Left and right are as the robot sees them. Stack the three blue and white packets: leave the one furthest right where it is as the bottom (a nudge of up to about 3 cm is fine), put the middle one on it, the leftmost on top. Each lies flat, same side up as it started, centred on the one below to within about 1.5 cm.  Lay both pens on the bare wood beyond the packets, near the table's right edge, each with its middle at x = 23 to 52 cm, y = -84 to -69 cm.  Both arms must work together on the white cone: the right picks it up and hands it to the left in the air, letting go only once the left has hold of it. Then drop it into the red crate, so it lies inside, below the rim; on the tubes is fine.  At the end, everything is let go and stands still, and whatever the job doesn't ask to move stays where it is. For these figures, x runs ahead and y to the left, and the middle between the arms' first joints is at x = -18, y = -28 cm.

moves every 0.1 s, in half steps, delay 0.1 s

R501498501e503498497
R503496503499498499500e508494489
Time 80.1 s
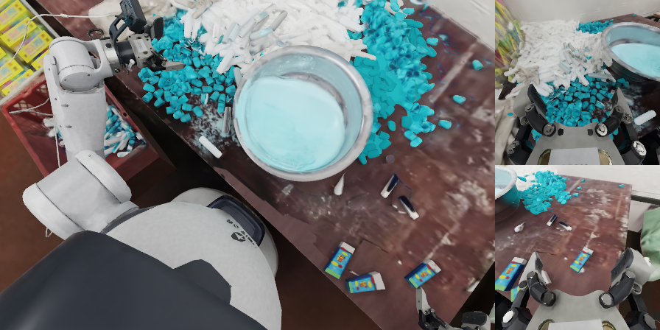C579 R616665207534528590594499465127e527686147 L456652359587526541543500410126e396674264

R504492507496494496500e518488479
R507490513493490496500e528480469
R509488517493488496500e536472460
R509488523490486496500e542464454
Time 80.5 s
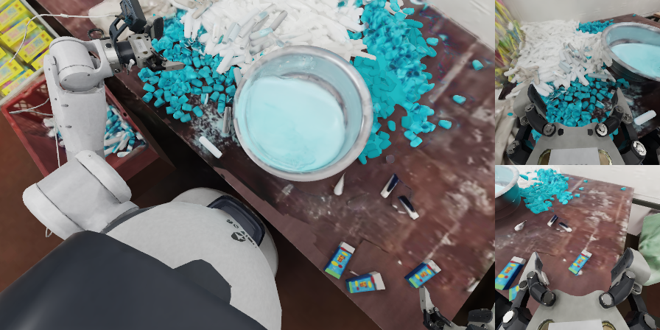C579 R618662210530530591595495470127e531683143 L456652359587526541543500410126e396674264

R507490527487482496500e551454452
R506490531484480496500e558444450
R507494535482480496500e562434449
R503498540480478497500e566424453
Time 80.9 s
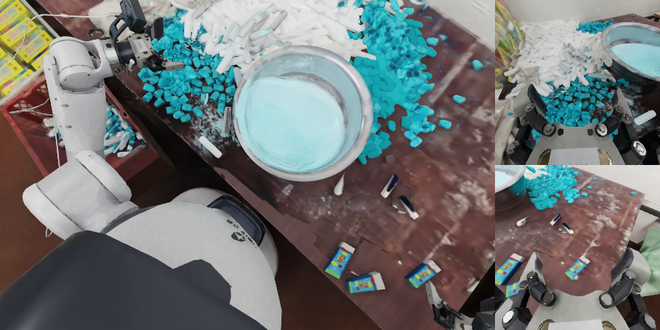C579 R619659216520537591598489483127e542673133 L456652359587526541543500410126e396674264

R502506541479478499500e568414460
R502512544477478497500e569406467
R499518544475478500500e569398478
R496524544472480500500e571392491
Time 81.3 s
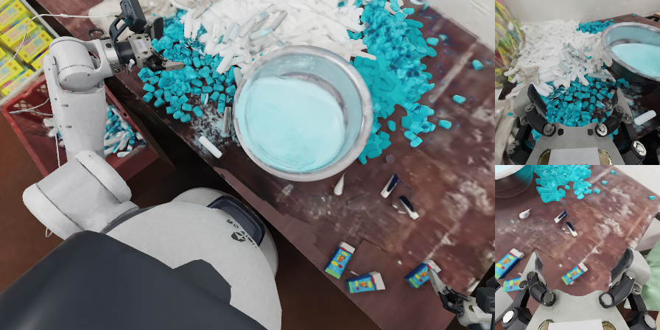C579 R619658225507549587599485501127e556655126 L456652359587526541543500410126e396674264

R498530542472480500500e566388504
R496536541472480500500e564386518
R496540538470482499500e561386532
R496542535470484499500e554390545
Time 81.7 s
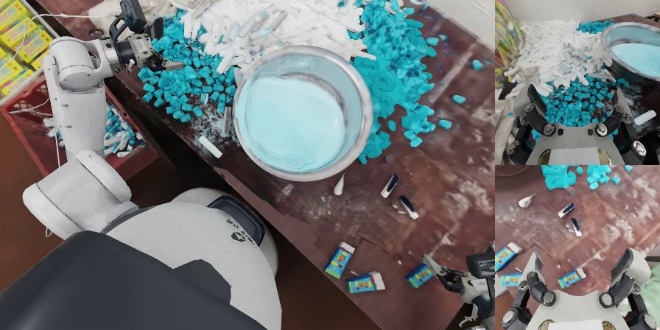C579 R619663235495565576597486518127e570632128 L456652359587526541543500410126e396674264

R497544534470486499500e549396559
R500544531470486496500e542398569
R503540528472486495500e535406576
R502538527473488493500e526418582
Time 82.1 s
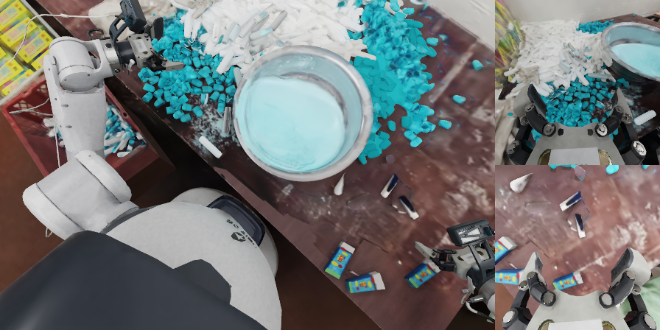C579 R618671242489578561594489531127e579611139 L456652359587526541543500410126e396674264

R502540524473488493500e519428583
R502534524477488492500e513438583
R502530524480490492500e506448579
R502528521482492493500e502458575
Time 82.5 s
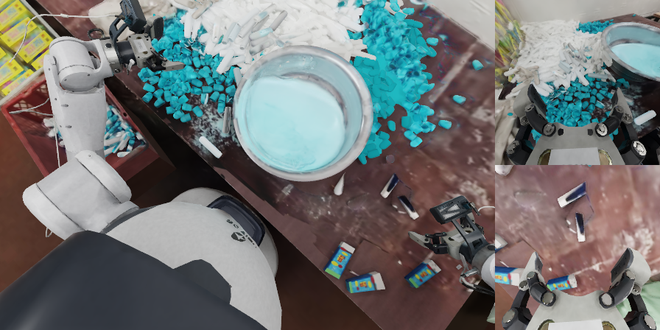C579 R618677248489588546591490541127e583597156 L456652359587526541543500410126e396674264

R502522521484492493500e499466569
R502520516487492493500e496474558
R500514514491494494500e496480547
R501512510493496496500e496486535
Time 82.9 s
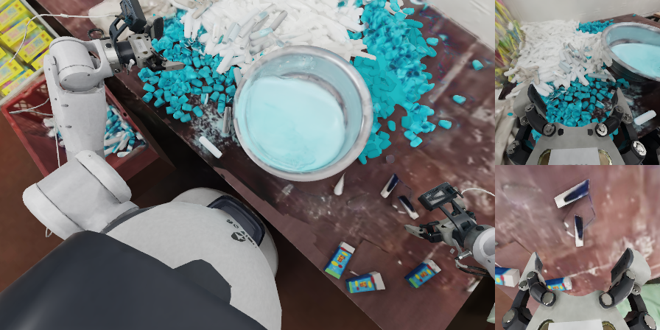C579 R617681253491592537588490547127e583590169 L456652359587526541543500410126e396674264

R503508506e499494521
R501504501e500498508
hold
hold
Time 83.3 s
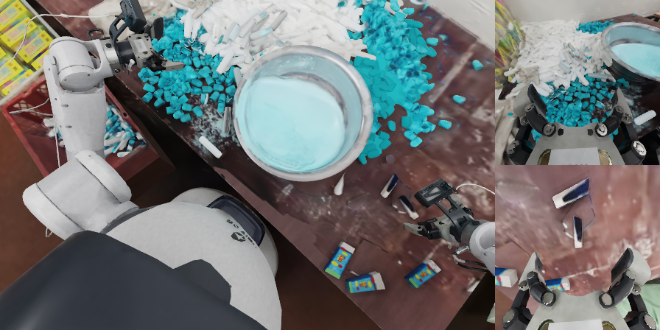C579 R618682254492593535587490549127e582588173 L456652359587526541543500410126e396674264

hold
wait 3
R499512504500498500460
R499524507500498500460
R497538511500498500460
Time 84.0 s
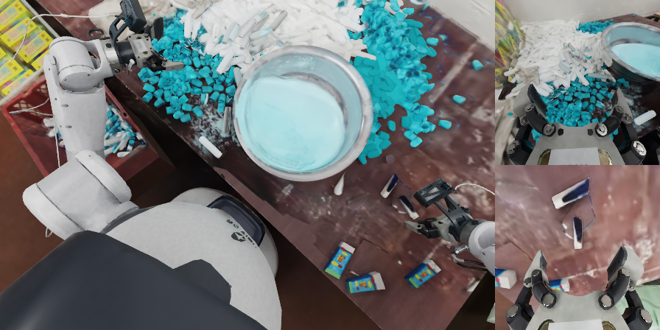C579 R618683254492593535587490549113e583589173 L456652359587526541543500410126e396674264

R496544516500498500460
R493544516500498500465
R494540514500498500481
R494532511500498500494
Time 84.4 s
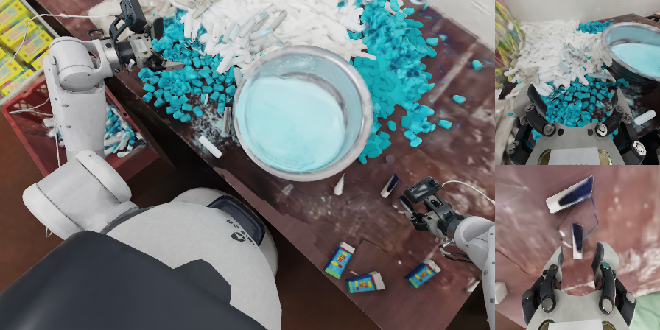C579 R617692257491593535586489550051e584593177 L456652359587526541543500410126e396674264

R497524509
R497512506500500500460
R499504501500500500460
R499500501500500500468
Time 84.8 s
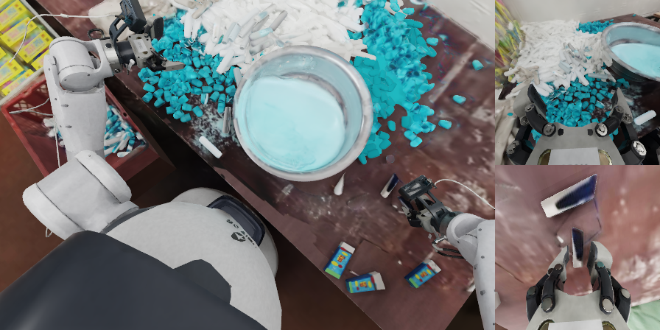C579 R617696258491593535586489550024e585595180 L456652359587526541543500410126e396674264

R499500501500500500486e497494509
R499500501500498500486e496494510
R500502497499498501486
R500486497
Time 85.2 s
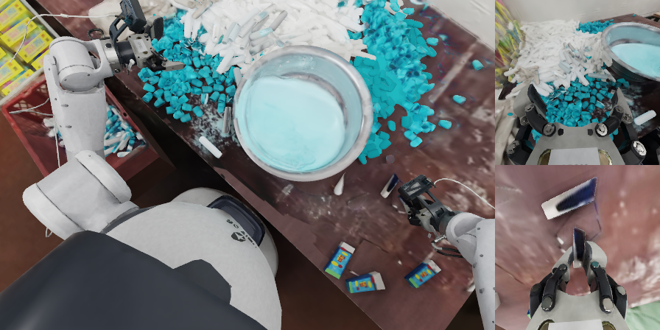C579 R616696259491593535586489551016e585594180 L456652359587526541543500410126e396674264

R500468500
R501444501
R500432500
R501454501
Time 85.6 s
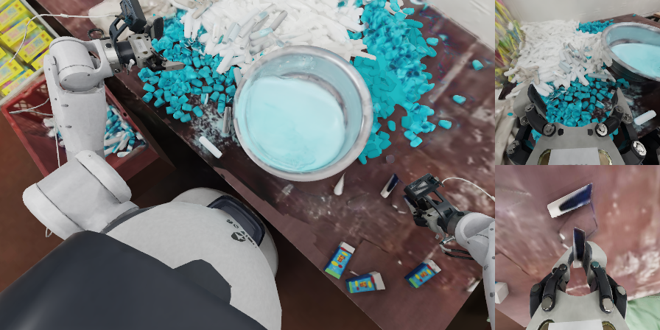C579 R617689258490593535586490550016e584591179 L456652359587526541543500410126e396674264

R501484501
hold
hold
R514502483499506499490
R532506467499514499490
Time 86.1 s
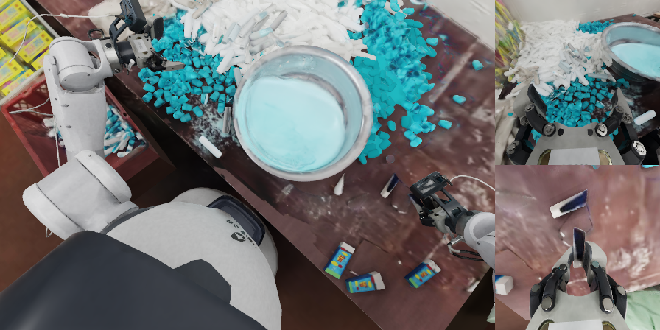C579 R617685258491593535586490550016e583589178 L456652359587526541543500410126e396674264

R556508449500524500490
R572508436500530500490
R587508426501538499490
R593508420501544499490
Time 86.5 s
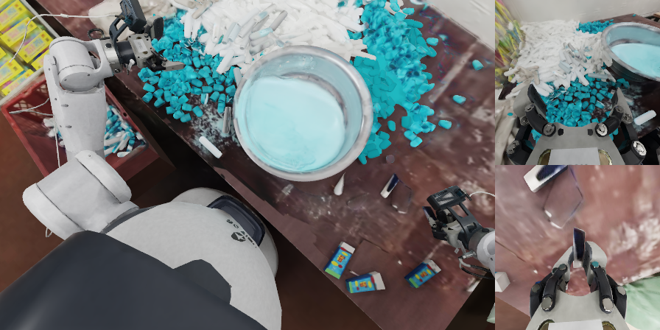C579 R629687248497593536593490534016e583591173 L456652359587526541543500410126e396674264

R591512419500542500490
R588512422500540500490
R573522434499528499490
R556534446499516499490
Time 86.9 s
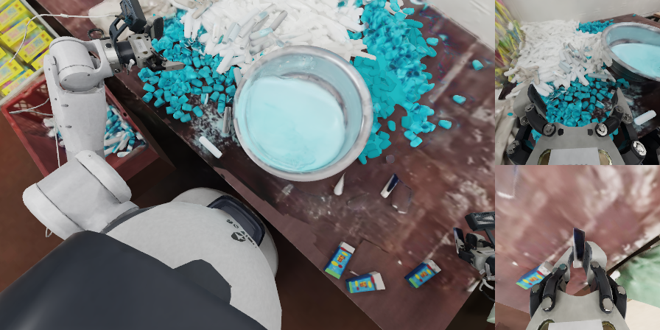C579 R647689232508593536599489506016e585594168 L456652359587526541543500410126e396674264

R531538469500508500490
R514536483
R501520496501500501526
R501508499500500500526
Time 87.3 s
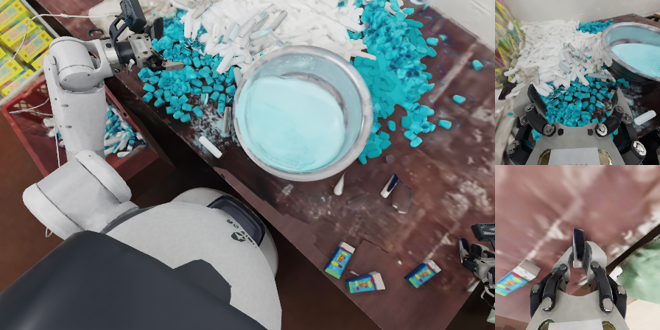C579 R652695227510593535599489501018e586599168 L456652359587526541543500410126e396674264

R501502499500502500520
hold
hold
hold
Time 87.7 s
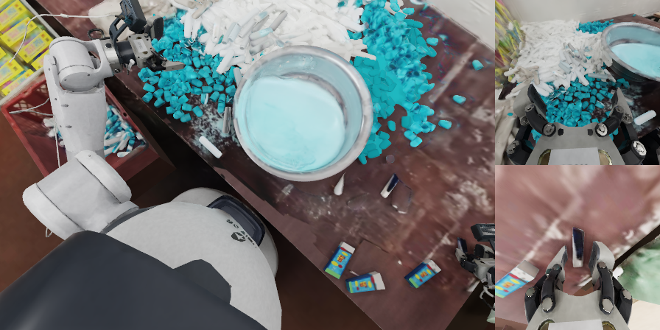C579 R653696226510593535599489501040e586598168 L456652359587526541543500410126e396674264

R491476497
R483452494
R455446526501510501500
R427454554501522504500
R404472577501528507500
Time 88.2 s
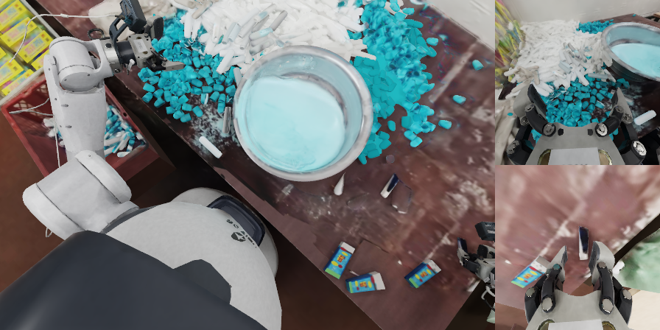C579 R647688229511593534599490493040e584593165 L456652359587526541543500410126e396674264

R405484586501532504500
R400492587500534506505
R402492588501536507505
R405492588501534507506
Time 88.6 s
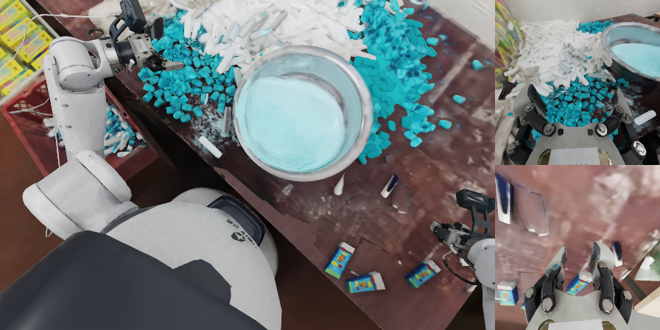C579 R629685245517593531594494465043e580585169 L456652359587526541543500410126e396674264

R400496587501534507500
R407498583501530504500
R413498577503524503500
R434498559503516503500
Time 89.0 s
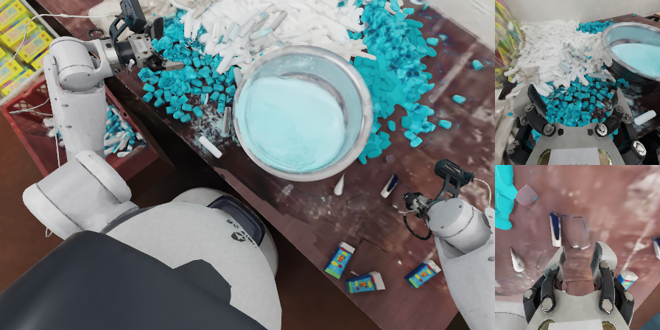C579 R611683262521594527581499441047e579583180 L456652359587526541543500410126e396674264

R454500541500508503500
R479502521
R493500510
hold
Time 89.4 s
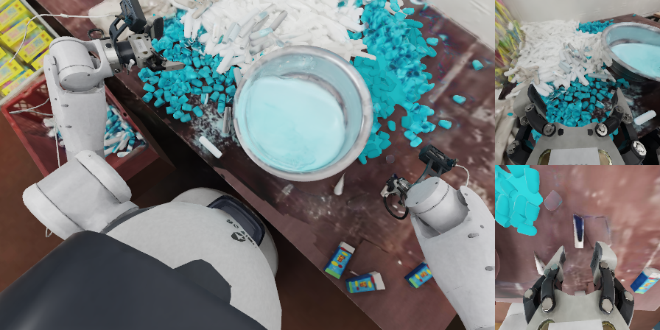C579 R603683269521594526577500437047e578583186 L456652359587526541543500410126e396674264

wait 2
R504516507
R509532511
R510548513501500499500
R513556515
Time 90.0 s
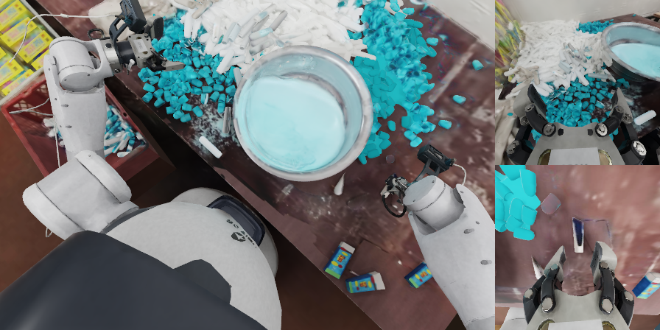C579 R604688270522594527577500436047e579585188 L456652359587526541543500410126e396674264

R509548511
R506536508
R503518506500498500460
R501508501500498500460
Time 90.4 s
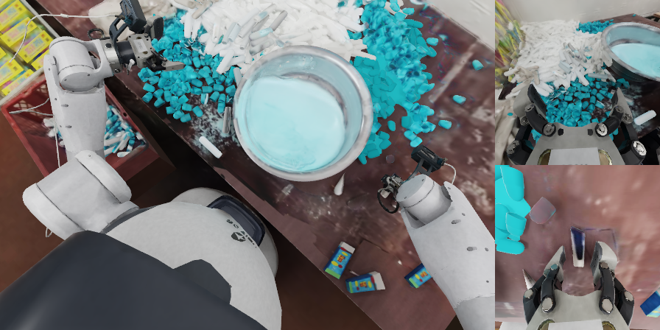C579 R606696272522594527577500436041e581590192 L456652359587526541543500410126e396674264

R501502501500500500467
R500500500500500500484
R500500500500500500484
R500502500500500500484
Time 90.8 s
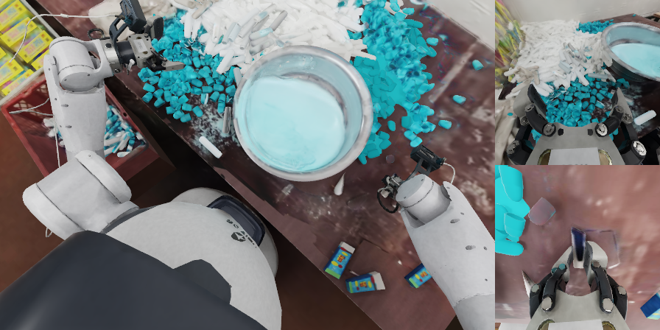C579 R606696273522594527577500437018e581590192 L456652359587526541543500410126e396674264

R500486500
R500468500
R501444501
R499430501
R500454503
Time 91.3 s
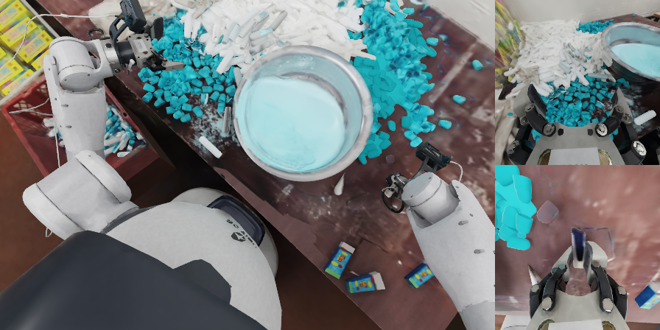C579 R606689272522594527577500437018e580587191 L456652359587526541543500410126e396674264

R500482503
hold
hold
hold
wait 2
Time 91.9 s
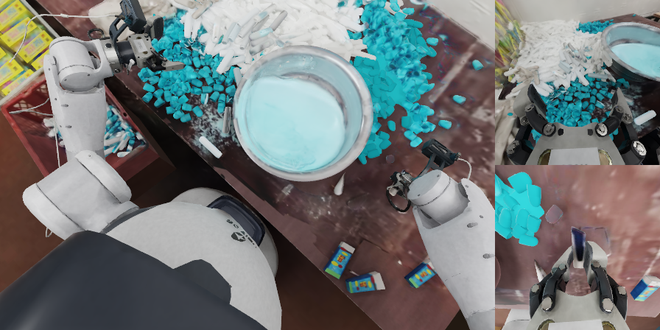C579 R606685273523593527577500437018e579585190 L456652359587526541543500410126e396674264

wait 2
R523502491
R544504484
R575506473
R589508467
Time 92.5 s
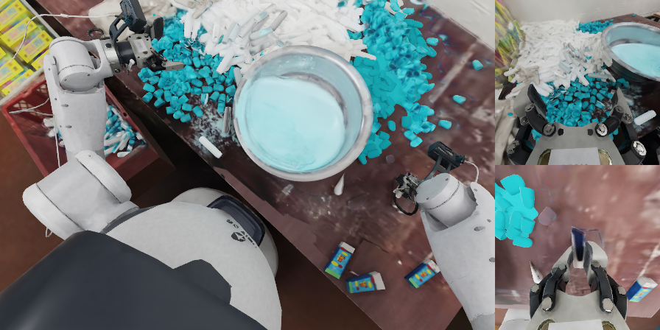C579 R611685271522594528578500437018e580586188 L456652359587526541543500410126e396674264

R607512460
R614512458
R620512455
R620514455
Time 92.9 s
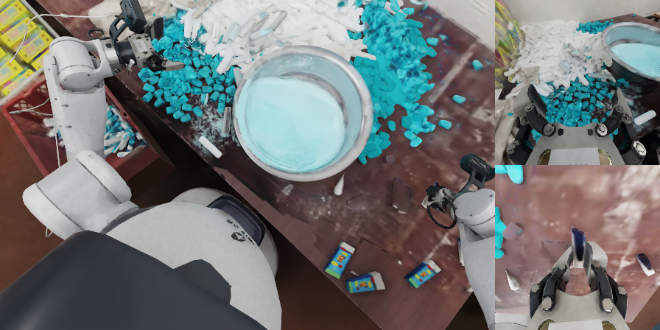C579 R632687264522594528578501438018e582591187 L456652359587526541543500410126e396674264

R616514457
R613516457
R592524464
R572534473
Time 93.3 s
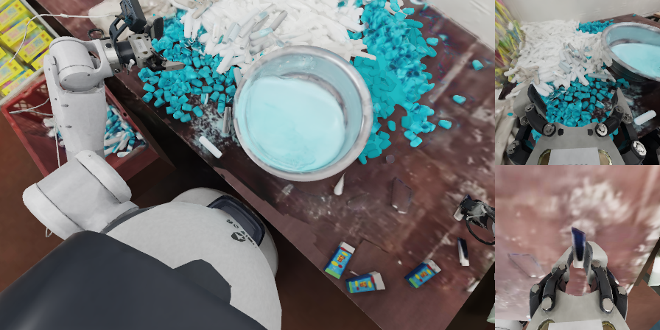C579 R654689255522594528578500437018e585600189 L456652359587526541543500410126e396674264

R538536487
R518534496
R503520503500498500526
R500508503500500500526
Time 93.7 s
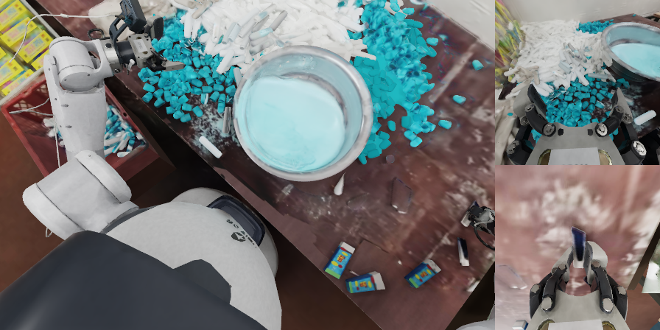C579 R661695252522594527577500436020e587608192 L456652359587526541543500410126e396674264

R501500504500500500520
R501500504
hold
hold
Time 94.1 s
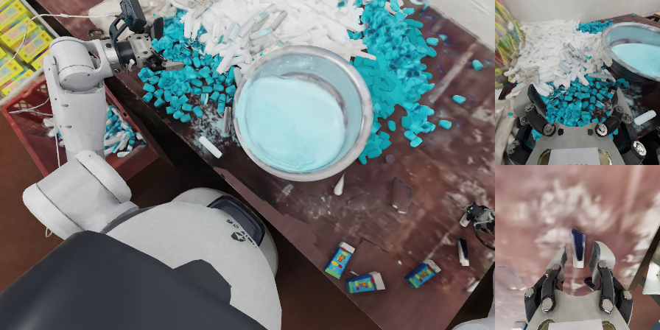C579 R661696252522594527577500436042e587608193 L456652359587526541543500410126e396674264

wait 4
R490480490
R480458483
R453448462499508501500
R423452447496518504500
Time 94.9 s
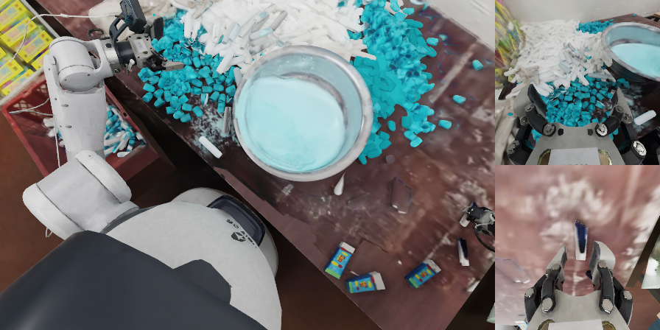C579 R658691250522594526576500436042e586603188 L456652359587526541543500410126e396674264

R398468441494522509500
R391480443493524510500
R388488440492526511510
R388490440493526513510
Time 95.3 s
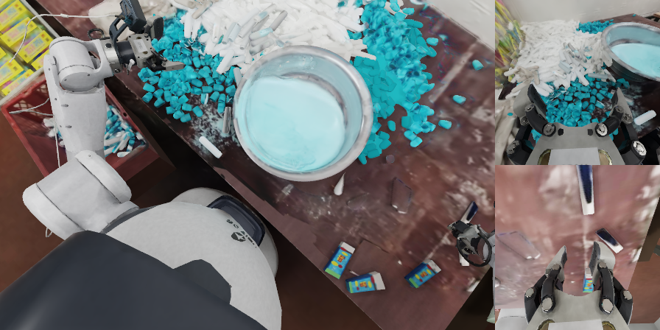C579 R638686237521596516563499423044e583590171 L456652359587526541543500410126e396674264

R388492440494528511511
R389492439494530511506
R388492440494528514509
R391492440494528514507
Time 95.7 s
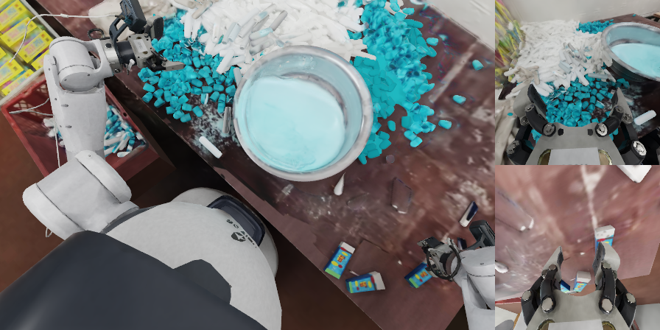C579 R615685224514599507544500410057e578585157 L456652359587526541543500410126e396674264

R392492441496528513509e466486438
R391492443499528513506e460484441
R401492441497524511507
R406494447499520510505
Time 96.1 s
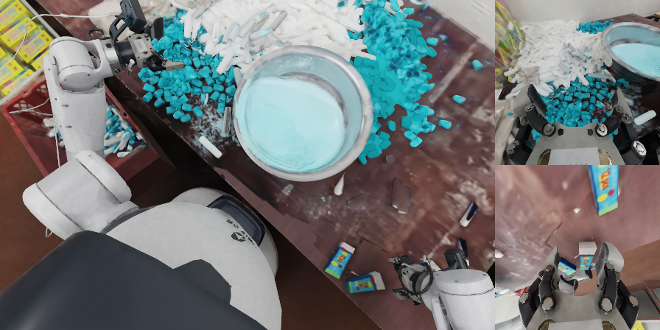C579 R593683211505600501523500403067e571583145 L456652359587526541543500410126e396674264

R429496464500514506500e462478468
R452498472500508503500e466470486
R479498482
R493500493
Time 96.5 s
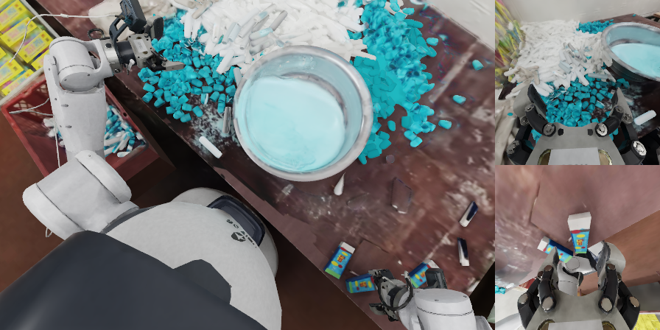C579 R580683204501600501514501401071e565581138 L456652359587526541543500410126e396674264

hold
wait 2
R500516500
R499534501
R494552500e523496537
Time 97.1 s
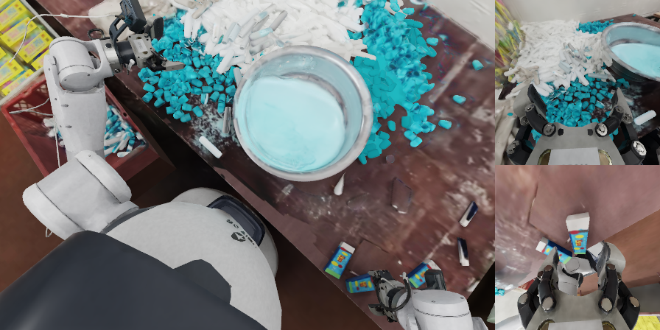C579 R581685204502600501514501401071e565581139 L456652359587526541543500410126e396674264

R494560500e524488549
R500550492494500503500
R497536494
R501518499500502500460e503480534
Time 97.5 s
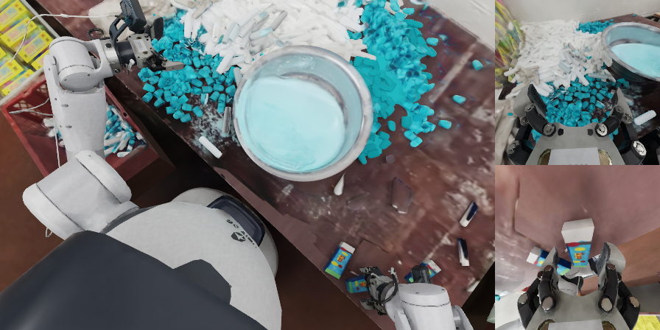C579 R580695204500600500514500401071e569580145 L456652359587526541543500410126e396674264

R500508500500500500460e493464541
R504504493496500499460
R500502497497500500462
R501502499500500500471e493476527
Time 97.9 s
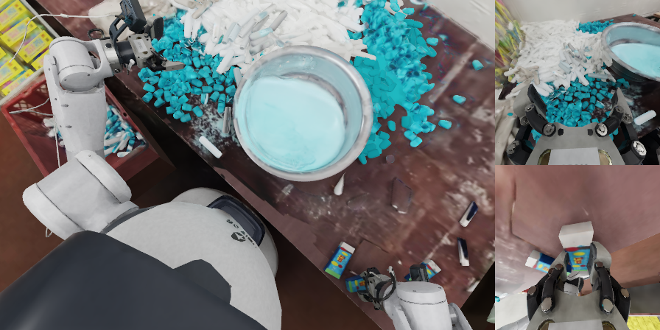C579 R580696205500600500514500401030e569577150 L456652359587526541543500410126e396674264

R500502497500500500472e489472531
R501486493497500500473
R499470496497500500473
R503446500
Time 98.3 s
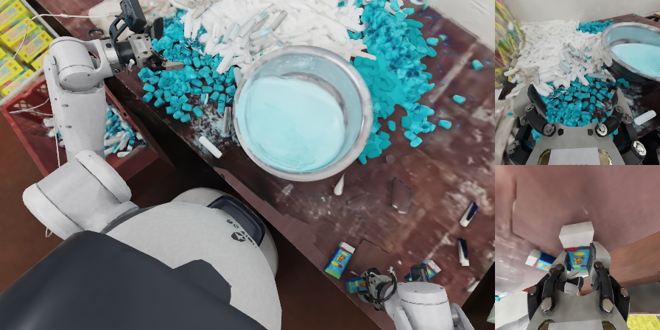C579 R580694204500600500514500401029e567572154 L456652359587526541543500410126e396674264

R501432501e439446502
R504456501e456460507
R506486497
hold
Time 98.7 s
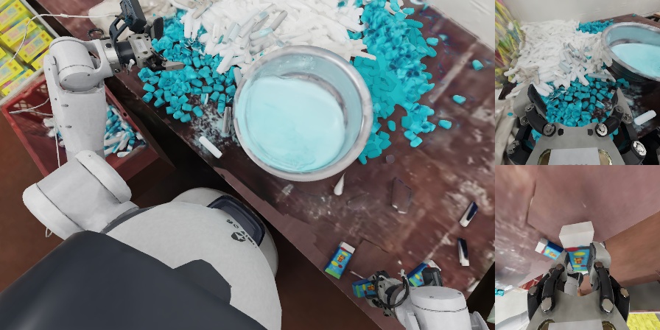C579 R580685205501600500514500401029e559565154 L456652359587526541543500410126e396674264

hold
hold
R520500503501494501490
R540498505501488501490
R568498508501480499490
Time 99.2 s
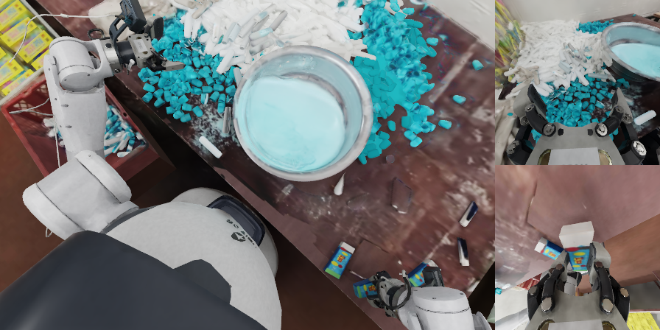C579 R582685205500600500518500402028e560566155 L456652359587526541543500410126e396674264

R579500511500472500490
R595500512499466499490
R606500515499462499490
R608500513499464499490
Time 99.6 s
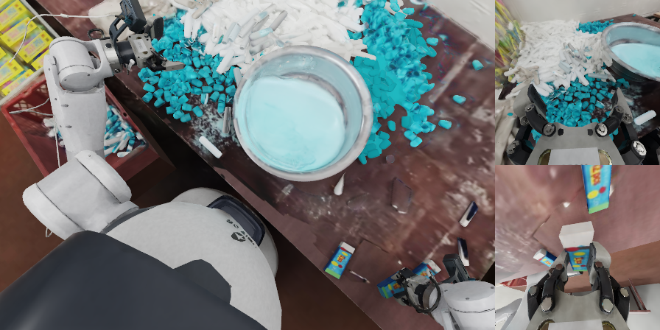C579 R599684207500600500541500409028e565568160 L456652359587526541543500410126e396674264

R603502515500468500490
R581514512500480500490
R565526508501490499490
R533532504
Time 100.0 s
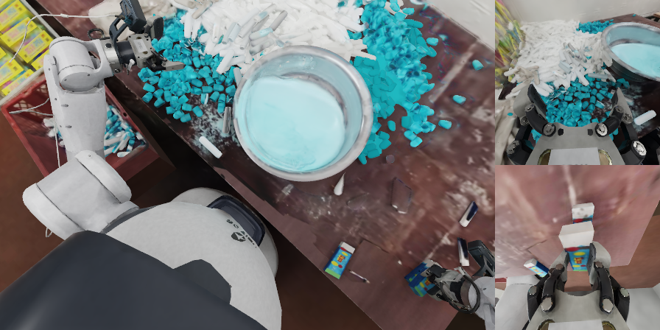C579 R618686210500600500558500419028e572573168 L456652359587526541543500410126e396674264

R516530501
R503518503500500500532
R501508501500500500532
R501502501500500500526
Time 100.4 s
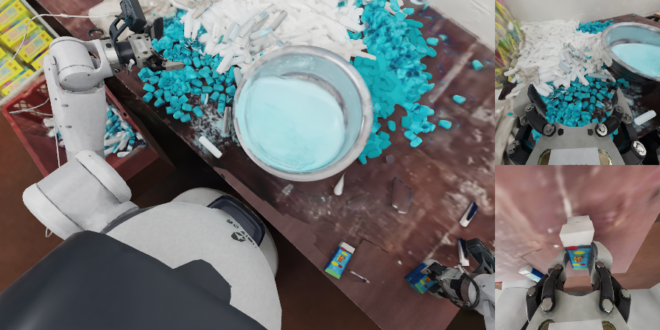C579 R620690210500600500559500420043e575577170 L456652359587526541543500410126e396674264

R503502500500500500507
hold
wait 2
R499480501
R496456501
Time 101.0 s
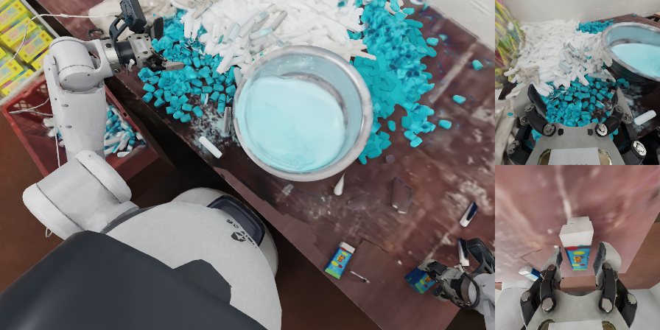C579 R620690210500600500559500420059e574576170 L456652359587526541543500410126e396674264

R469440509500494500500
R438438515497488503500
R408464519494482506500
R394488522494478506500
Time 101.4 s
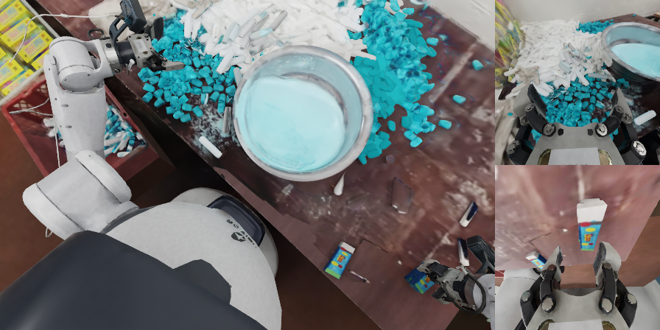C579 R612680212498600498564500423059e569570168 L456652359587526541543500410126e396674264

R384506521493476507508
R387510524493476507508
R386510522492476509508
R386510522493474507500
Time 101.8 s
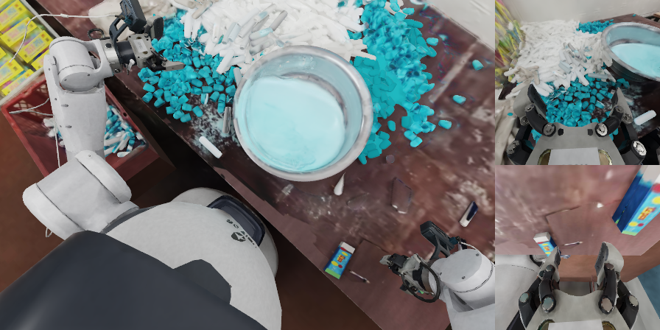C579 R589680216494600493576500434067e564565171 L456652359587526541543500410126e396674264

R397512519493478504505
R405512516493482504500
R429510512494486503500
R451506507496490501500
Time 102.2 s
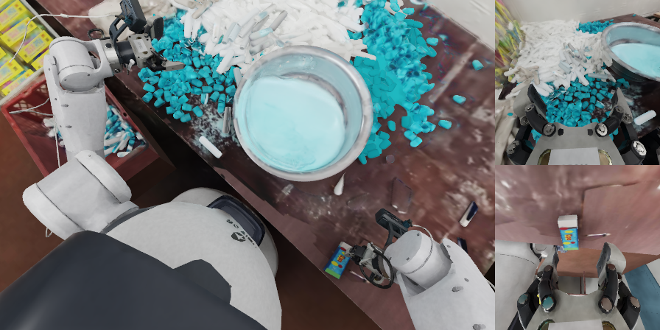C579 R570682221492599487584500445072e561563176 L456652359587526541543500410126e396674264

R476504502
R492502500
hold
hold
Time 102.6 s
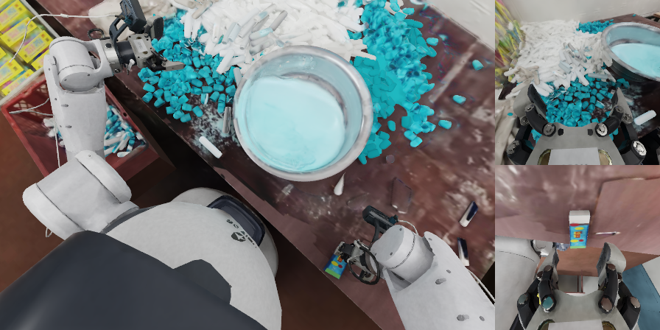C579 R566683221492599486586500448072e561563179 L456652359587526541543500410126e396674264

R496518496
R494534492499502501500
R491550486
R491558486
R490550485
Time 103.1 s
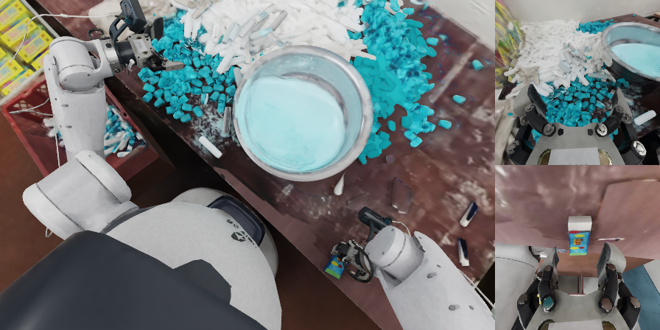C579 R565690221492599486585500448072e564565181 L456652359587526541543500410126e396674264

R491536489
R496520493499502501460
R499508496499502501460
R500502497500500500460
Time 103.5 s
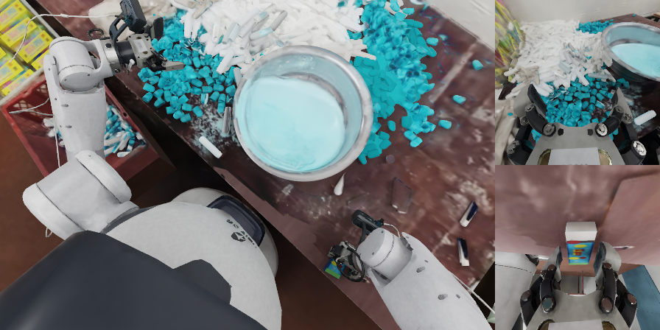C579 R564696219491598485585500448050e567568185 L456652359587526541543500410126e396674264

R501500499500500500461
R501500499501500501469
R500502500500502500470
R500486500500502500471
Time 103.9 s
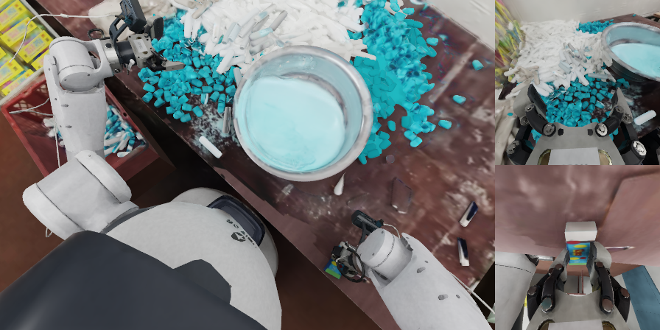C579 R564696219491598486585500447031e567568184 L456652359587526541543500410126e396674264

R501468499500500500471
R501446501
R501432501
R503456503
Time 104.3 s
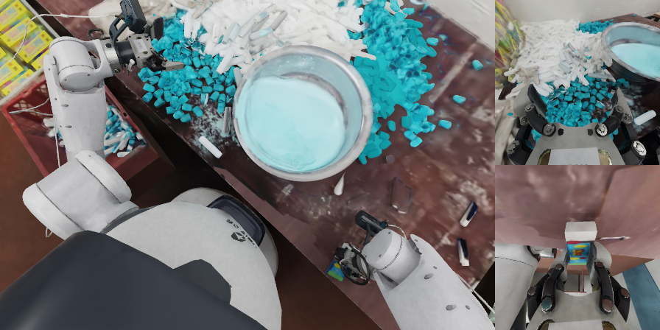C579 R563689219490598485585501447031e564565181 L456652359587526541543500410126e396674264

R503486503
hold
hold
hold
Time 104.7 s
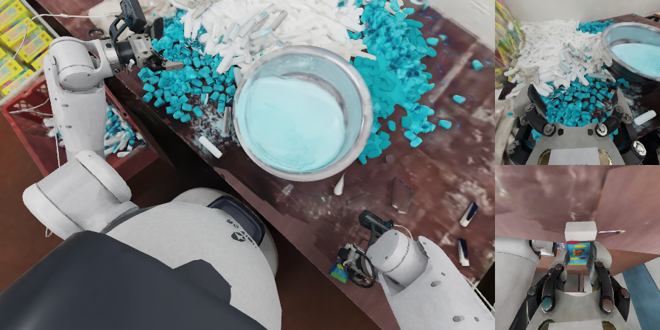C579 R564685219490598485585500447031e562563178 L456652359587526541543500410126e396674264

hold
R523496497500504500490
R544492495500508500490
R573488494501514499490
R589488489501518499490
R606486486501524499490
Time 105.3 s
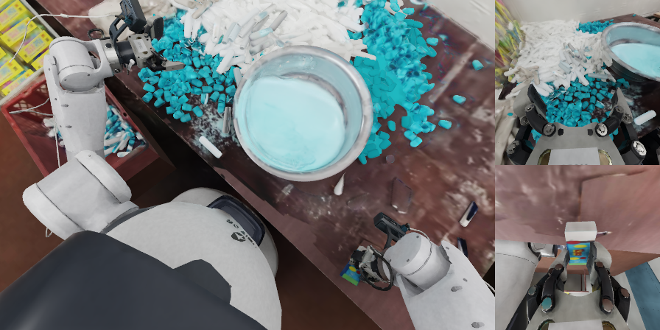C579 R573684217489598486582501442031e563564176 L456652359587526541543500410126e396674264

R616484485500528500490
R620486483500528500490
R621486482500528500490
R616488482499526499490
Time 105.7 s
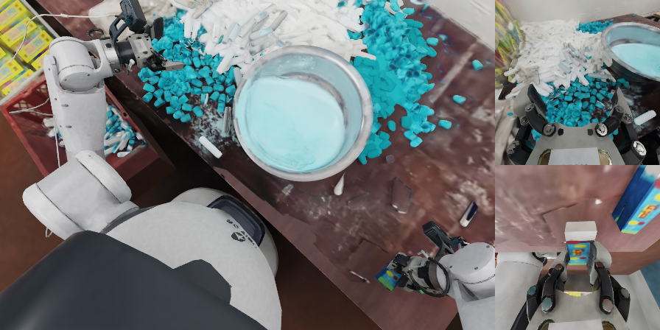C579 R596680214487598488570501429031e567568175 L456652359587526541543500410126e396674264

R612490484500524497490
R592504487501516499490
R578516487500512500490
R542528491499506501490
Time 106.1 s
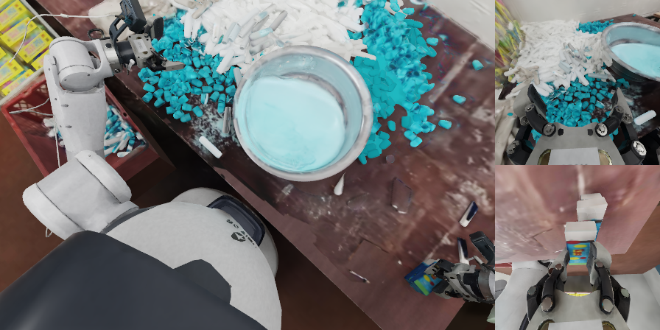C579 R616679211486599490560501420031e573574176 L456652359587526541543500410126e396674264

R518532496
R504520499500500500532
R503508500500500500532
R503502500500500500526
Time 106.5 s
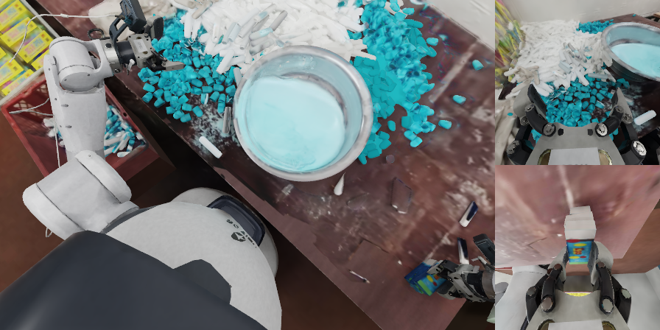C579 R620683211485598490558501419045e576578178 L456652359587526541543500410126e396674264

R503502500500500500507
hold
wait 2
R499478507
R493454516
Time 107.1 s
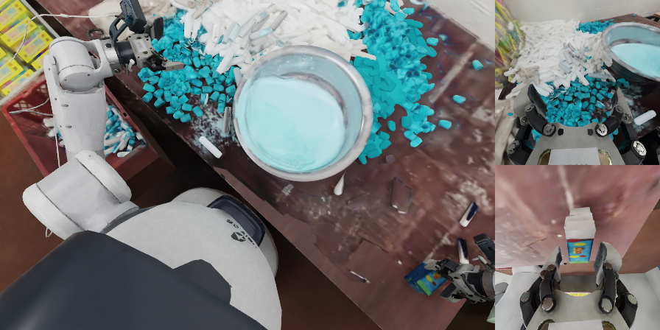C579 R620683211485598490559501419061e575577178 L456652359587526541543500410126e396674264

R464456548510486487500
R436472574518474476500
R407494577524464476500
R407508571527460476500
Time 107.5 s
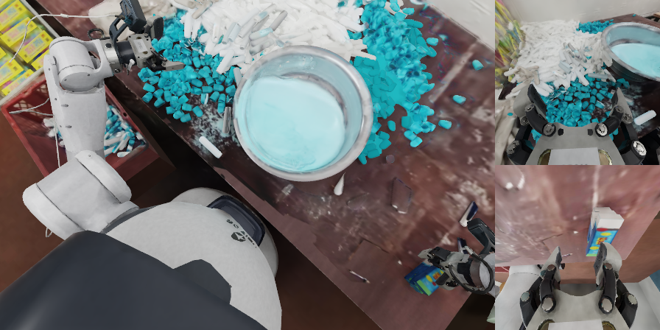C579 R612677222498600498568500427061e569570176 L456652359587526541543500410126e396674264

R407514566528460477500
R411514564530460479500
R413514563532462481496
R414516562532462484500
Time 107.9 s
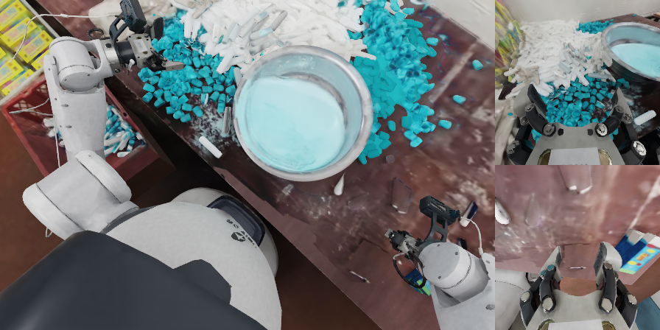C579 R596679237513597522586500449061e564565170 L456652359587526541543500410126e396674264

R411516562534460488500
R409518564535460490500
R409520564532464493500
R409522562530466496500
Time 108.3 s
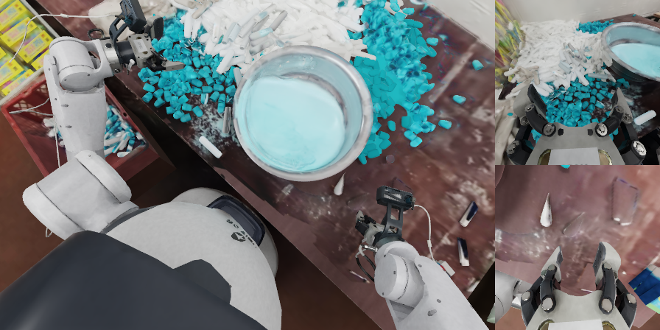C579 R579682252513585551597499476058e566568168 L456652359587526541543500410126e396674264

R430518546523476500500e536534521
R448516527513486501500e528530517
R475508514507494501500
R487506502
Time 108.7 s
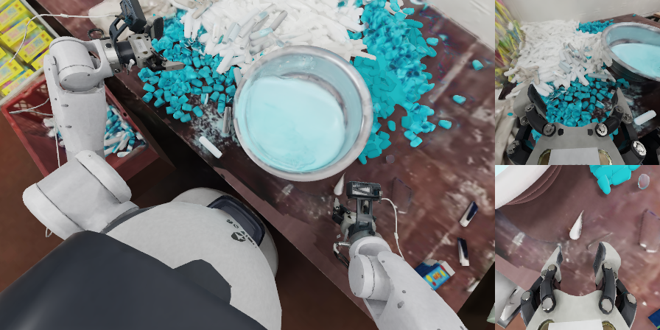C579 R567684261506576564600500491058e572573172 L456652359587526541543500410126e396674264

hold
hold
hold
R499514510500498500500
R499526521499496499500
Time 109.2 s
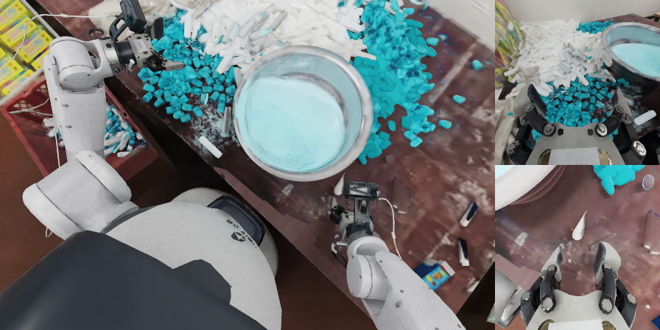C579 R566685262505576565600500492058e573574174 L456652359587526541543500410126e396674264

R502536533499494499500
R502540538499494499500
R503534531
R502526524
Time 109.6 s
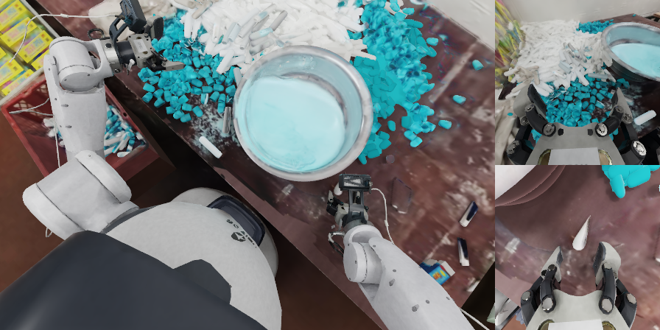C579 R566692267503577564600500495058e576578182 L456652359587526541543500410126e396674264

R502516513500500500489
R501510504500500500489
R503504503501500499460
R501504501500500500460
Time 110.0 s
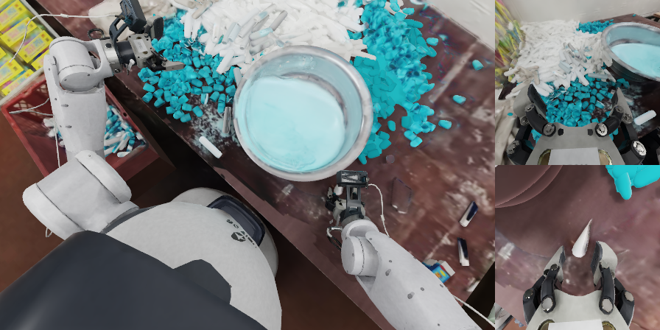C579 R566695270503576564600500495042e577581185 L456652359587526541543500410126e396674264

R499504499499500501466
R499502499500500500477
R499502499499500499477
R499504499497500500477
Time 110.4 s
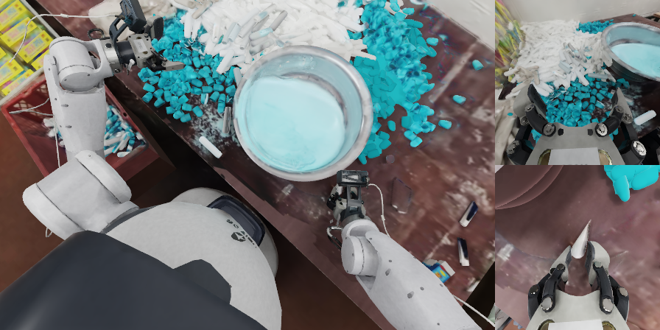C579 R567695270503576565600500495025e577581185 L456652359587526541543500410126e396674264

R499486499
R499470499
R501446501
R501430501
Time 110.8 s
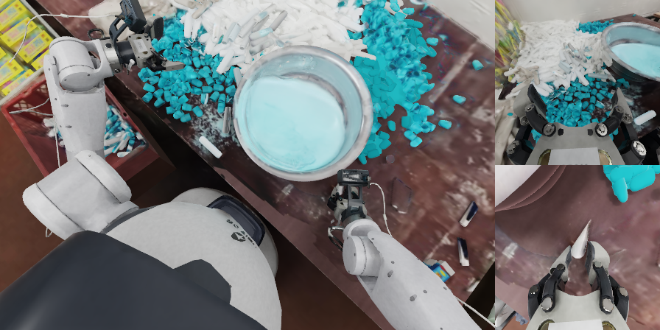C579 R566691269503577563600500495025e576579184 L456652359587526541543500410126e396674264

R501452504
R501480504
hold
hold
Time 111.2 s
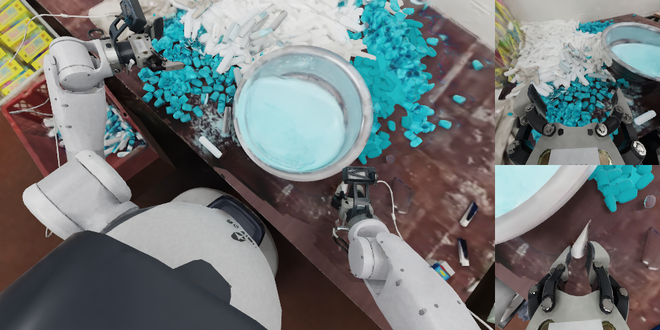C579 R566684270503577564600499495025e573574179 L456652359587526541543500410126e396674265

hold
R506486494 L518484490499502499494
R513472490 L537470480496506496494
R522454483510498499490 L565450466494512492490
R528444480521496498490 L580438458493514490492
R531434477530496498490 L592428450494516489489e489488537
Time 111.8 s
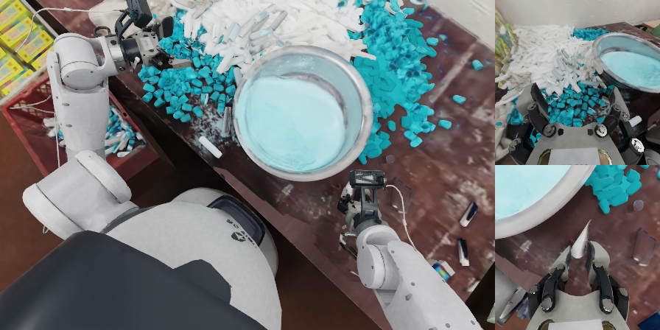C579 R569677267502574567600500498025e571573171 L465645355590524536539493408117e395673267

R532428479534494500490 L593426448493516487493e493486544
R531426483535494501490 L594430447490518487490
R531428488537496500490 L596430445490520487493
R525430494538496501490 L597436441491520486489
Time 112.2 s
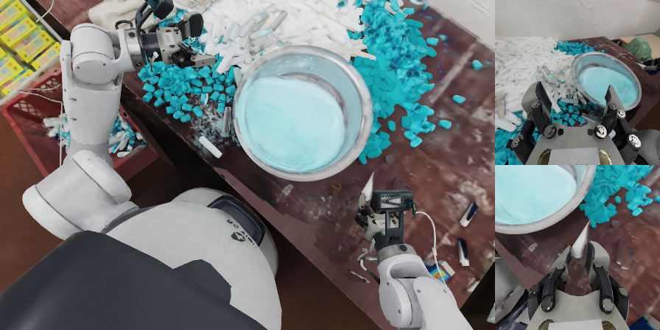C579 R574663264497555584600499503025e569575153 L483630345595517525528483405104e396671276

R524432498537494503490 L599440440491520483493
R525432503537494503490 L601448434490520485490
R527432507537496503490 L601452431490520485493
R521432513535494504490 L603460427490522485489
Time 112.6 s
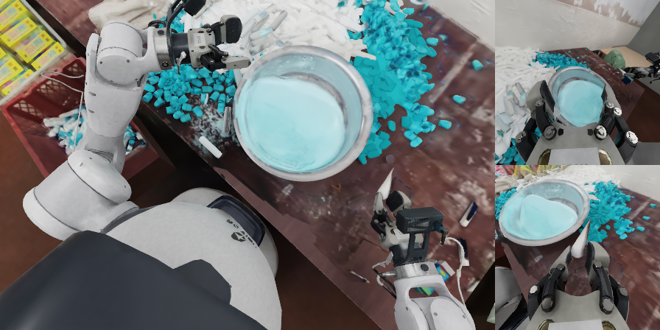C579 R577648264491530595600500509025e569581142 L503619334599507511513473405092e403671286

R519432515535494504490 L604466426489522483492
R517432520537494503490 L604476423487520485490
R513434524535494504490 L603484421487520485493
R513432530535494507490 L603490419489520486490
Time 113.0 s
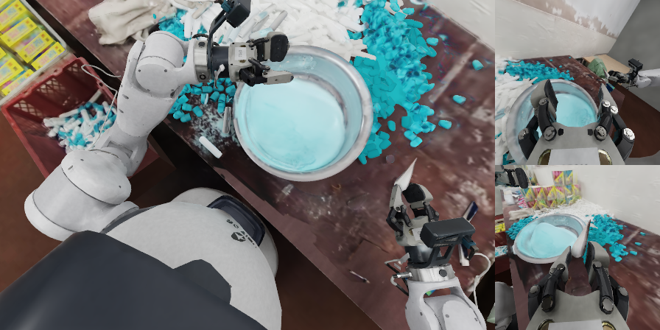C579 R580634268486504599599499514024e572590139 L524612319600496498497464407080e415673291

R510430532535492507490e534556514 L601496420489520486493
R510440527530494504490 L601500417489520486489
R509450523524496504490 L601504417487520487492
R504464518517496503490 L600502416487518487490
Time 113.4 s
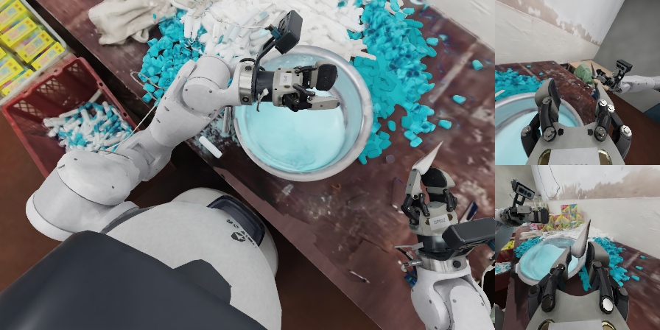C579 R581620273481480596598499519024e578599141 L545611304598485486481458411067e430676288

R504476516510496501490 L600502419490516487493
R503490508 L594502421493514490490
R503498503 L589504427493512493493
L565502446496508496490
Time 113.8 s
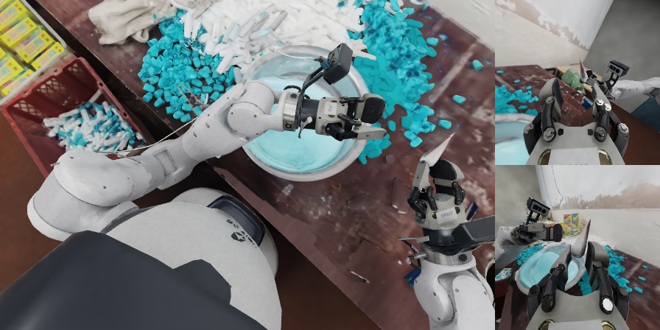C579 R581615276479473594598499521024e580599145 L564612289594475478469455416055e444676283

L546504461499504501492
L521500481
L507498490
hold
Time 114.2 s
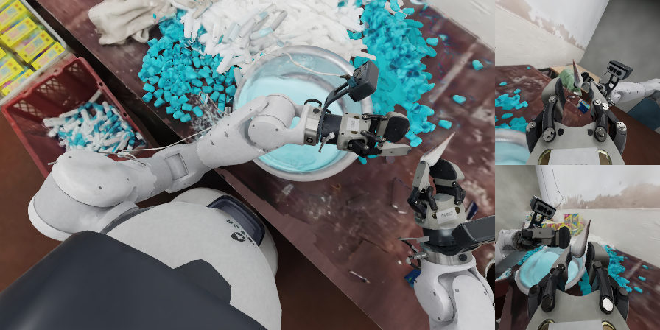C579 R582615276479473594598499521024e580599145 L572612282594475476467454418046e451675281

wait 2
L520496497497500506500
L537494497494502511500
L552490490492504517500
L561488487489504523500
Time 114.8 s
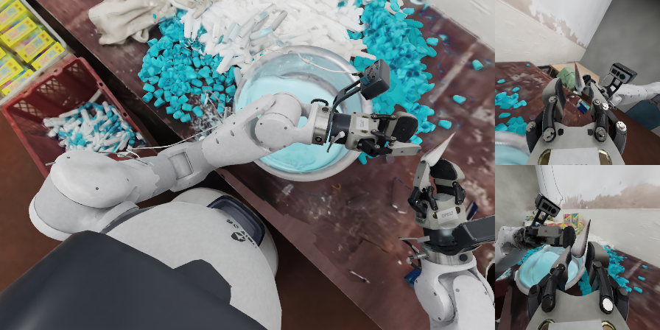C579 R582615276479473594598499521024e580599145 L577612282595480477470449419046e456673282

L549488484492504517500
L537490488494504511500
L520498494496502507460
L506496497499500501460
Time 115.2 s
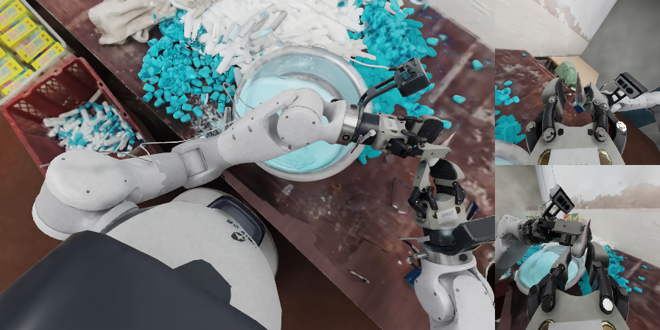C579 R582615276479473594598499521024e580599145 L586610280596490476474441423039e465668283

L500500497500500500468e493496518
L501502501500500500484e490496521
L501502501500500500484
L501502501500500500484
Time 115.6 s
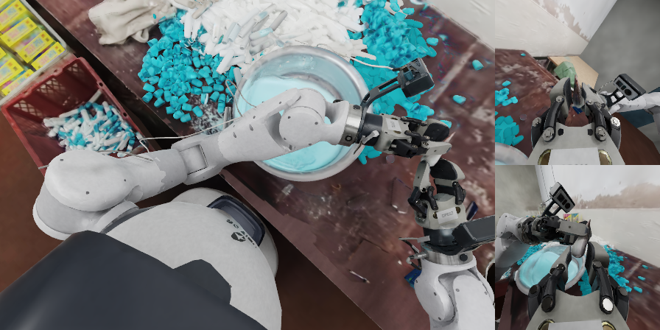C579 R582616276479473594598499521024e580599145 L587610279596490475474441424017e465667285

hold
hold
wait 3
R500500500500500500523
R500500500500500500523
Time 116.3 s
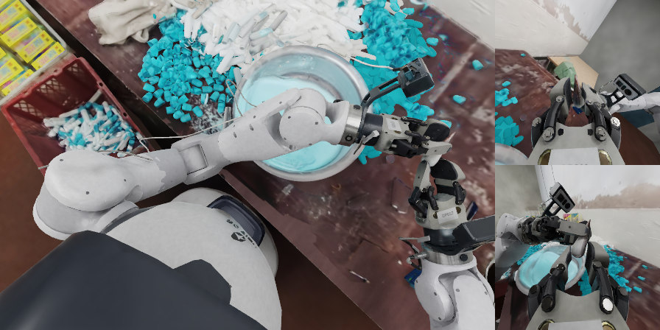C579 R582616276480473594598499521026e580599145 L587610280596489475474441424017e465667285

R500502500500500500518
R501502499
R505508474500502500506 L479500516
R512514450500502500505 L458500531
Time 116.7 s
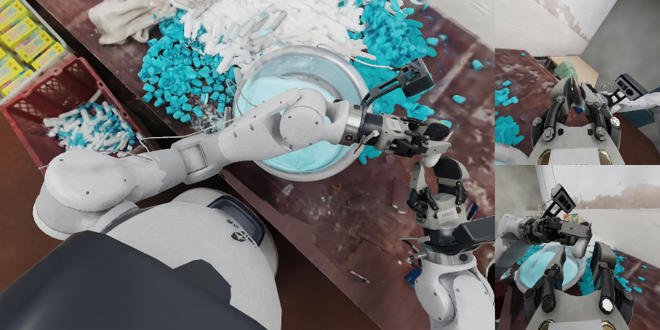C579 R582616275479473594598499521047e579600143 L586610280596490475474441424015e464667286

R519520423500500503508 L428498561
R523524408500500503506 L407496577
R521516425501502501508 L396496591500494503490
R517514446500504500505 L392498593499490507490
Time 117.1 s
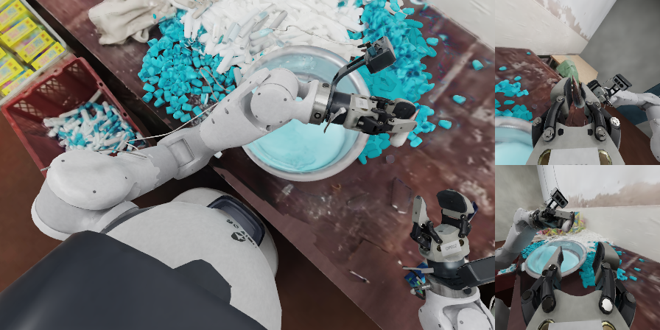C579 R585620260479473594598500522056e573606132 L571610292596491475474440424015e454670290

R507510473 L389496596499486510490
R503508491 L389498596499484513490
L388496594499482513490
L386498593497482514490
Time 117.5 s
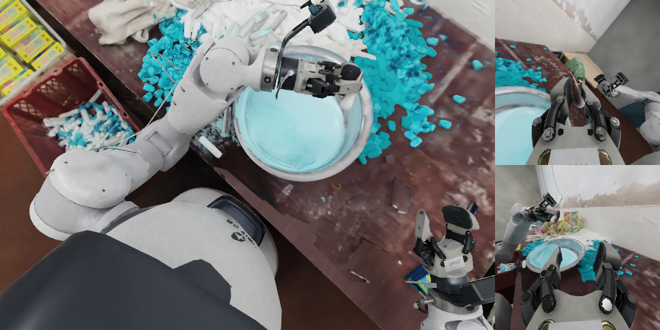C579 R587621255480473594598499520059e571602130 L549611310599499483486437423015e440671296

L385502589499482516490
L383504587499480516490
L379508583499480516490
L378512579497480517490
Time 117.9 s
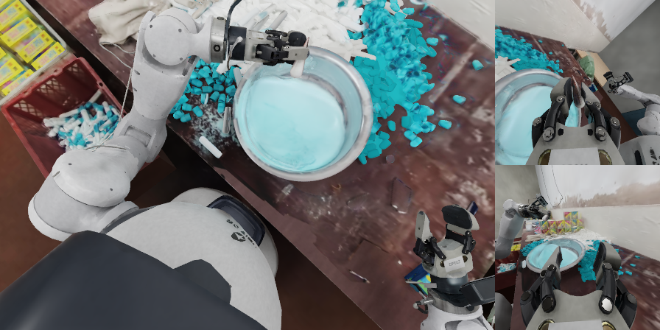C579 R587622254480473594598499520059e571602130 L526612327599511495503435424015e425668300

L376518575499480518490e395472506
L375520570499480518490e385466500
L370530569497478520490
L369532562497478520490
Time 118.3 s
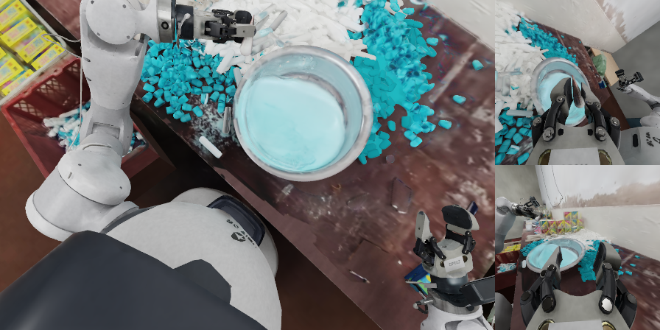C579 R587622254480473594598499520059e571602130 L500616342597524507521435427015e406663300

L369534556497478520490e412472467
L369534551496480518490e409466461
L366544548496478521490
L366546542496478521490
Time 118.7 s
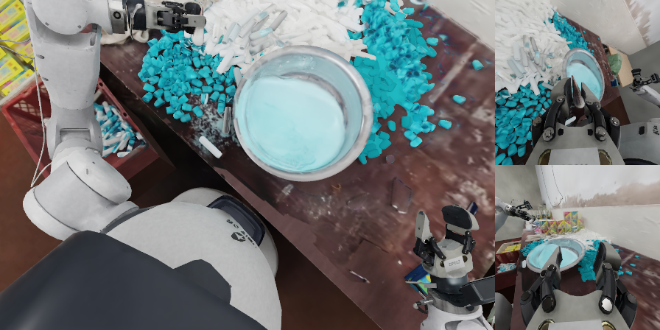C579 R587622254480473594598499520059e571602130 L474624352591538519540438433015e390658294

L366544536496478521490e437474450
L365546535495478520490e426460441
L363552531495478523490
L364552527496478521490
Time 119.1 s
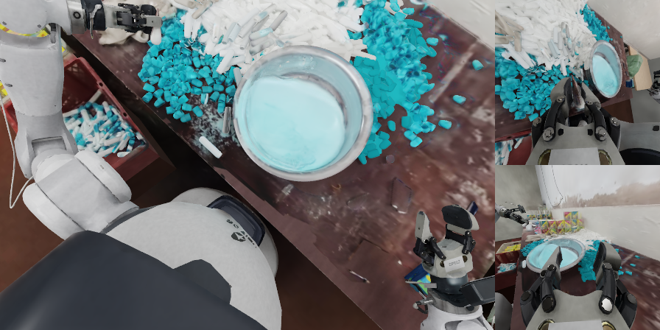C579 R587622254480473594598499520059e571602130 L447633359580551530558443442015e378653284

L366554519496478521490
L364558515495478523490e457464438
L364560507496478521490e464468437
L364562501496478521490
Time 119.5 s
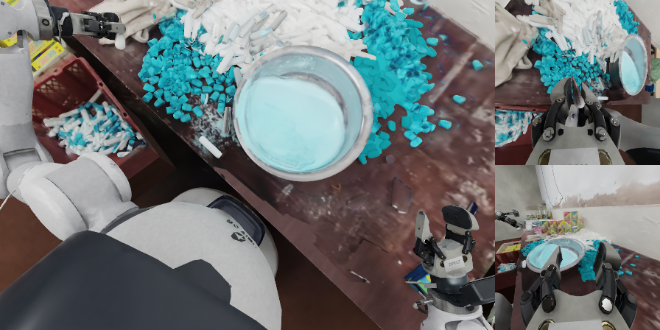C579 R587622254480473594598499520059e571602130 L420645363566564540574453452015e370647272

L368566491495478520490
L374566483495480520490e480476435
L377568471495480520490e480468424
L377572460493478521490
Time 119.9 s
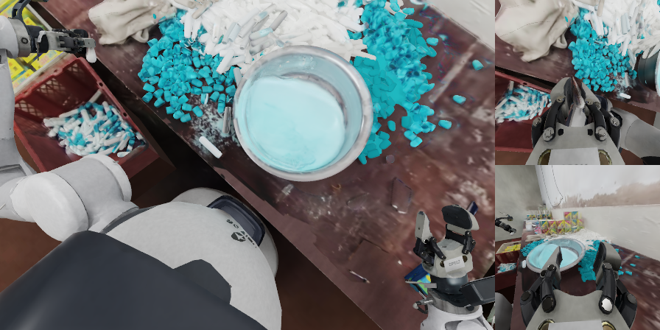C579 R587622254480473594598499520059e571602130 L394658362550573546586463465015e366644260

L385576451495480520490
L393578446497482517490e499478421
L402588446496480516490e501470422
L403604441492480520490
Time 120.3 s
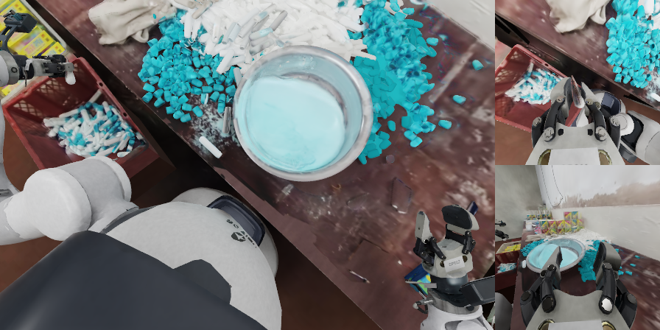C579 R587622254480473594598499520059e571602130 L371673353533580551594475479015e366641245

L420614450493484518490
L432618455494484514490e514504463
L446624461496484513490e514508472
L449632458493484516490
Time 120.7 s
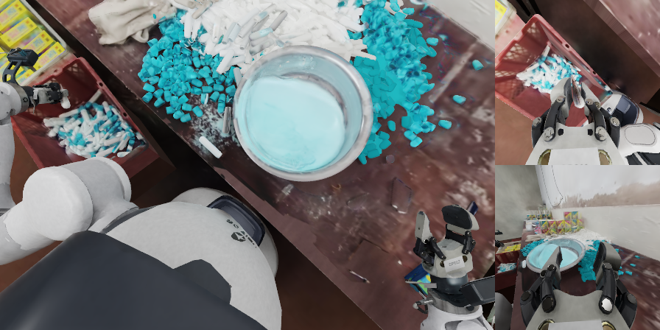C579 R587622254480473594598499520059e571602130 L354696344514584552599488491015e369642236

L462636468493486513490
L467638473494486511490
L477632478496490507490
L484626479497492503490
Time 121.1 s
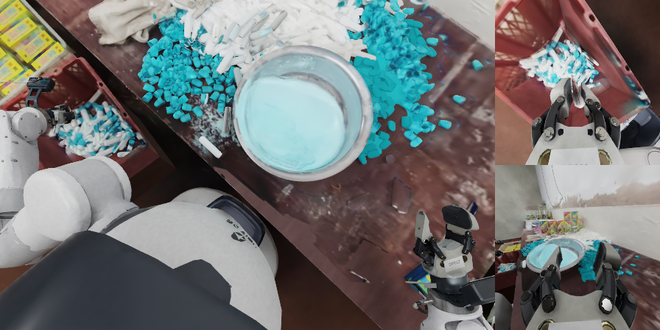C579 R587622254480473594598499520059e571602130 L344723339500587550600500502015e373648235

L491594486
L497568489
L499532496
L500512497
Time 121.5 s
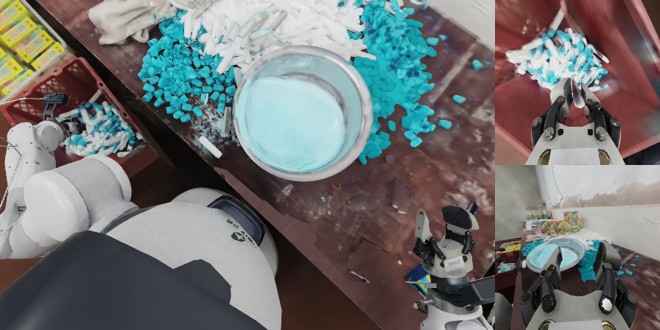C579 R587622254480473594598499520059e571602130 L342740336497587549600500505015e375654239

hold
hold
hold
L501500501500502500536
L501500501500502500536
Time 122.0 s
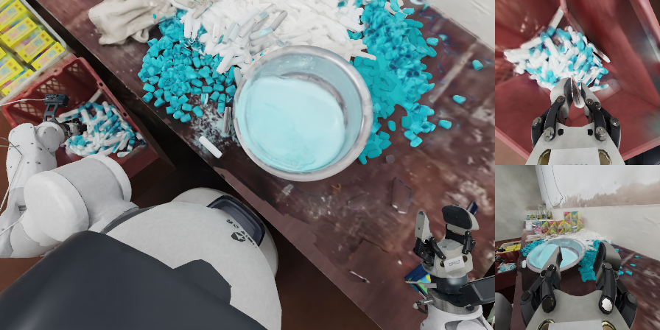C579 R587622254480473594598499520059e571602130 L342741336498587549600500505018e375654239

L500500500500500500528
L500500500500500500509
L500480489
L501460476
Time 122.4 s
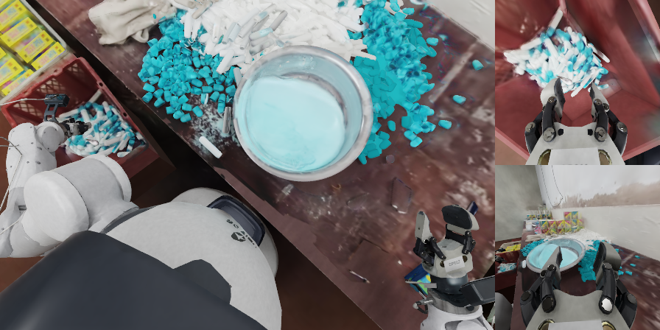C579 R587622254480473594598499520059e571602130 L343740336498587549600500504049e375653238

L498436462
L497420455
L495430462
L496450473
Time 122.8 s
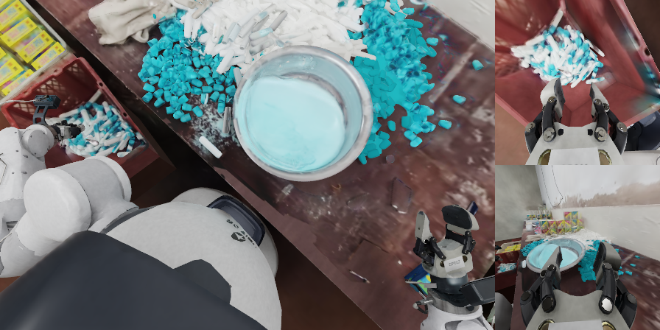C579 R587622254480473594598499520059e571602130 L343728329499587549600500504049e375648229

L497474486
L497490494
hold
hold
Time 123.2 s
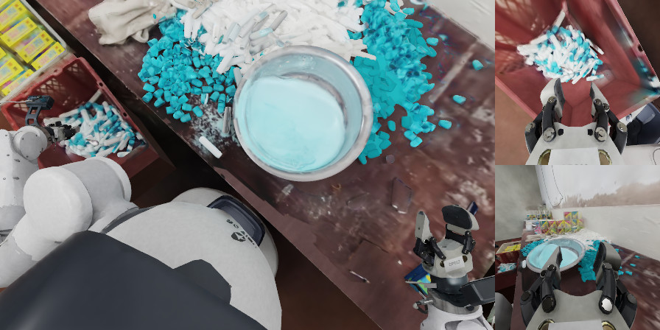C579 R587622254480473594598499520059e571602130 L343724326498587549600500504049e375646226

hold
hold
hold
hold
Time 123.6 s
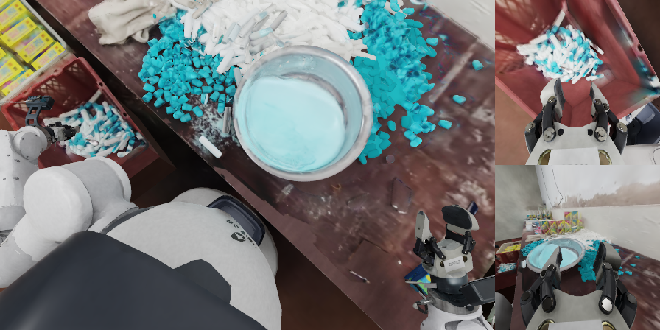C579 R587622254480473594598499520059e571602130 L343724326498587549600500504049e376646226

hold
hold
hold
hold
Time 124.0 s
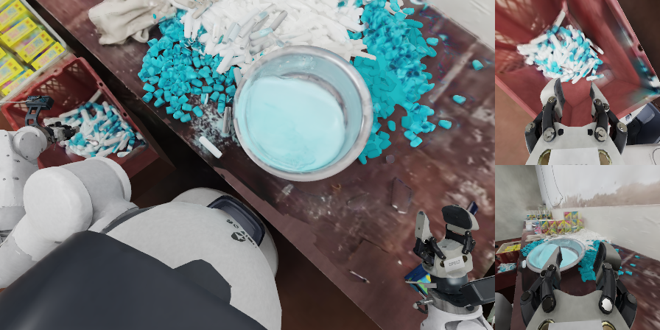C579 R587622254480473594598499520059e571602130 L343723326498587549600500504049e376646226

hold
hold
hold
hold
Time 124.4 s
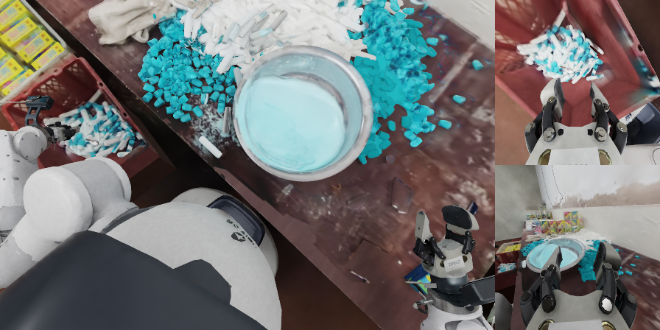C579 R587622254480473594598499520059e571602130 L343723326498587549600500504049e376646225

done
